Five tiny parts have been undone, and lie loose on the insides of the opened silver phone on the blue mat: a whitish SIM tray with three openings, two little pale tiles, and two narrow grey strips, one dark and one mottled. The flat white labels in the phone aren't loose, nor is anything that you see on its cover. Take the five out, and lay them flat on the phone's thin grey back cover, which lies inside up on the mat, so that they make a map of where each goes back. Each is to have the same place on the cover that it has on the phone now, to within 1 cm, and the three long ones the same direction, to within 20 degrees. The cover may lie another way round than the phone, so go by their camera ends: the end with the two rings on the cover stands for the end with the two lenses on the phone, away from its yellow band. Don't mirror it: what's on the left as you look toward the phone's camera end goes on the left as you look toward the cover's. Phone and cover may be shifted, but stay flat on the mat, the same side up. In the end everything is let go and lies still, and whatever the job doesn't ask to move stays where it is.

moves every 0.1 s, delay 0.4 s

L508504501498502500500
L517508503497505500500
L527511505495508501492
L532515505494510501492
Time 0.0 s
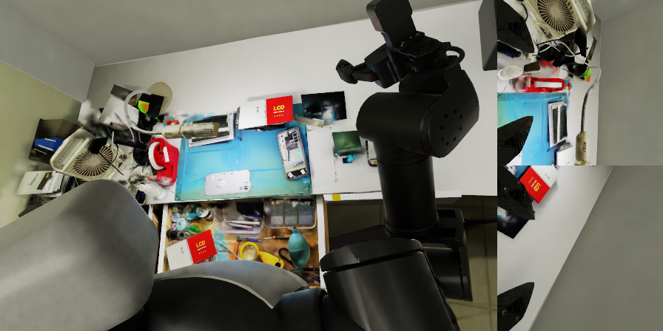C562 R499654360462557573588498547093e511649244 L338652295499556583600504499092e376646183

L531513505494510500493
L530514505494509500489
L533513507494510501492
L536515507494511502494
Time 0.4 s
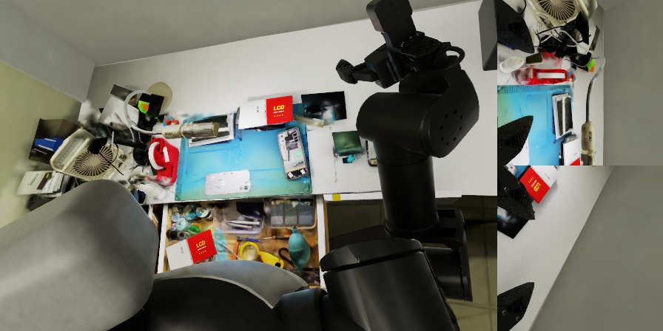C562 R499654360462557573588498547093e511649244 L347656297506561579599505489088e372645183

L524510505496508502500
L524510504496507501492
L529512505494508502493
L536514507493511502494
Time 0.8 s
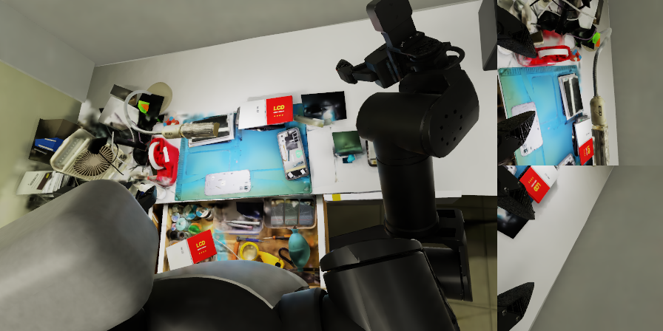C562 R499654360462557573588498547093e511649244 L359662299515568572597504475078e365644185

L525509506496508502500
L524510505496508502492
L529513505495509502492
L535514506494511502494
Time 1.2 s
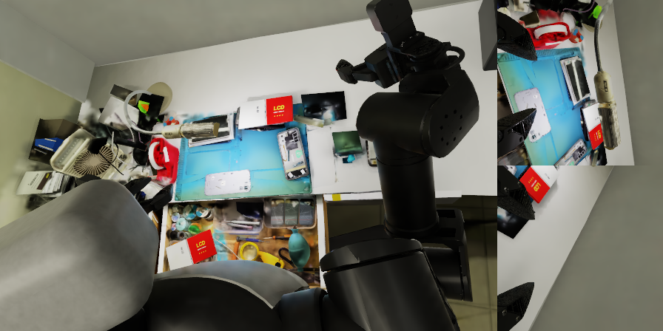C562 R499654360462557573588498547093e511649244 L370667301522573564593504464071e359643190

L525510503495507502500
L528511504495507502492e521512524
L537514505494509502492
L543517506493512502494
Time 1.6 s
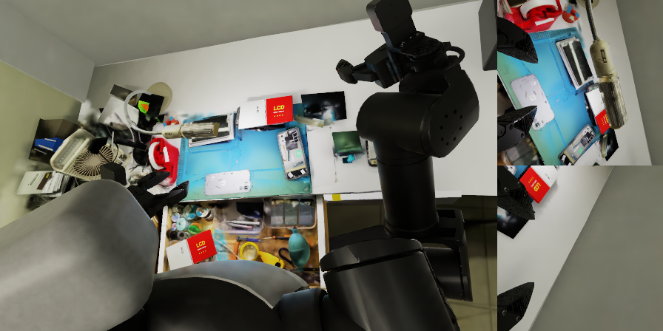C562 R499654360462557573588498547093e511649244 L380671303527577557588504453064e357644198

L527511504496508502500
L525510504496507502492
L529512505495509503492e510502524
L536515507494511504494
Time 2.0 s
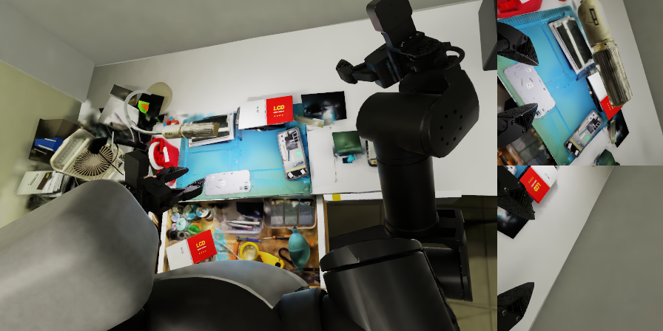C562 R499654360462557573588498547093e511649244 L392676304530582548582503443057e362646207

L525510505497507503500
L524510505497507503492
L529513505496509504492
L535514506495511504494e519500525
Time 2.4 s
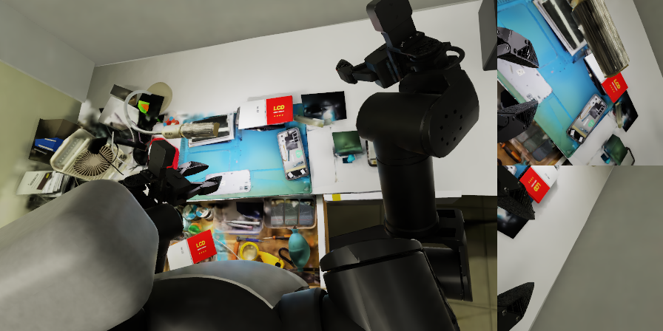C562 R499654360462557573588498547093e511649244 L403681306531587539575502434050e365647217

L524509504497507503500e518501515
L524510504497506503492
L529513505496508504492
L535515506495511505494
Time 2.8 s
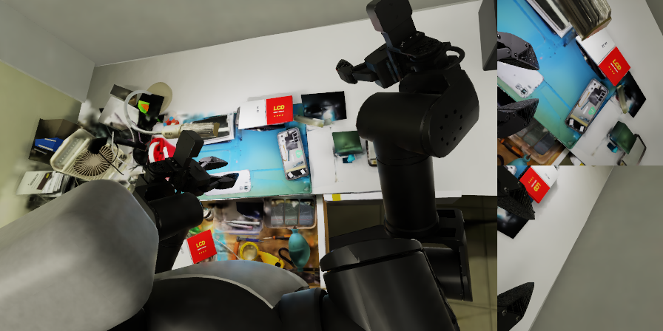C562 R499654360462557573588498547093e511649244 L414685308531590531567502426042e369646225

L523510505497508504500
L523510505497507503492
L528513505497508504492
L534515505496510505494
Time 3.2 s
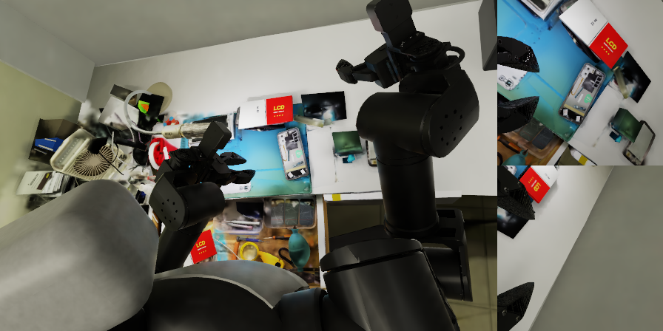C562 R499654360462557573588498547093e511649244 L425691310529593523558502419035e376646232

L524510504497507504500
L521510505498506504493
L521512505498506504493
L523512503498507503495
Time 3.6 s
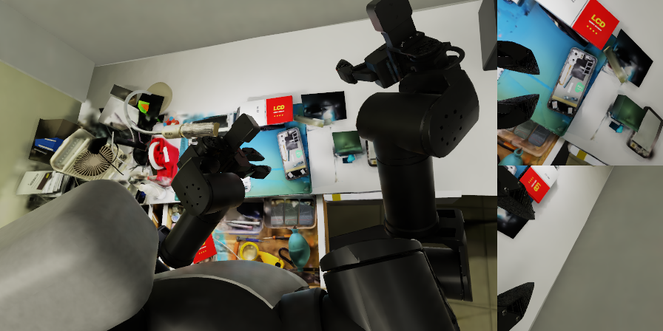C562 R499654360462557573588498547093e511649244 L435696311526595515549500413028e383644239

L518510503498505503500
L512507504499504503500
L507504505501504503500
L505505503500503502500
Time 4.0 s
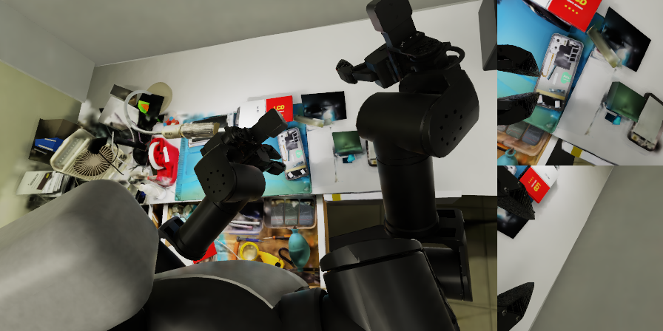C562 R499654360462557573588498547093e511649244 L444700313523597510541500409022e390642244

L505506501
L503504503
L503503502500501502500
L503503502
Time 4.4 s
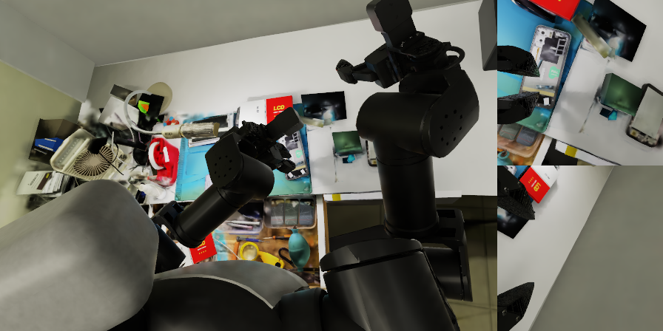C562 R499654360462557573588498547093e511649244 L448703313521598507537499407022e390637251

L502502504501502502500
L502503502
L501501501
hold
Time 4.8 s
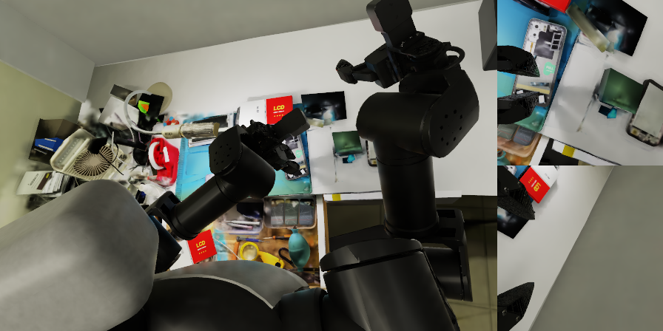C562 R499654360462557573588498547093e511649244 L450705314519598506536499407022e389634256

hold
hold
hold
L500504499500501500490
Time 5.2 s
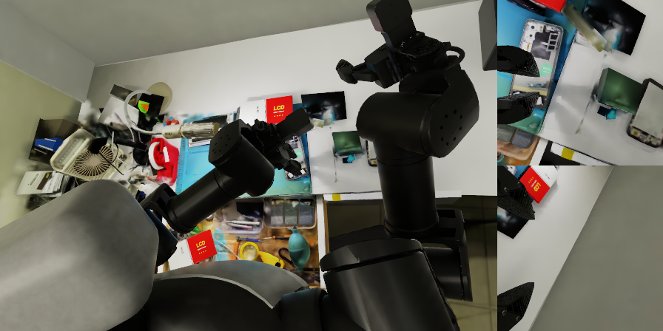C562 R499654360462557573588498547093e511649244 L451706314519598507535500406022e389632258

L499507498500502500490
L498509497499502500492
L498508497
L499506497
L499506498
L499507499
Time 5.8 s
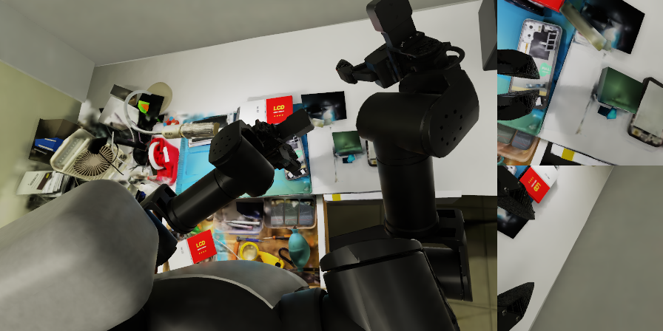C562 R499654360462557573588498547093e511649244 L451707314519598507533500406014e388632258

L499505500
L499503500
L499503499
L499503499500501500489
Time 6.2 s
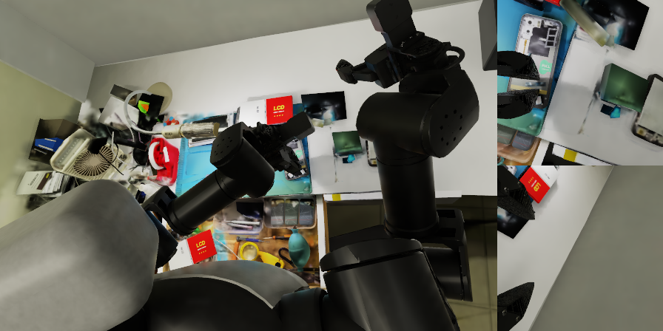C562 R499654360462557573588498547093e511649244 L450710313519598506532500405012e388633257

L499503499500501500489
L499503497500500500493
L499503497
L499503497
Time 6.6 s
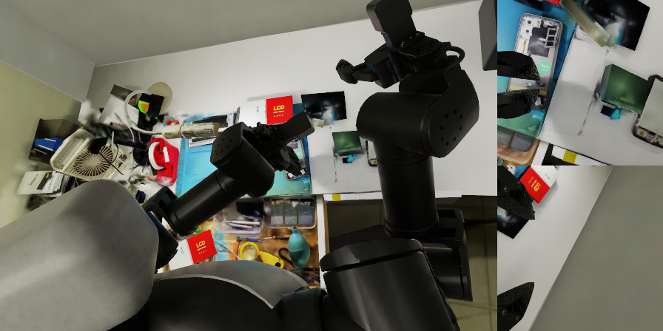C562 R499654360462557573588498547093e511649244 L450710314519598506532500405008e388633257

L499503497
L499503497
L499503497
L499503497
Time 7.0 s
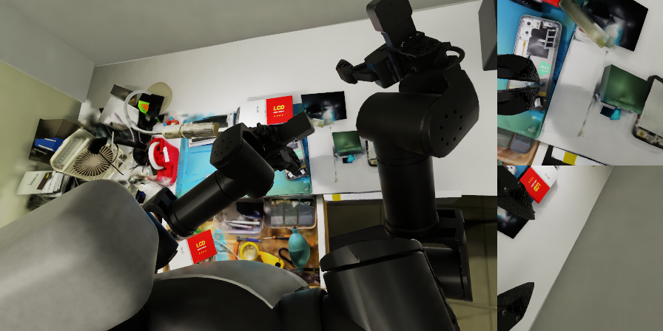C562 R499654360462557573588498547093e511649244 L450710314519598507532501405006e388633257

L499503497
L499503497
L499503497
L499503497
L499503497
L499503497
L499503497
L499503497
L499503497
L499503497
L497496496499502500496
L494488495499504501496
L486486493500509501496
L481487493501514501496
L473493490501517501496
L471493490501519501496
L469495490501520502496
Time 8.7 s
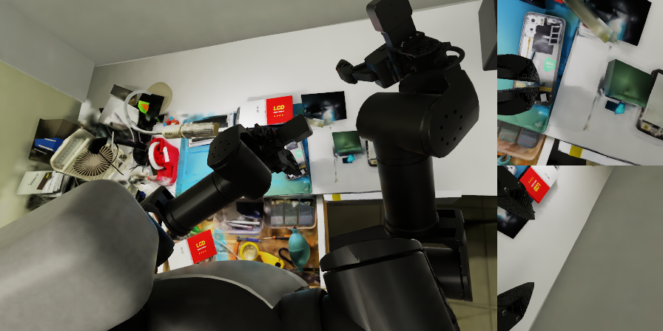C562 R499654360462557573588498547093e511649244 L448707311519598504526499403006e382632257

L470495491501520502496
L470496491501520502496
L470497492501519502496
L470498493501519501496
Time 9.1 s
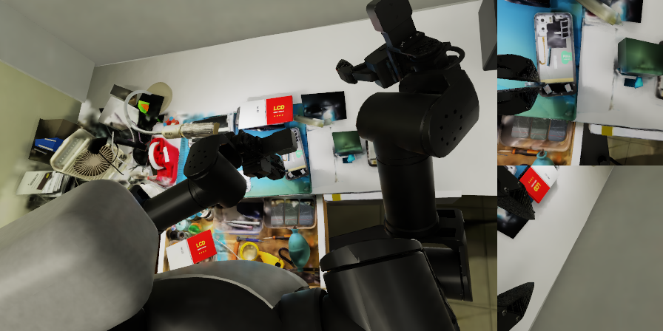C562 R499654360462557573588498547093e511649244 L437705307518598500500500400006e368628258

L470498494502520501496
L469498495502519502496
L470498496501519502496
L471498498501519501496
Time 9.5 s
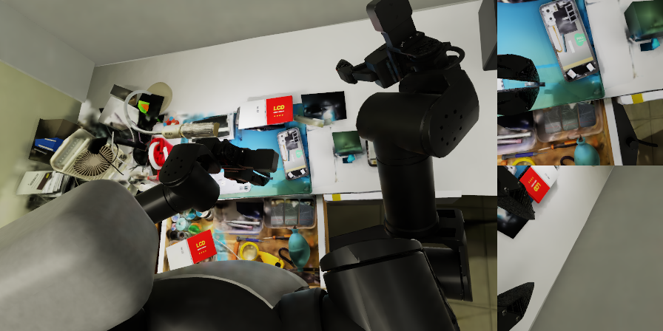C562 R499654360462557573588498547093e511649244 L426704303516599496472500404006e354622256

L469498499502519501496
L469499500502519502496
L470499501502519502496
L470499503502519501496
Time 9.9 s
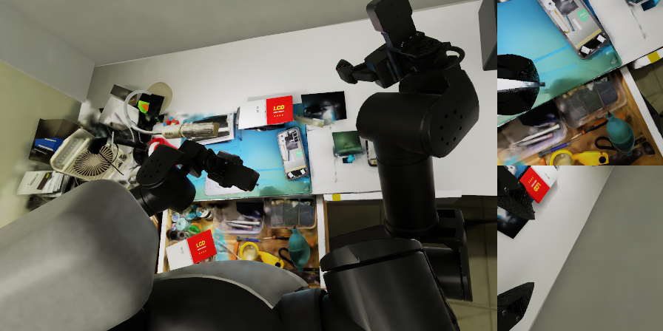C562 R499654360462557573588498547093e511649244 L415704301513599493446501416006e344616253

L470500504502519501496
L469500505502519501496
L471500505502519501496
L470501507502518501496
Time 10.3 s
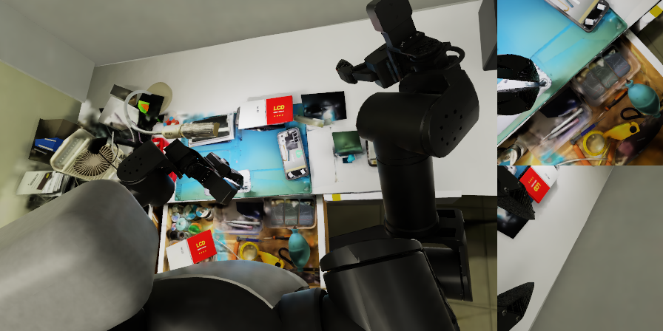C562 R499654360462557573588498547093e511649244 L405704300510599492425502434006e337610251

L473501507502517501496
L481500506501511501496
L486501505501509501496
L487501505501509501496
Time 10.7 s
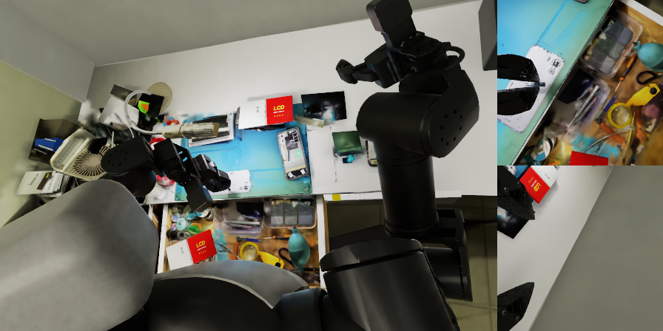C562 R499654360462557573588498547093e511649244 L395705301508599492411503454006e335606251

L487501504501509501496
L490500505501507500496
L495500503501504500496
L496501503501503500496
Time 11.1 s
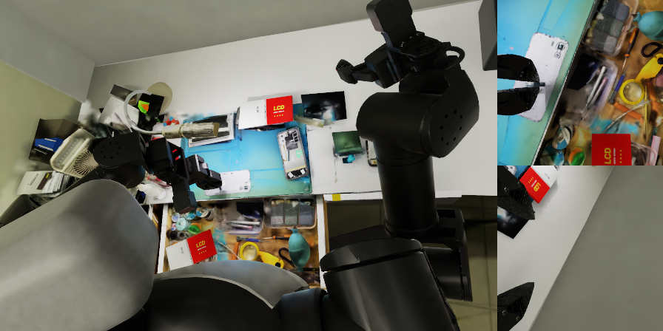C562 R499654360462557573588498547093e511649244 L387706302505599491404503471006e334603252

L496502502500504500496
L495503503500504500496
L496503503501503500496
L496503502501503500496
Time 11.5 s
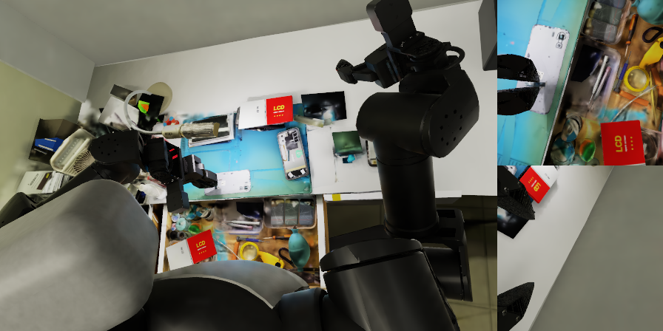C562 R499654360462557573588498547093e511649244 L384706303505600492402503478006e335602253

L497502501
L498500501
hold
hold
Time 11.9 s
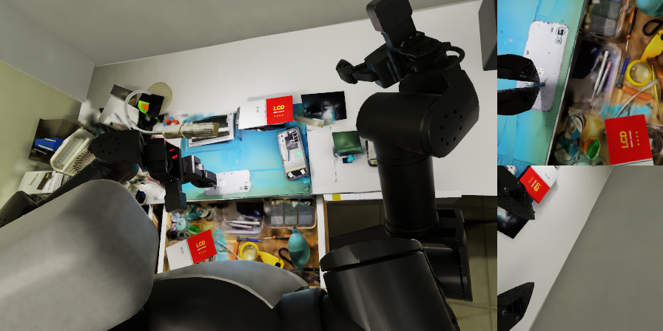C562 R499654360462557573588498547093e511649244 L383708304505600492402504482006e336602254

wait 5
L501504497497501501496
L501508493493500501496
L500507495495500501496
L498506499
L499504499499500500514
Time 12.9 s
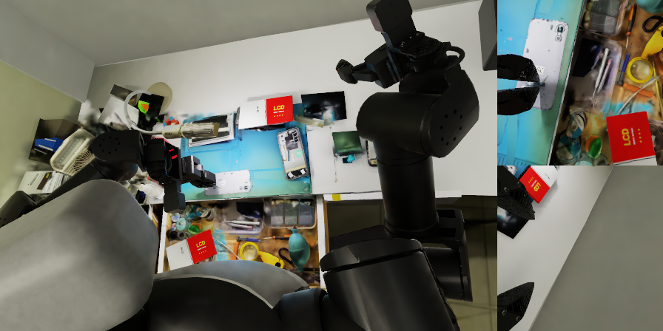C562 R499654360462557573588498547093e511649244 L382708304504599491401503484006e336603255

L500502498499499500512
L500501498500499500509
hold
hold
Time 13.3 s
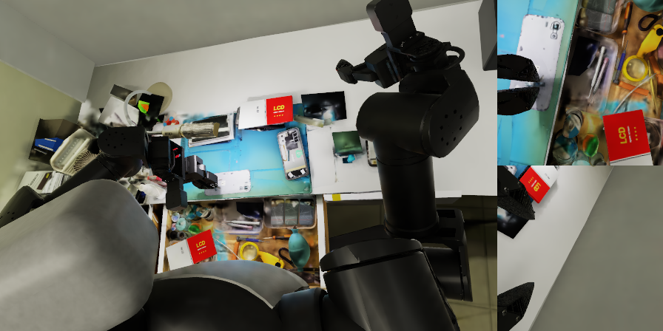C562 R499654360462557573588498547093e511649244 L382710303504599487401501484007e339604257

hold
hold
L503493501
L506486501
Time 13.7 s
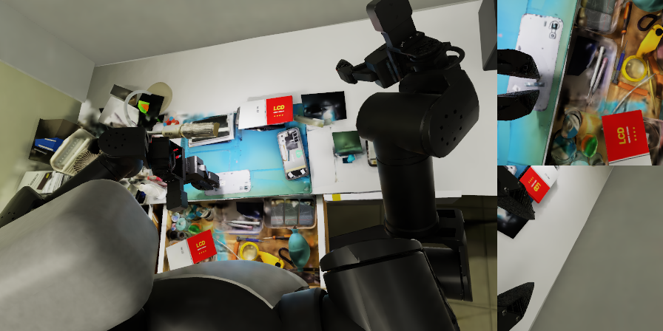C562 R499654360462557573588498547093e511649244 L382711302504599487401501484016e339604257

L520485503501497500500
L531488504502495500500
L530492501502497500500
L531495500501497500500
L534496502501496500500
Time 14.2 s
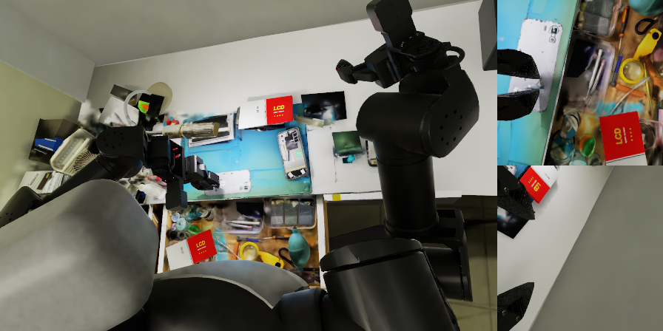C562 R499654360462557573588498547093e511649244 L385707303503599487402501481016e339604257

L541496502502496500500
L527498500
L527498499501498500500
L530498502501495501500
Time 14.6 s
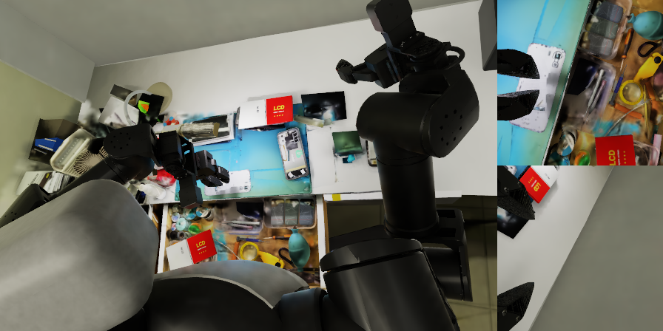C562 R499654360462557573588498547093e511649244 L397705304503599490403501474016e341605257

L541497501502496500500
L527499500
L526499500501497500500
L530499503502495501500
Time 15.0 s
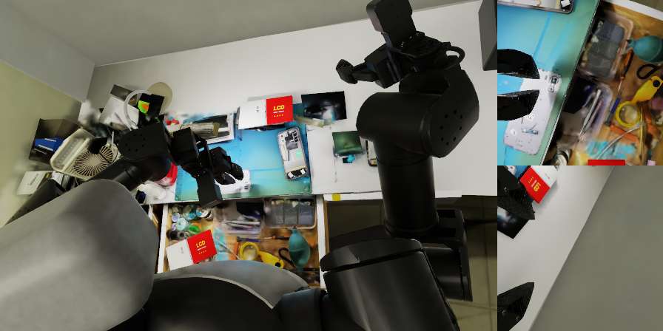C562 R499654360462557573588498547093e511649244 L409704305503600492405500468016e345608260

L541499501502496500500
L527499499
L525500500501497501500
L530500503501495502500e525514504
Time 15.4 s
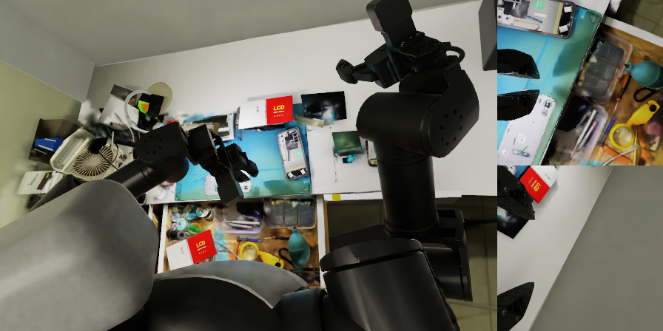C562 R499654360462557573588498547093e511649244 L420704306502600495407500463016e351612262

L541500501501496500500e531515505
L527500500501497499500
L522501500501497500505
L522502502501496501505
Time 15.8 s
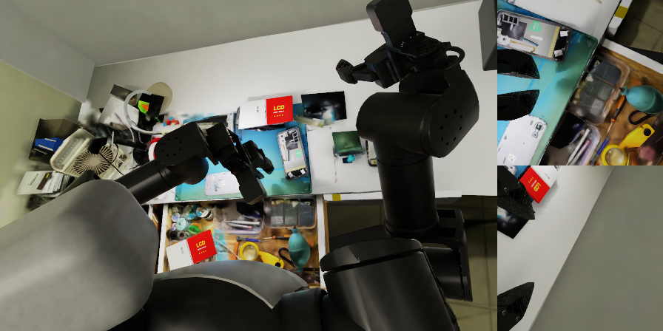C562 R499654360462557573588498547093e511649244 L432704307501600497409499458016e359615264

L526501500
L519502500500498501500
L515502500
L508501499
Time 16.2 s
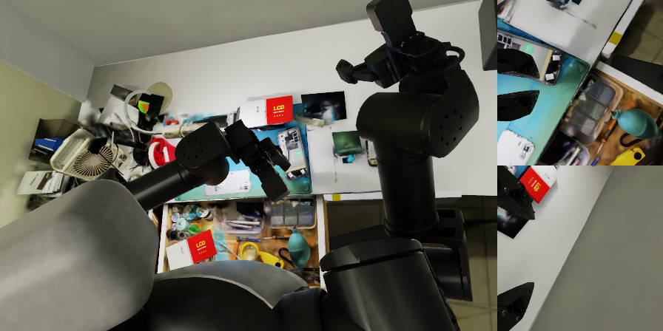C562 R499654360462557573588498547093e511649244 L443704307501600499412501453019e368619266

L506502499501499501500
L505504500
L508504498
L506504500500499500500
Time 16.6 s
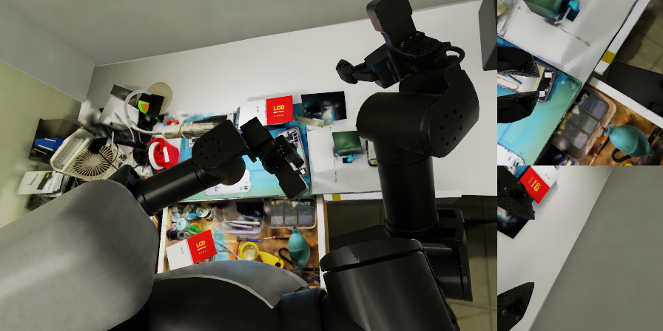C562 R499654360462557573588498547093e511649244 L449704308501600499413500451020e374620267

L506503500
L506503499
L506503500500499501500
L504503500
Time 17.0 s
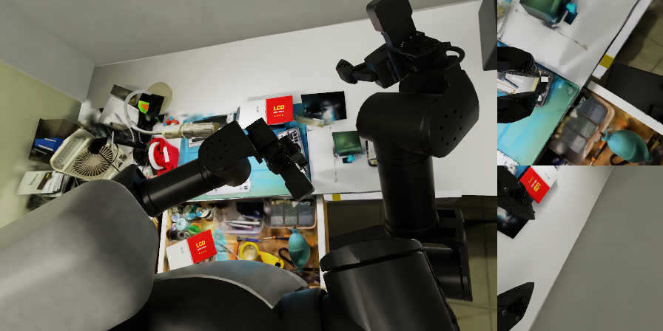C562 R499654360462557573588498547093e511649244 L451705308500600500414500450020e377621267

L502502499
hold
hold
hold
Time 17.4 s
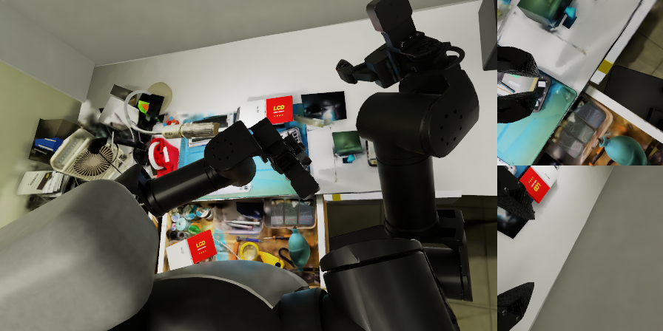C562 R499654360462557573588498547093e511649244 L453706308500600500414500448020e379621267

L500504499500504500500
L500508499500508500500
L499509500500506500500
L499507501
L500504501
L501503500
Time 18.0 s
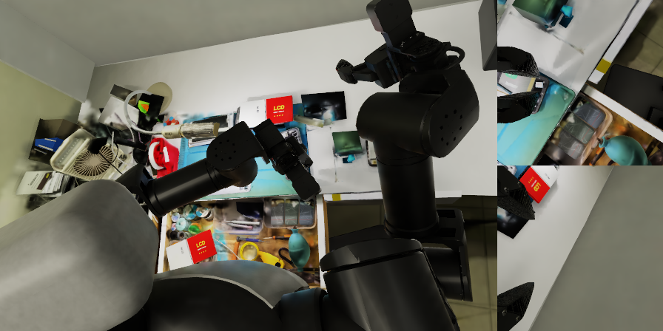C562 R499654360462557573588498547093e511649244 L453708307500600500412500453020e380621267

L500503500500500500480
L499503499500500500480
L498503499500500500487
L498503498500500500494
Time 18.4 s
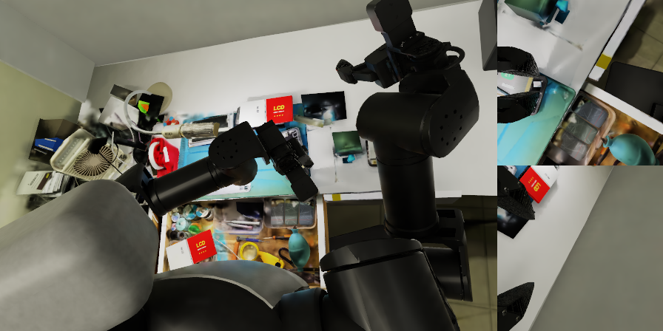C562 R499654360462557573588498547093e511649244 L453710308500600500411500455020e380621267

L498503498500500501494
L498503498499500501494
L495496498
L492489498
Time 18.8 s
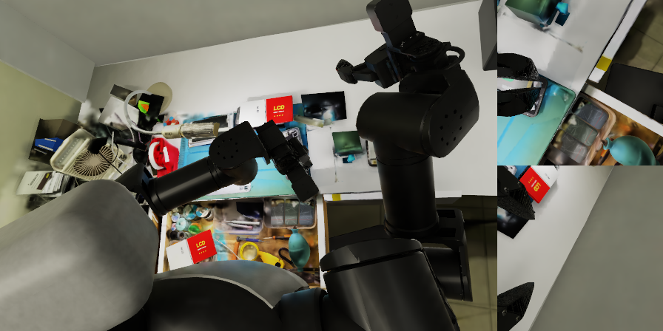C562 R499654360462557573588498547093e511649244 L454710308500600501411501455008e380621267

L480487498
L471486500
L474491500
L475493500e475500491
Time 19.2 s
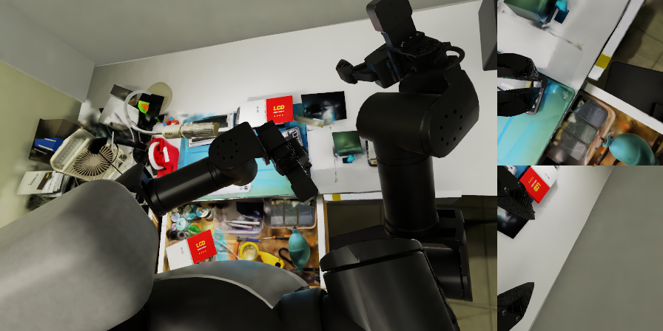C562 R499654360462557573588498547093e511649244 L452709307499600499411498455008e378621267

L471494498e471500489
L464496498
L464496497
L464496498
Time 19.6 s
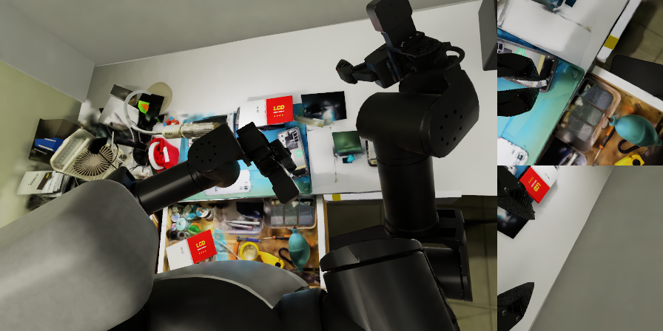C562 R499654360462557573588498547093e511649244 L442705306499600500411499455008e368620265

L464496499
L464497499
L464497499
L464497499
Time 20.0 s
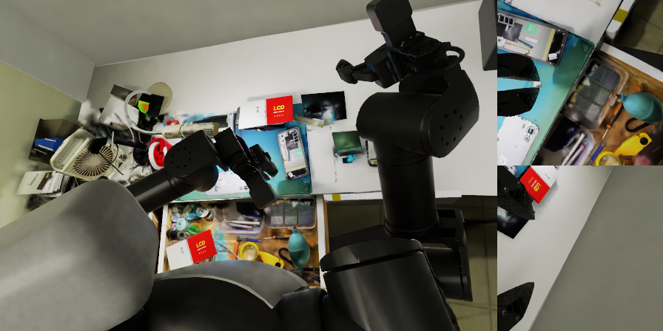C562 R499654360462557573588498547093e511649244 L427705304499600499411499455008e356619260

L464497499
L464498499
L464498499
L464498499e480494481
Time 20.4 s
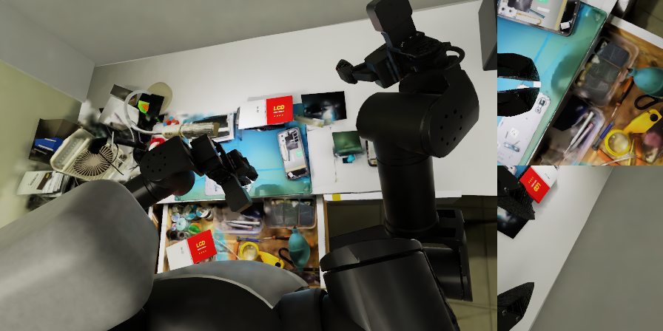C562 R499654360462557573588498547093e511649244 L412705303499600499411499455008e346615255

L463499499e481494480
L464500498
L466501499
L472501500
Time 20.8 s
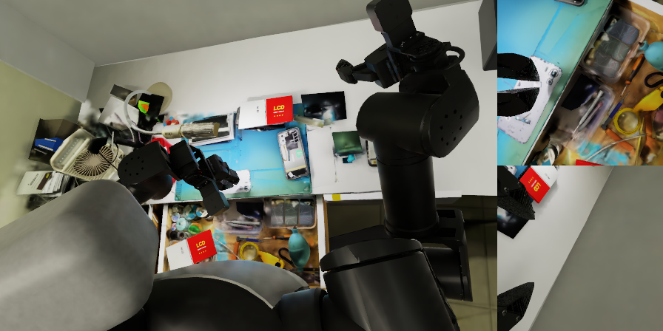C562 R499654360462557573588498547093e511649244 L398705302499600499411499455008e337612249

L477500501
L482500501
L485499502
L492499502
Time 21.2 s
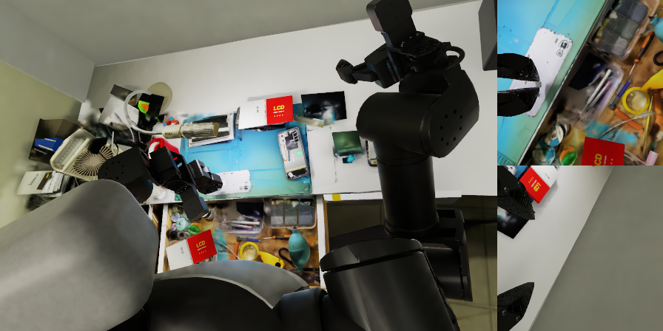C562 R499654360462557573588498547093e511649244 L385706301499600499411499455008e331609243

L494500502
L495502502
L494503501
L495502501
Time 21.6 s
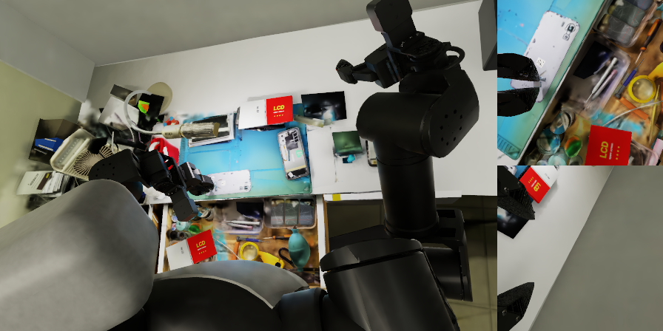C562 R499654360462557573588498547093e511649244 L379707300499600499411499455008e329608241

L495502501
L495503501
L495503500
L497501500
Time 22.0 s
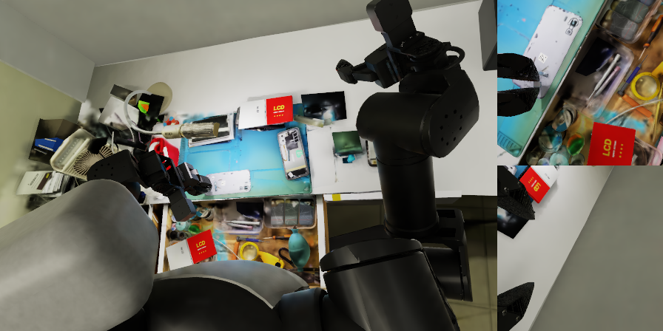C562 R499654360462557573588498547093e511649244 L377708301499600499411499455008e329608241

hold
hold
hold
hold
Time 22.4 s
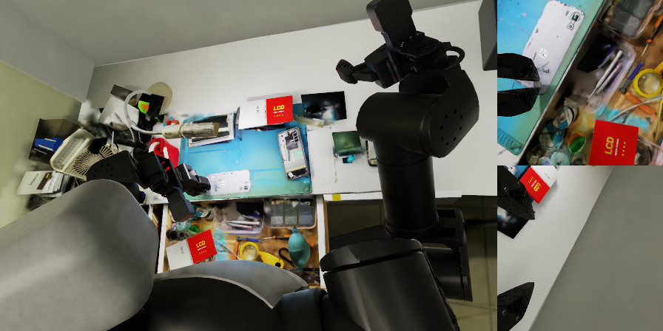C562 R499654360462557573588498547093e511649244 L375709300499600499411499455008e329607240

L501502502
L501505502
L501506501
L501506499
L501503499500500500514
L501501499500500500512
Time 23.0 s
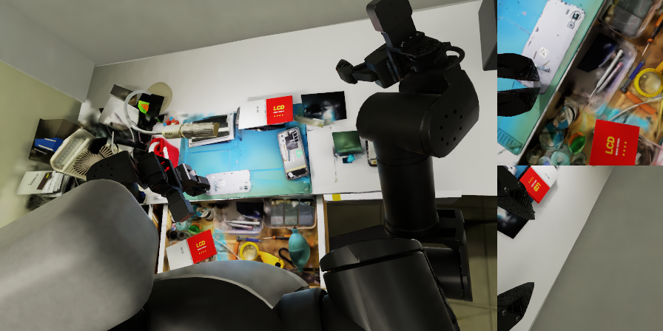C562 R499654360462557573588498547093e511649244 L375709301499600500411499455008e329608240

L501501500500500500509
hold
hold
hold
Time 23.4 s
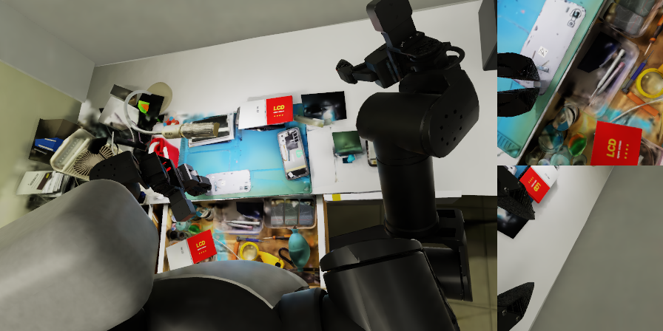C562 R499654360462557573588498547093e511649244 L375711301499600500411499455015e329608241

hold
L503493500
L506486501501501500500
L519485506503502501500
L529487510505503502500
L529491507504504501500
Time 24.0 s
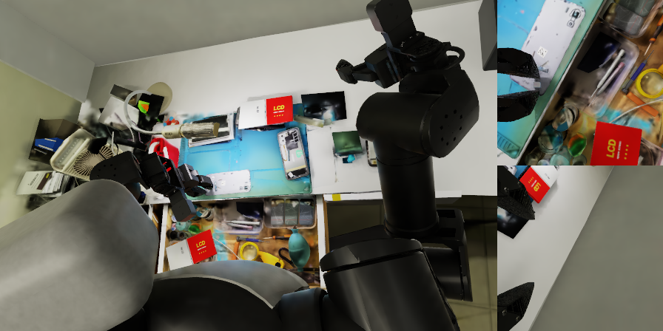C562 R499654360462557573588498547093e511649244 L376711301499600500411499455018e330608241

L529494506503504501500
L531496509504504502500
L539496510505505501500
L524498505503503501500
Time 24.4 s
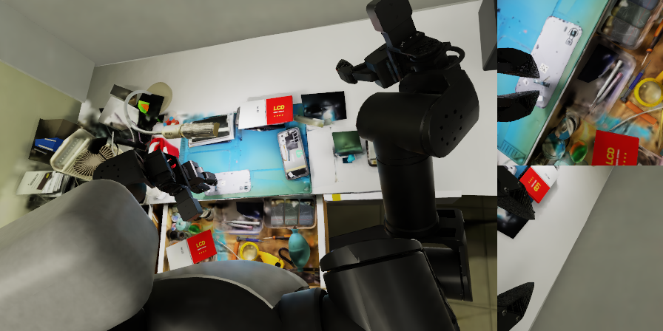C562 R499654360462557573588498547093e511649244 L385706303498600505409500458018e331609243

L523498506502503501500
L528498511503504502500
L537497514505505501500e523514514
L522498509503503501500e515511507
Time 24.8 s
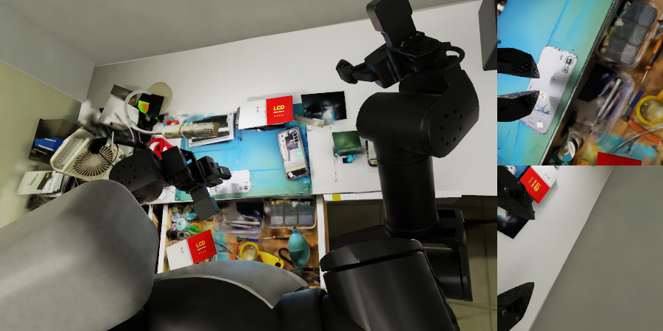C562 R499654360462557573588498547093e511649244 L396704307496599511407500462018e337612248

L522500508502502500505
L527499514504503501505
L535498516505504502500
L521499509502502501500
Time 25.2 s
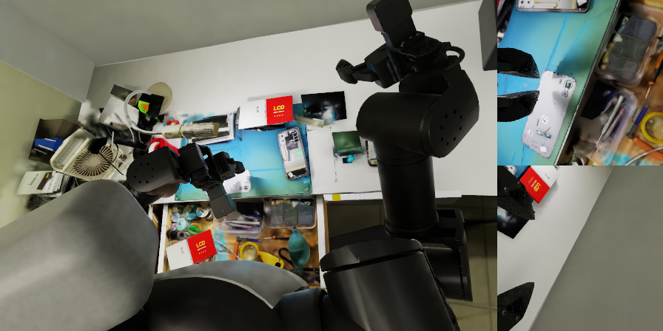C562 R499654360462557573588498547093e511649244 L407704310494599516405500467018e344616253

L521499511502502501500
L525499516504503502500
L535498518505504501500
L520499511503503501500
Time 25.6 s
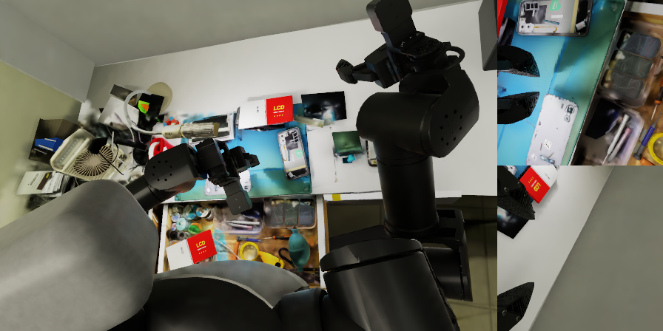C562 R499654360462557573588498547093e511649244 L418703315494598521404500471022e352619257

L519499512503502501500
L524500517504503501500
L534500520504504501500
L520499513503503501500
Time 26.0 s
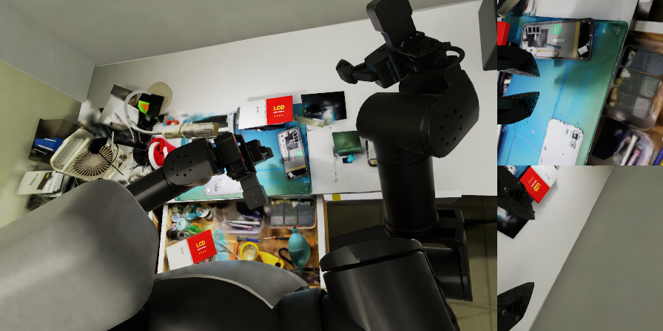C562 R499654360462557573588498547093e511649244 L428703320493596526403500475022e360620262

L517500512503502501500
L516501513503502501500
L520500513502502501500
L515500512502502501500
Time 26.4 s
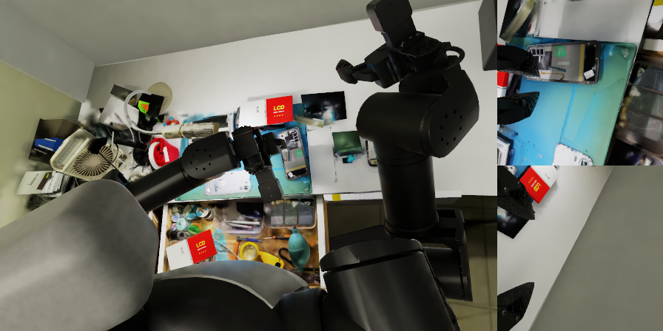C562 R499654360462557573588498547093e511649244 L438703326493595531402500479022e369620266

L512500510
L509502507501501500505
L507502506501501500505
L505502505
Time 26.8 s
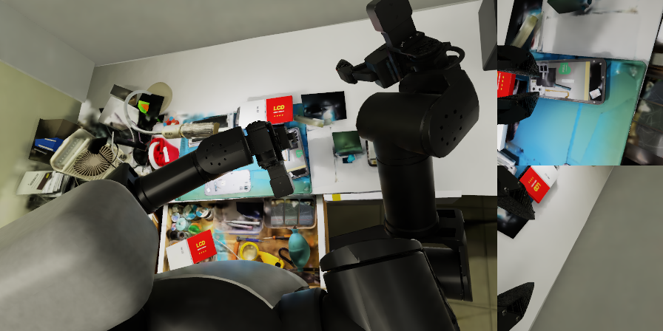C562 R499654360462557573588498547093e511649244 L444704331493594534402500481022e376619268

L504502504501501501500
L504502504
L504502504
L504502504501501500500
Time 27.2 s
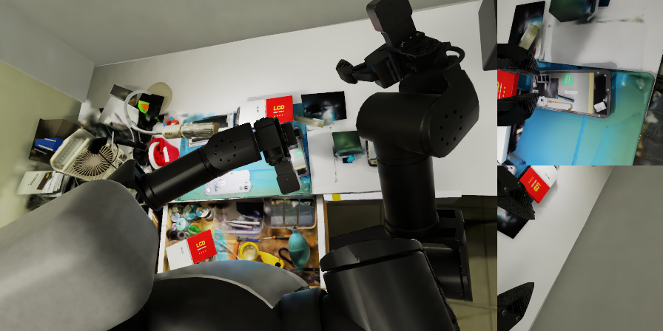C562 R499654360462557573588498547093e511649244 L448705333494593535402500482026e380619269

L502501503
hold
hold
hold
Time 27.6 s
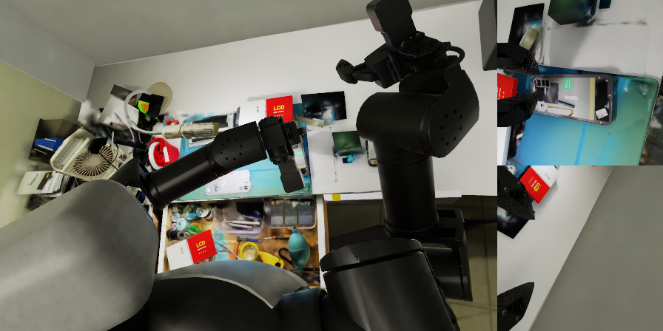C562 R499654360462557573588498547093e511649244 L449706334494593536401500483027e382619269

hold
L500504502500500500493
L501508503500500500493
L500509502500500501494
L500508499
L500506498
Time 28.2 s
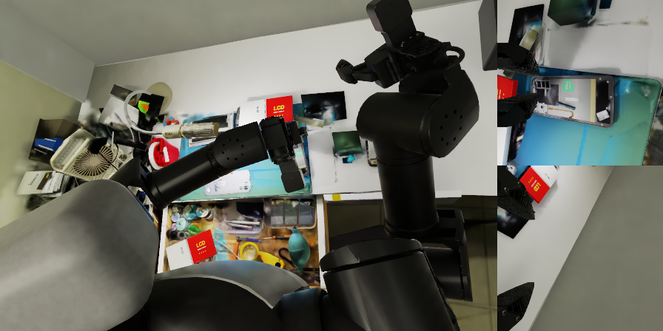C562 R499654360462557573588498547093e511649244 L450707335494593537401500484026e383619269

L500504499
L500502499500500500488
L500502499500500500489
L499502499500500500492
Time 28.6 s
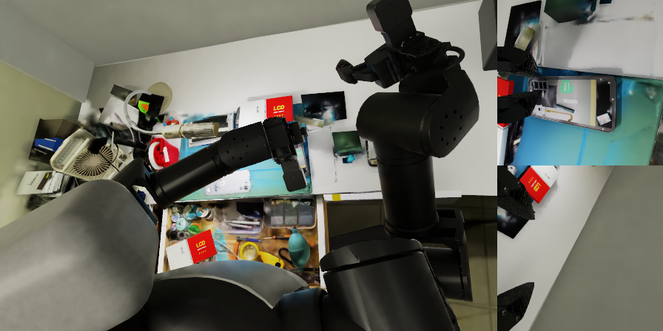C562 R499654360462557573588498547093e511649244 L450709336493593537401499484020e385619269

L499502499500499500494
L499502498499499500494
L499502498499500500495
L498495497499502500490
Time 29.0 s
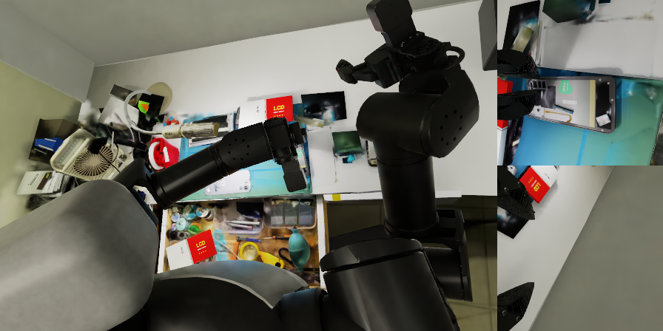C562 R499654360462557573588498547093e511649244 L450709336493593537401499484015e385620269

L496489496500503500490
L491486495500508500490
L488486494501513499490
L483489493501517499490
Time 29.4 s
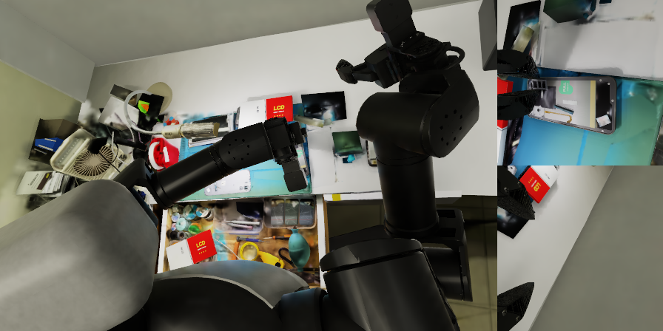C562 R499654360462557573588498547093e511649244 L450709335494593536401499485015e383619269

L481492490501519500490
L480493490501519501490
L480494490501519501490e471489496
L480495490501519500490e472488495
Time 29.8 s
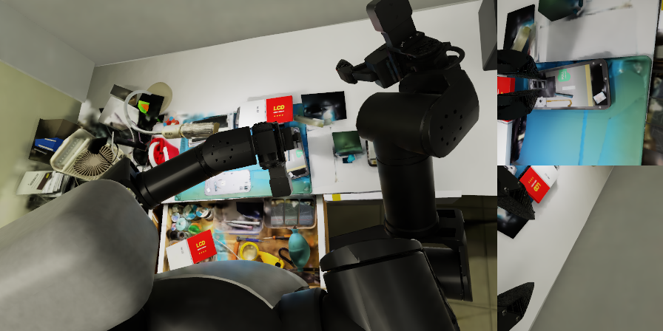C562 R499654360462557573588498547093e511649244 L446706331501593536400500502015e374616269

L481495490501518499490
L480495490501519500490
L480496489501519501490
L480496490501519501490
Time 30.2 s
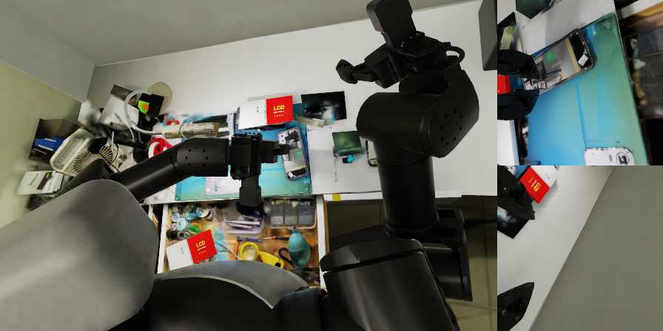C562 R499654360462557573588498547093e511649244 L438705325511593535405500530015e362611268

L481496489501519500490
L480497489501518500490
L480497489500518500490
L480497489500519501490
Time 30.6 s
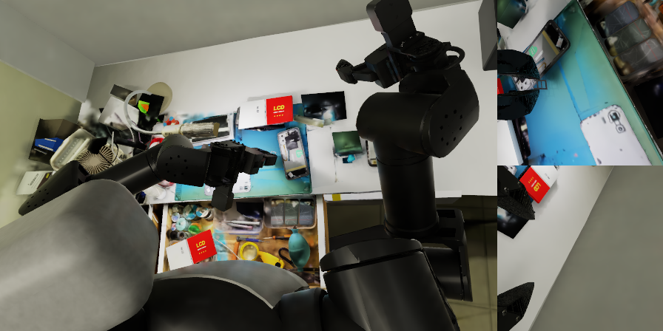C562 R499654360462557573588498547093e511649244 L431704320520593531416500555015e353605267

L480497490501519501490
L481498488501519500490
L480499487501519500490
L480499488501519500490
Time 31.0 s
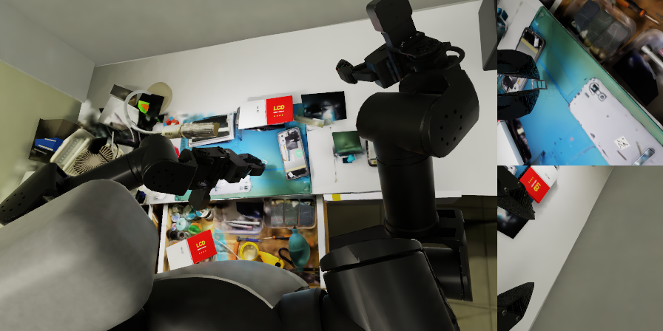C562 R499654360462557573588498547093e511649244 L423704314528593524434500575015e345599265

L481500488500519500490
L481500488500519500490
L482501489501517500490
L488500493501511501490
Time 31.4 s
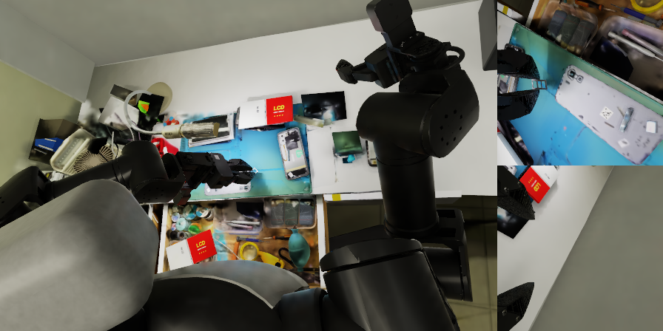C562 R499654360462557573588498547093e511649244 L415704309534593516458500591015e340593262

L491500494500509500490
L493499496501510499490e495499495
L490501496501508500490
L493501496500506500490
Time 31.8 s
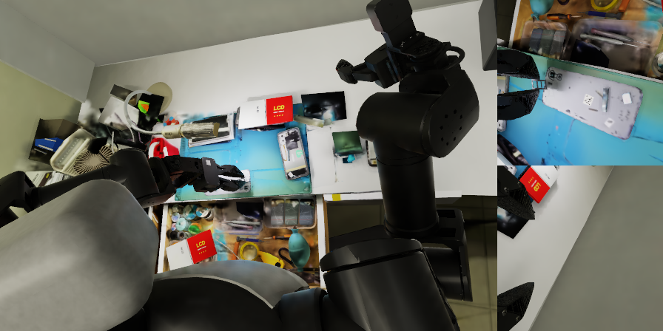C562 R499654360462557573588498547093e511649244 L408706304536593507479500598015e336590259

L496502498500505500490
L496502501501504500490
L497502500501504500490
L498503500500503500490
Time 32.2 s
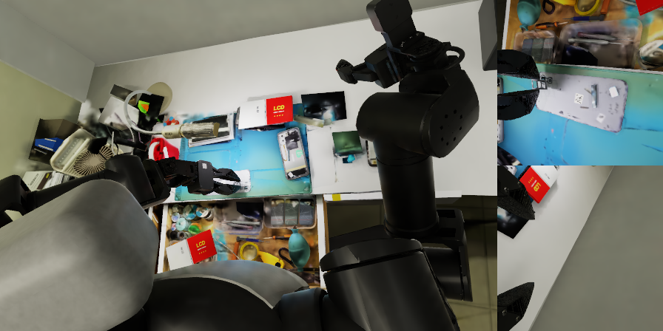C562 R499654360462557573588498547093e511649244 L406706301537593503492500600015e334589258

L498503500500503500490
hold
hold
L501499502
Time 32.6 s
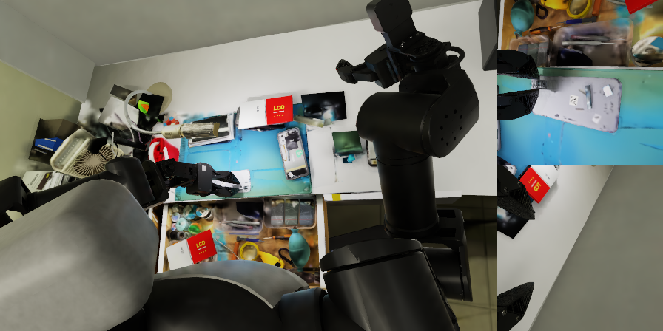C562 R499654360462557573588498547093e511649244 L404708300537593501496500600015e334589258

L502498502
L501499502
hold
hold
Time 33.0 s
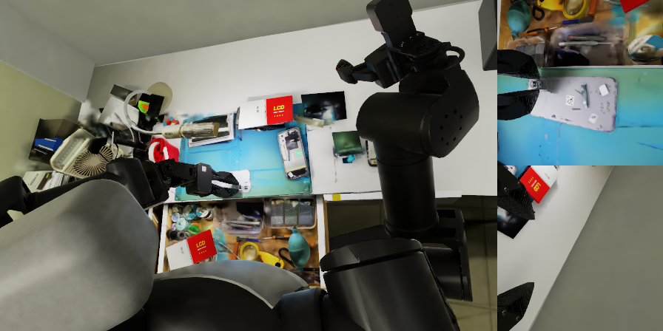C562 R499654360462557573588498547093e511649244 L403709300537593500498500600015e334589258

hold
L501502501
L502506501
L502507500
L501506499
L500503500501500500514
L500501500500500500511
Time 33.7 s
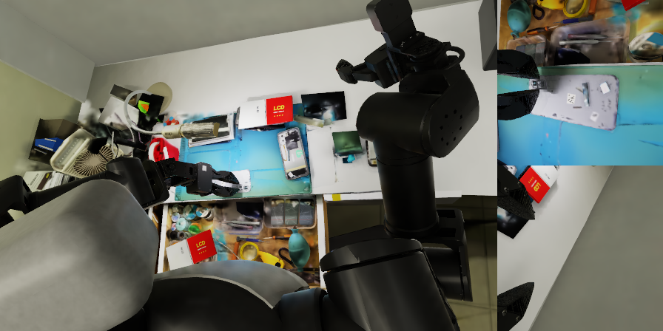C562 R499654360462557573588498547093e511649244 L404709301537593501498500600015e334590258

L500500499500500500509
hold
hold
hold
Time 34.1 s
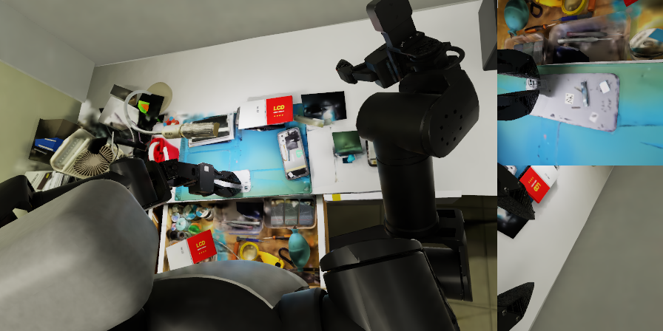C562 R499654360462557573588498547093e511649244 L404710301537593501499499600022e335591258

hold
L502493500
L504486501500498501500
L516484504500493503500
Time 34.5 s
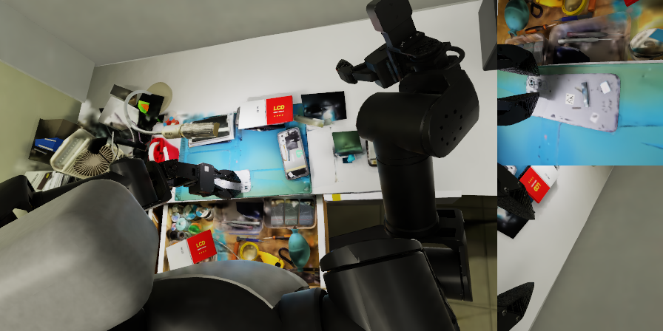C562 R499654360462557573588498547093e511649244 L404710301537593501499499600024e335590259

L527485507500488504500
L538487506500487504500
L540491506499486505500
L530495503499491503500
L530496505500491503500
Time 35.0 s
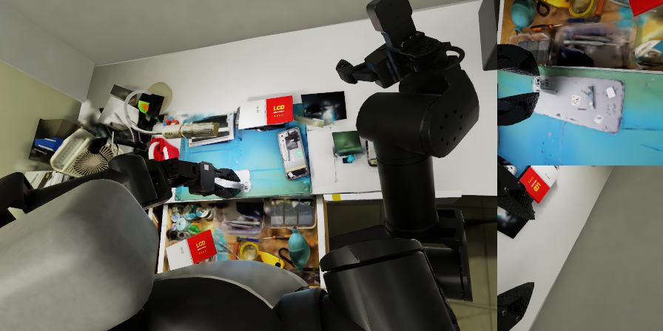C562 R499654360462557573588498547093e511649244 L409706301533594504487500599024e338589261

L530498506499486505500
L530496504499491502500
L529498506498490503500
L528500505497486505500
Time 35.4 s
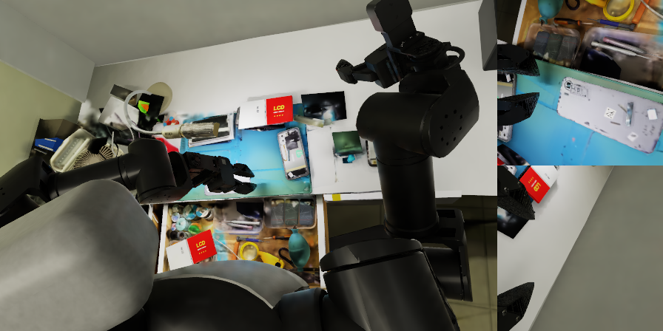C562 R499654360462557573588498547093e511649244 L419704303524597509470499595024e347593268

L531498504498490502500
L523500505499492502500
L518502504499492503500
L519502502498493502500
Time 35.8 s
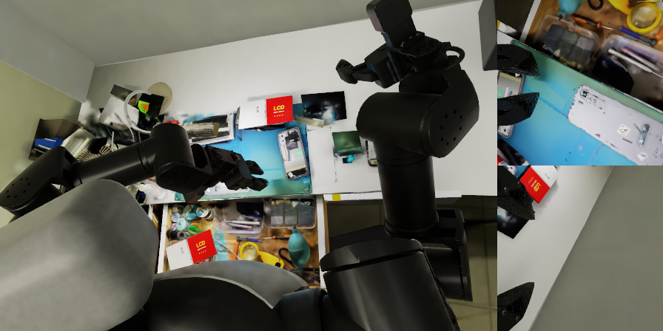C562 R499654360462557573588498547093e511649244 L431703304517598509454500589024e358598272

L515501502498494501500
L511501502499496501500e513510500
L508502501499497501500e510510499
L508503500499497500500
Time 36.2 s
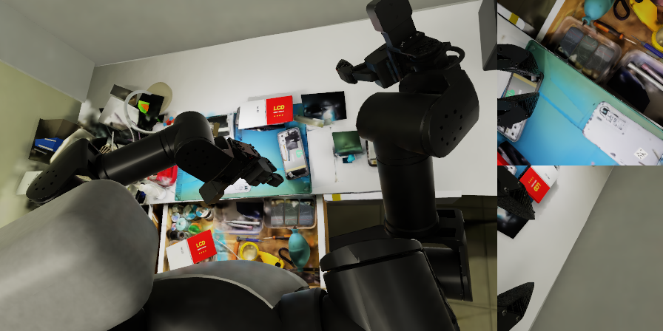C562 R499654360462557573588498547093e511649244 L439704306512599509444499583024e368602275

L507503501
L507504501500498500500
L507504501499497501500
L506504499499497501500
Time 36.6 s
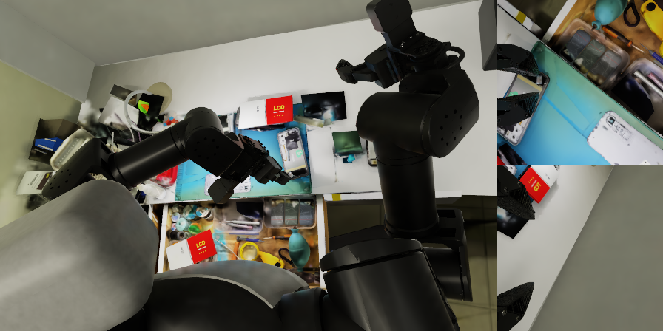C562 R499654360462557573588498547093e511649244 L442704306510599508440499580024e373605275

L504502500
L503501500
L502500500
hold
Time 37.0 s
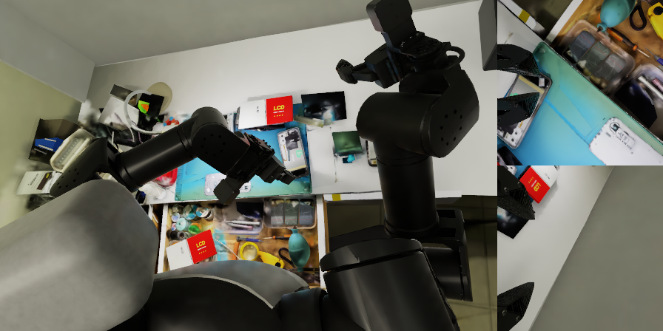C562 R499654360462557573588498547093e511649244 L444706307509599508437499578024e376606275

hold
L502504499500504499494
L502509499500507499494
L501509499500505501495
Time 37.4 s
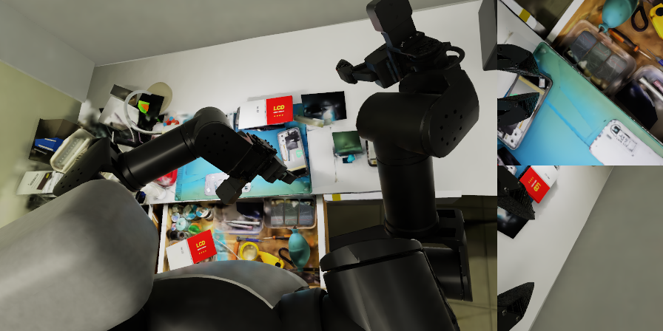C562 R499654360462557573588498547093e511649244 L444706307509599508437499578024e377606276

L500507500
L500504501
L499504500
L500502499500500500489
L500502499500500500489
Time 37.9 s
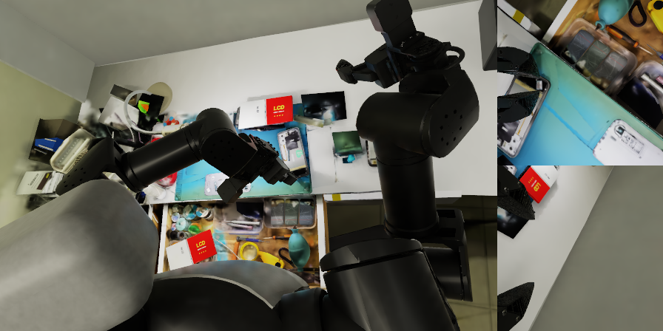C562 R499654360462557573588498547093e511649244 L445709306510599507442499582019e378607276

L499502500500500500492
L498502501500500500495
L499502501500500500495
L498502500500500500495
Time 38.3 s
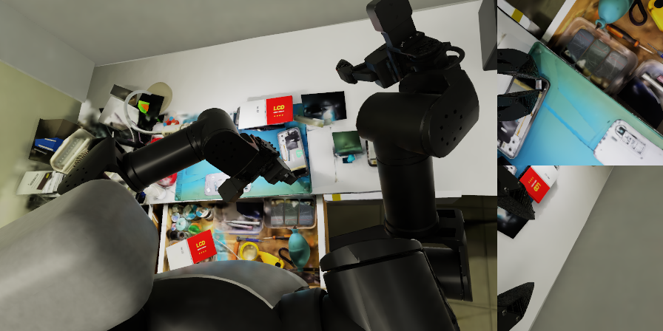C562 R499654360462557573588498547093e511649244 L446710306510599507442500582014e379607276

L495495501
L492488501
L480486502e480497497
L470487504e472496495
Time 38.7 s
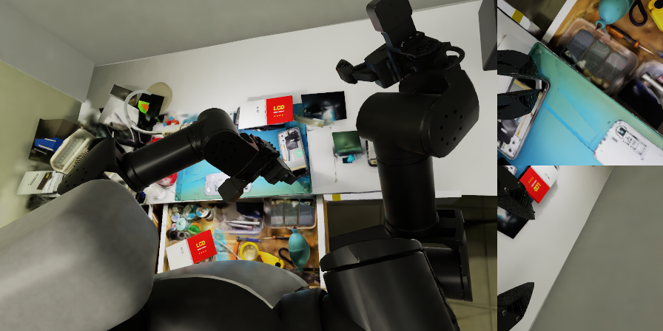C562 R499654360462557573588498547093e511649244 L446710306510599507442500582014e378606276

L473492503
L473495502
L469495502
L461496503
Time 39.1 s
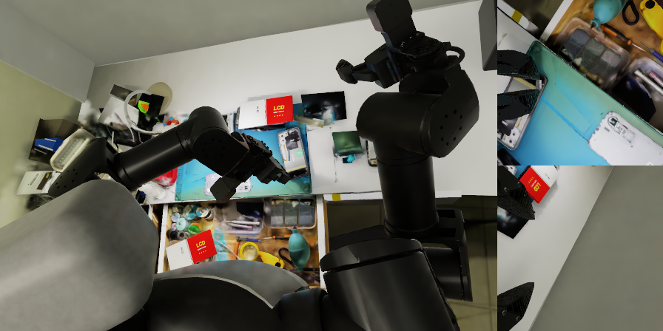C562 R499654360462557573588498547093e511649244 L438706307510599507442500582014e372605275

L475497502
L475498501
L470498501
L460499503
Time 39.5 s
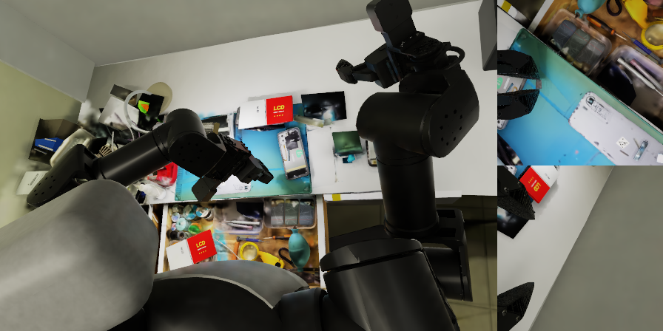C562 R499654360462557573588498547093e511649244 L426704307510599507442500582014e362603272

L476499502
L477499501
L471499501
L460499503
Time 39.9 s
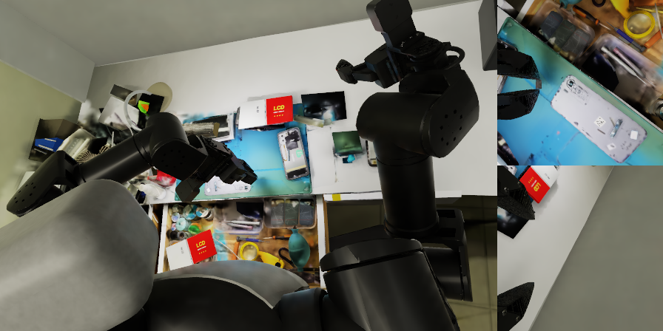C562 R499654360462557573588498547093e511649244 L415704308510599507442500582014e354601269

L475499502
L476500501
L471500501
L460501502
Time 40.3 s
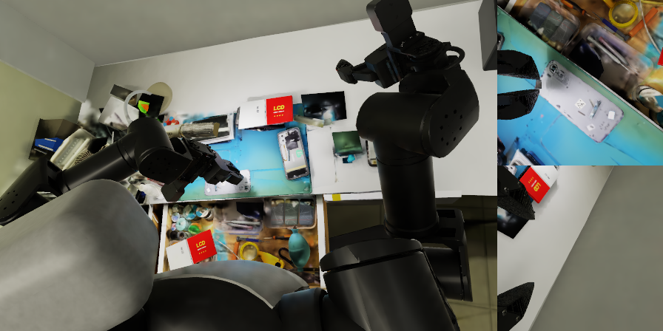C562 R499654360462557573588498547093e511649244 L403704309510599507442500582014e346598266

L476500501
L479501501
L480502501
L475502502
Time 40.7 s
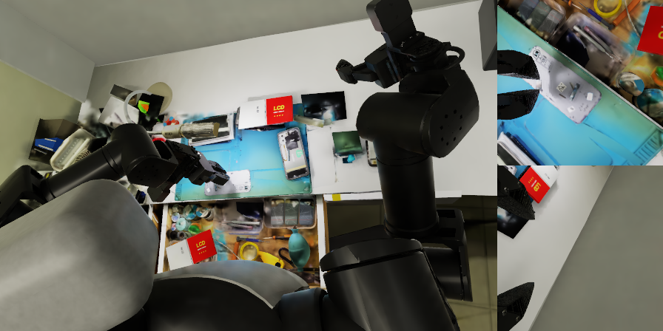C562 R499654360462557573588498547093e511649244 L392705310510599507442500582014e340595262

L480502501
L484501501
L491500500
L494501501
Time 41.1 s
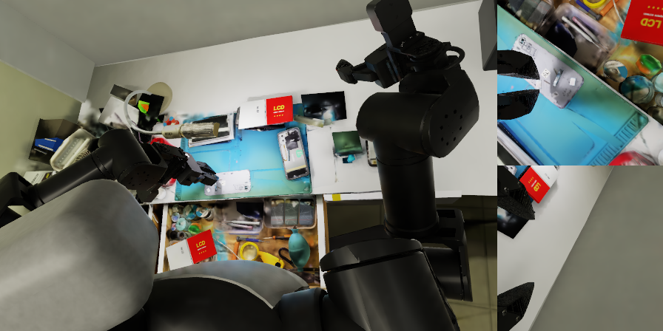C562 R499654360462557573588498547093e511649244 L384706310510599507442500582014e336593259

L494503502
L492504501
L493503500
L494503500
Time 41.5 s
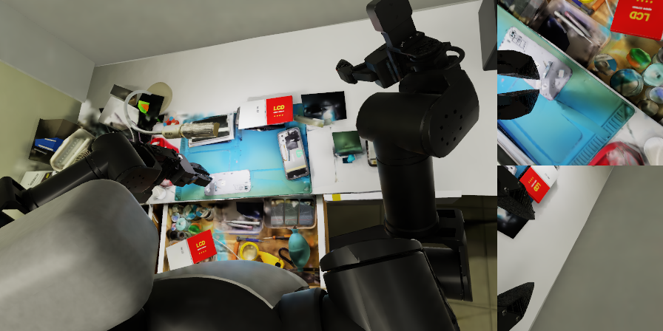C562 R499654360462557573588498547093e511649244 L380706310510599507442500582014e335592257

L494503500
L494504499
L496503499
L498501499
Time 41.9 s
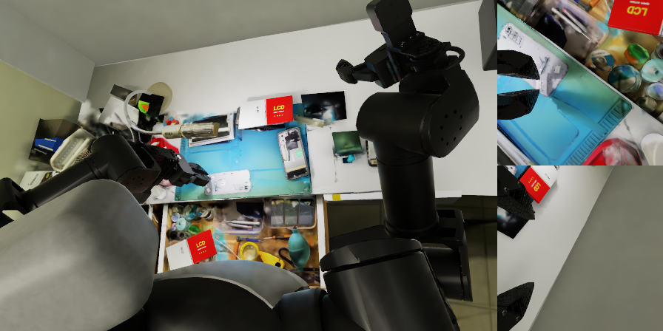C562 R499654360462557573588498547093e511649244 L377707311510599507442500582014e334593257

hold
hold
hold
L500503500
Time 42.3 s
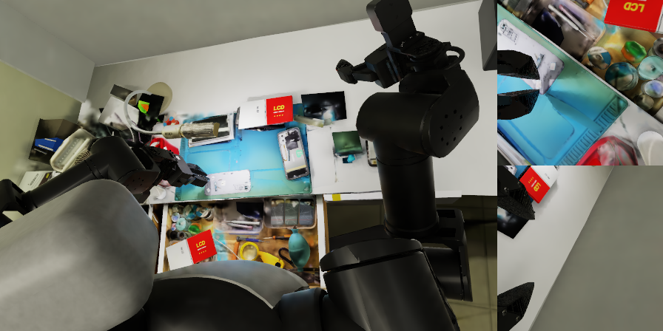C562 R499654360462557573588498547093e511649244 L376709311510599507442500582014e334593256

L500506500
L500507499
L500505499
L500503500500500500514
L501501500500500500511
L501501499500500500509
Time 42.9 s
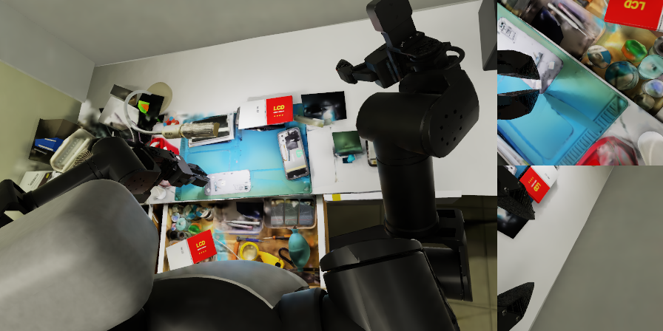C562 R499654360462557573588498547093e511649244 L376710311510599507442500581014e334593256

hold
hold
hold
hold
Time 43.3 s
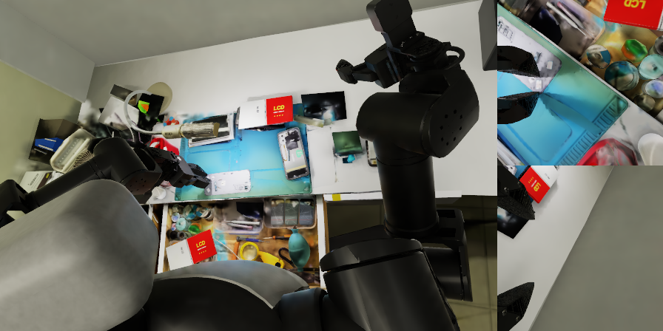C562 R499654360462557573588498547093e511649244 L376711311510599507442500581023e334594256

L503493499
L505487499500498500500
L517484499501492500500
L528485497501488500500
L539490495500487499500
L539494498500487499500
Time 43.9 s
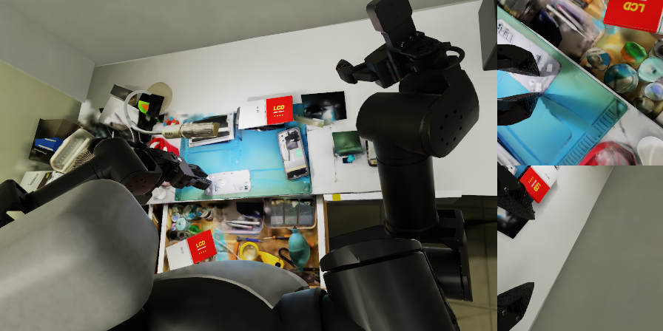C562 R499654360462557573588498547093e511649244 L377709309510599507441500581024e335594257

L531496499500489499500
L530497500500489500500
L534498502500487500500
L533499502500489499500
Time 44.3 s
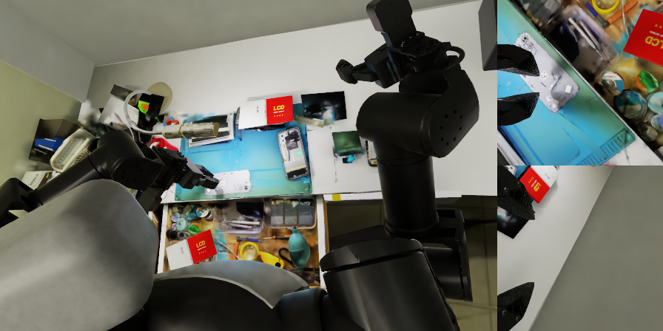C562 R499654360462557573588498547093e511649244 L389705308508599509427499568024e337597258

L531499503500489499495
L533499505500487500495
L532499505500488500500
L531500506500489500500
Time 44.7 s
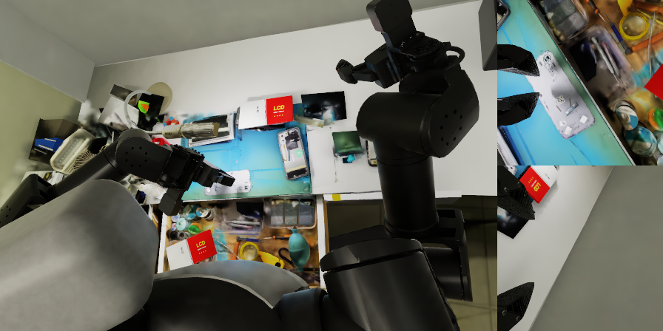C562 R499654360462557573588498547093e511649244 L402704307506599510417500555024e343603261

L533500509500487500500e522517505
L533500508500488499500e522517505
L534501509500489498500
L534501512500488500500
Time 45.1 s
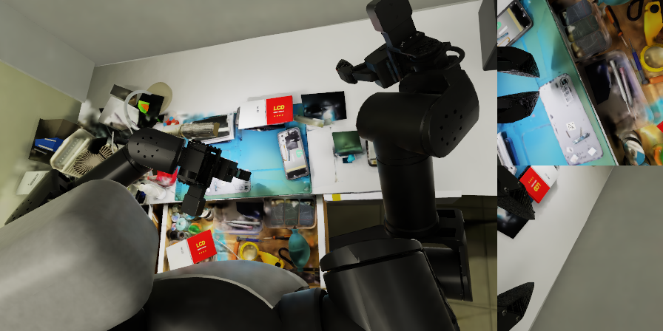C562 R499654360462557573588498547093e511649244 L414703309504599511408499540020e350608264

L534500512500488500500
L531501511500490499500
L524502511500491499500
L520502510500493500500
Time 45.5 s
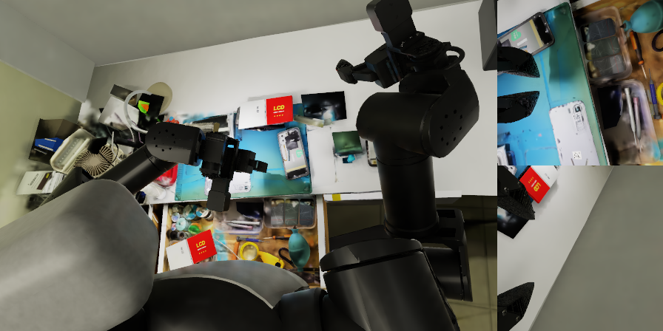C562 R499654360462557573588498547093e511649244 L427703313502599512403499523020e359613266

L516502508500494500500
L513501506500495500500
L509502505500496500500
L508503504
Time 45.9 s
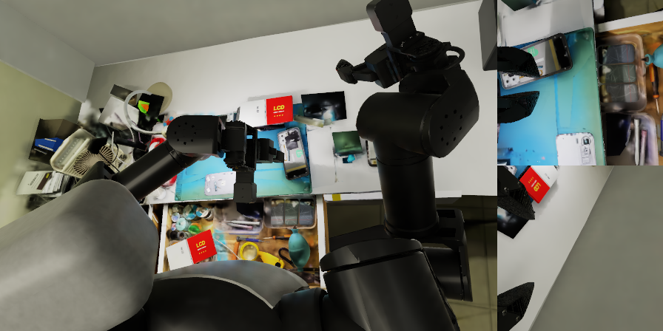C562 R499654360462557573588498547093e511649244 L437704318501599512401500510020e368616268

L506503504500498500500
L505503504
L505503503500498500500
L505503503
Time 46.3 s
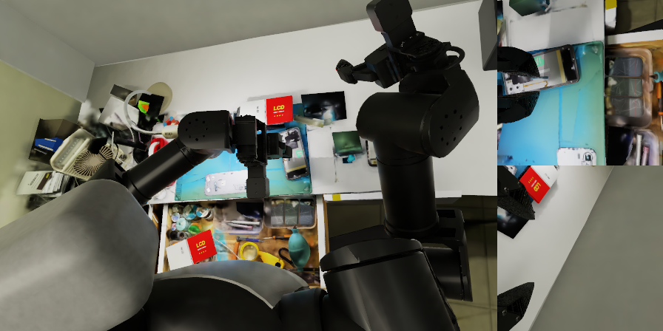C562 R499654360462557573588498547093e511649244 L441705319500599512400500505020e373616269

L504503503500498500500
L502502502
hold
hold
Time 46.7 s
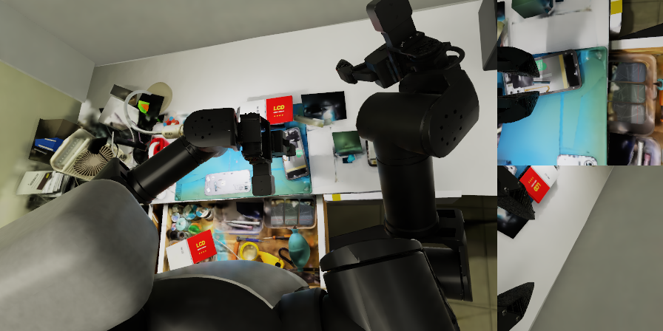C562 R499654360462557573588498547093e511649244 L443706321500599512400500503020e376617270

hold
L499505502
L499510502
L498510500
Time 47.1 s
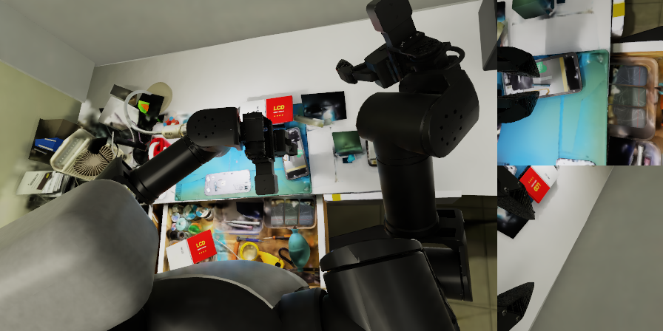C562 R499654360462557573588498547093e511649244 L444706321500599512400500501020e377617270

L499508499
L500505499
L500503499
L500502499500501500481
L500502499500501500481
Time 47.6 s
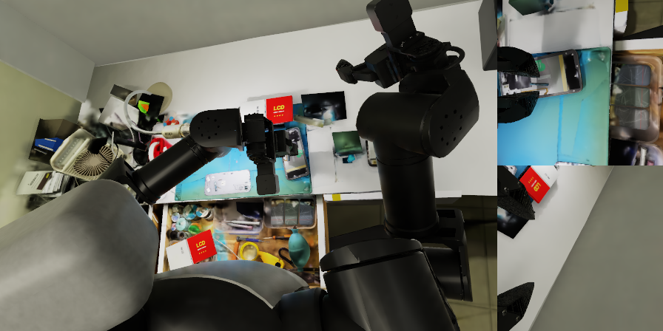C562 R499654360462557573588498547093e511649244 L444709322500599512400500501020e378618270

L499502499500500500487
L498502499
L498502499
L498502499
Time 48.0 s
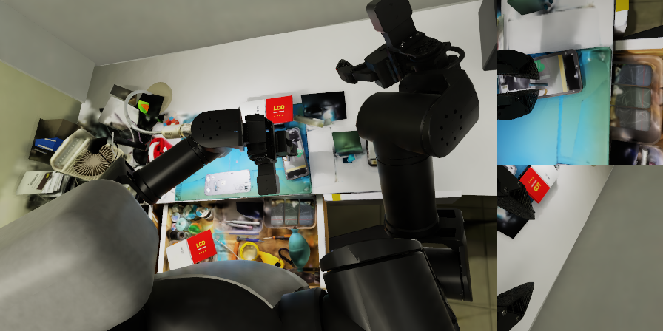C562 R499654360462557573588498547093e511649244 L444710322500599512400500502003e378618270

L496495498500502501499
L495489496500503501499
L490487493500509500499
L487487492500514499499
L480490491500516500499
L478492490501518500499
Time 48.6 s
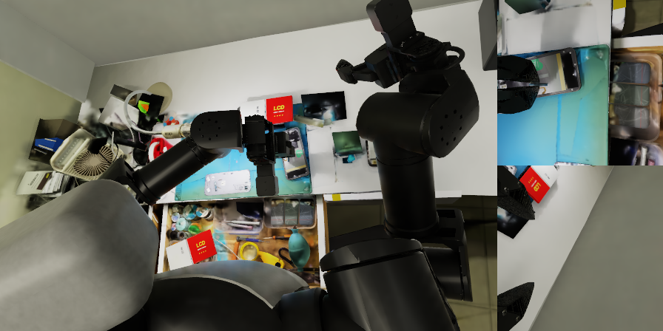C562 R499654360462557573588498547093e511649244 L442709320499599512400499504003e376617270

L478494489501519500499
L477494490501519500499
L478495491500519500499
L478495492500519500499
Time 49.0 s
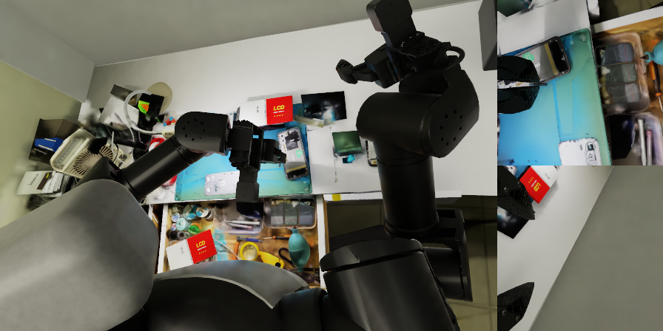C562 R499654360462557573588498547093e511649244 L436706315503599511404500526003e369613270

L479496493501519500499
L478496494501519500499
L479496494500519500499
L479496495500519500499
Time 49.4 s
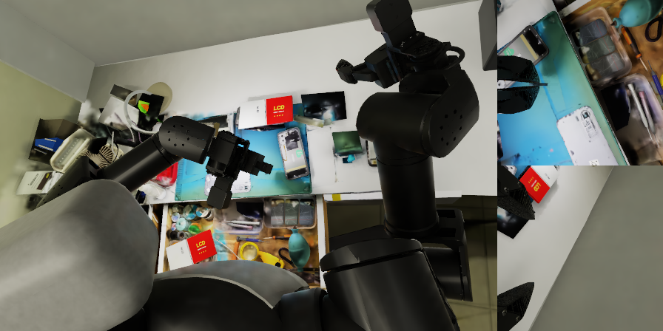C562 R499654360462557573588498547093e511649244 L427705311506599510415500552003e361609270

L479497496501519500499
L479497496501519500499
L479497497500519500499
L479498498500520500499
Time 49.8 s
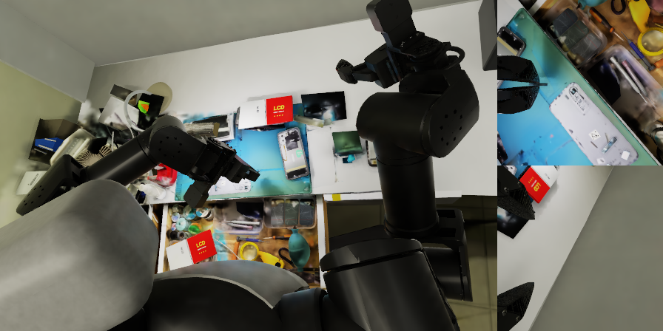C562 R499654360462557573588498547093e511649244 L418704308509599508432500573003e355604269

L479498499501520500499
L479499498500519500499
L478500499500519501499
L478500501500519501499
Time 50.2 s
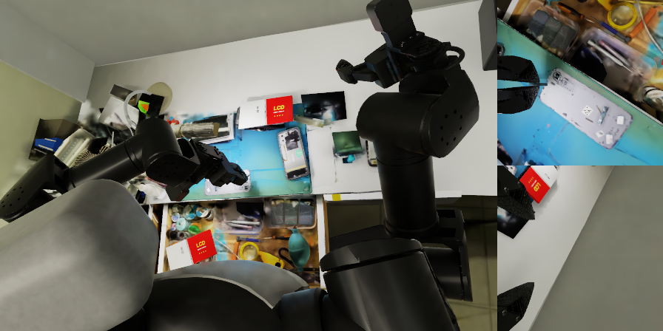C562 R499654360462557573588498547093e511649244 L410704307511599505455500589003e349597268

L478500501500519500499
L479501502500518500499
L485501501500511501499
L489501502500509501499
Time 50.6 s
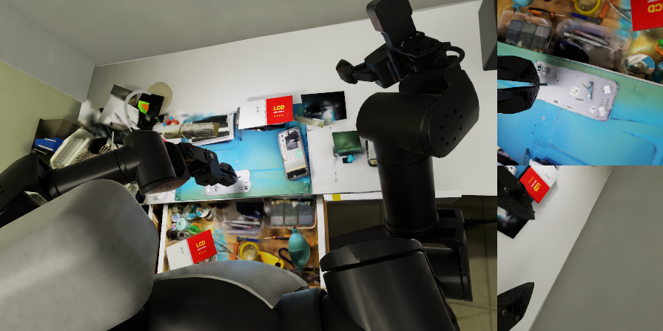C562 R499654360462557573588498547093e511649244 L402705306512599502481500598003e345590267

L491501503500510500499
L489501504501509500499
L491500503501506500499
L494501502500504500499
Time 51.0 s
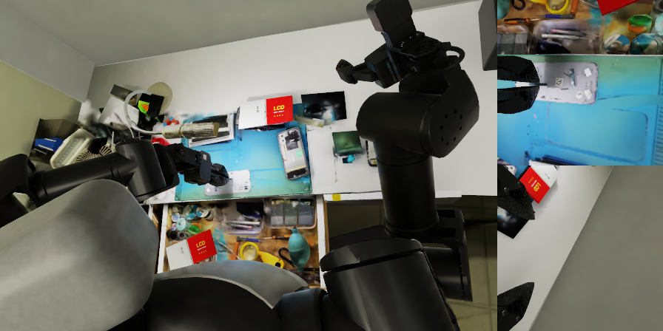C562 R499654360462557573588498547093e511649244 L396706307512599500501500600003e342585266

L497502502500504500499
L497503503500504500499
L498503502500503500499
L498503502500503500499
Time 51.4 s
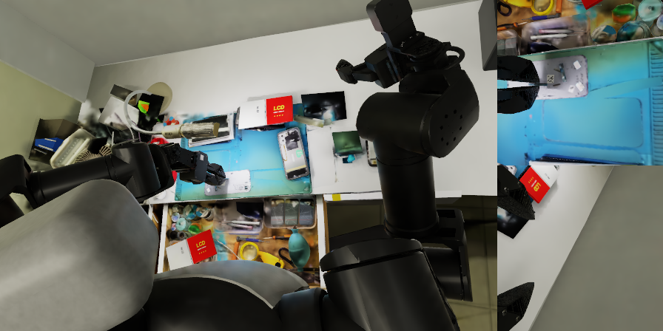C562 R499654360462557573588498547093e511649244 L392707308512599499511500599003e341584266

hold
hold
L502499501
L502499501
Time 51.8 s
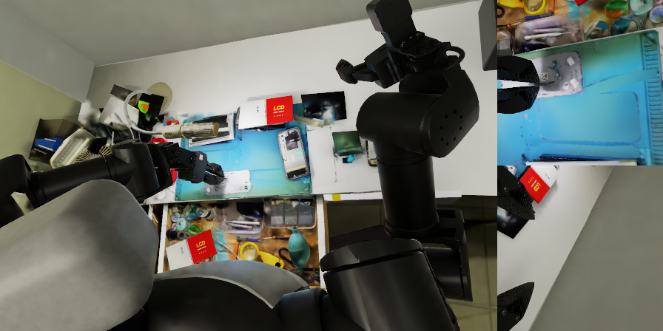C562 R499654360462557573588498547093e511649244 L390708308512599499515500599003e342584266

hold
hold
hold
L502502500
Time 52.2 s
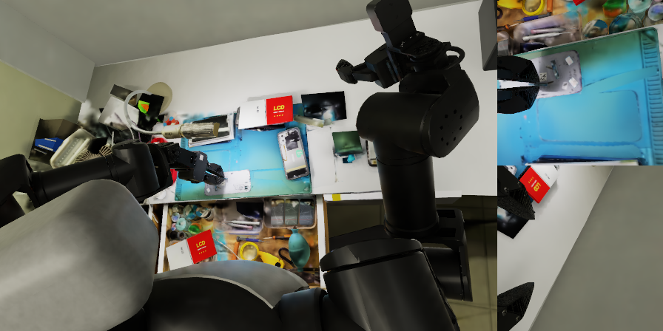C562 R499654360462557573588498547093e511649244 L390709308512599498516500599003e342584266

L503506500
L502506500
L501505500
L500503501500500500514
L500502500500500500512
L500500500500500500509
hold
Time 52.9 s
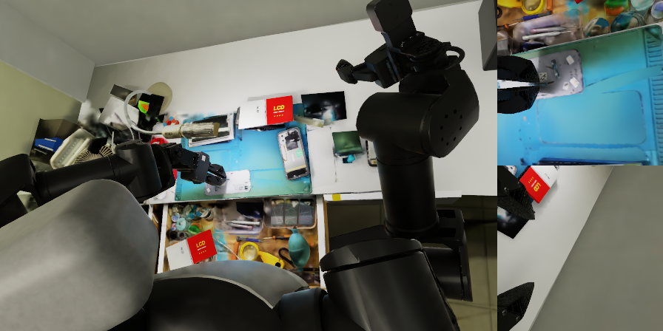C562 R499654360462557573588498547093e511649244 L391710308512599498516500599003e343585267

hold
hold
hold
L500495500
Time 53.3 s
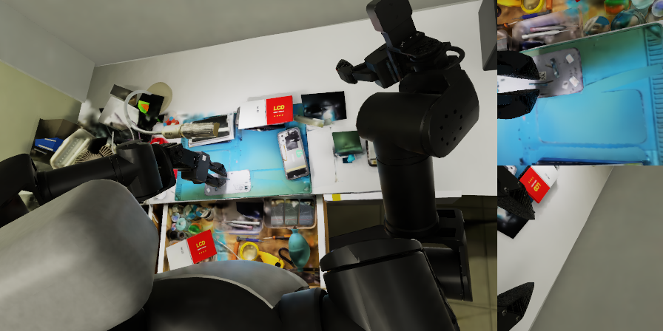C562 R499654360462557573588498547093e511649244 L391711309512599498516500599013e343585267

L499489500
L498480498500500500517
L498473496501500500517
L499468494501500500535
L499465492500500500527
L499469494500500500527
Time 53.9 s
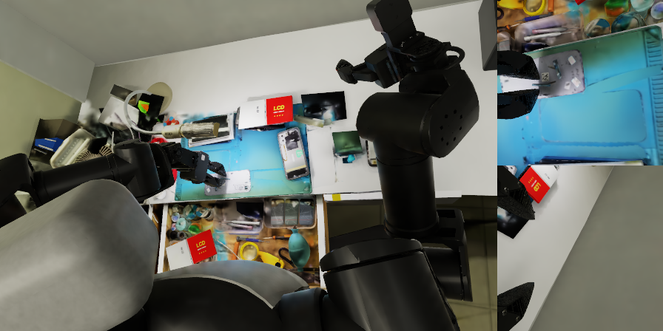C562 R499654360462557573588498547093e511649244 L391707308512599498517500599016e341582266

L498474497500500500516
L499486499500500500509
L499495501
hold
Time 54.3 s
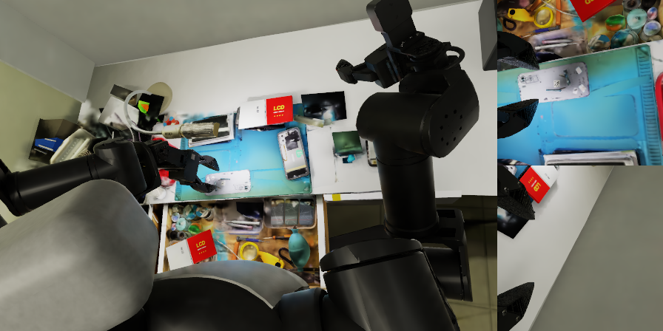C562 R499654360462557573588498547093e511649244 L391694305512599498517500599051e338575263

hold
hold
hold
hold
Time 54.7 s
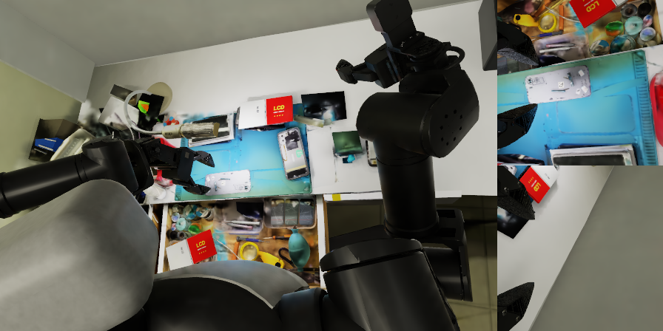C562 R499654360462557573588498547093e511649244 L391691305512599498517500599060e337572262

hold
hold
hold
hold
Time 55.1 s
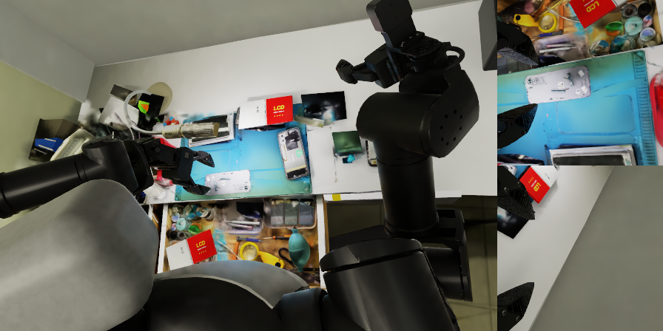C562 R499654360462557573588498547093e511649244 L391691305512599498517500599060e337572262

hold
hold
hold
hold
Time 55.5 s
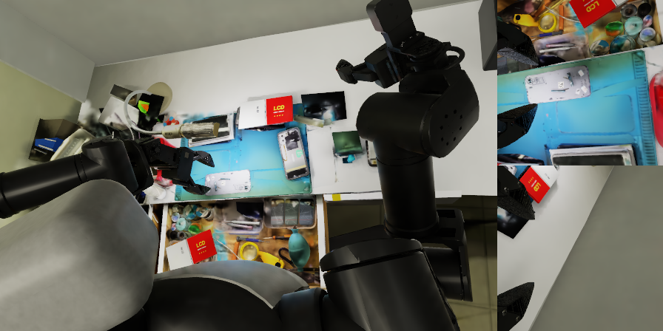C562 R499654360462557573588498547093e511649244 L391691305512599498517500599060e337572262

done
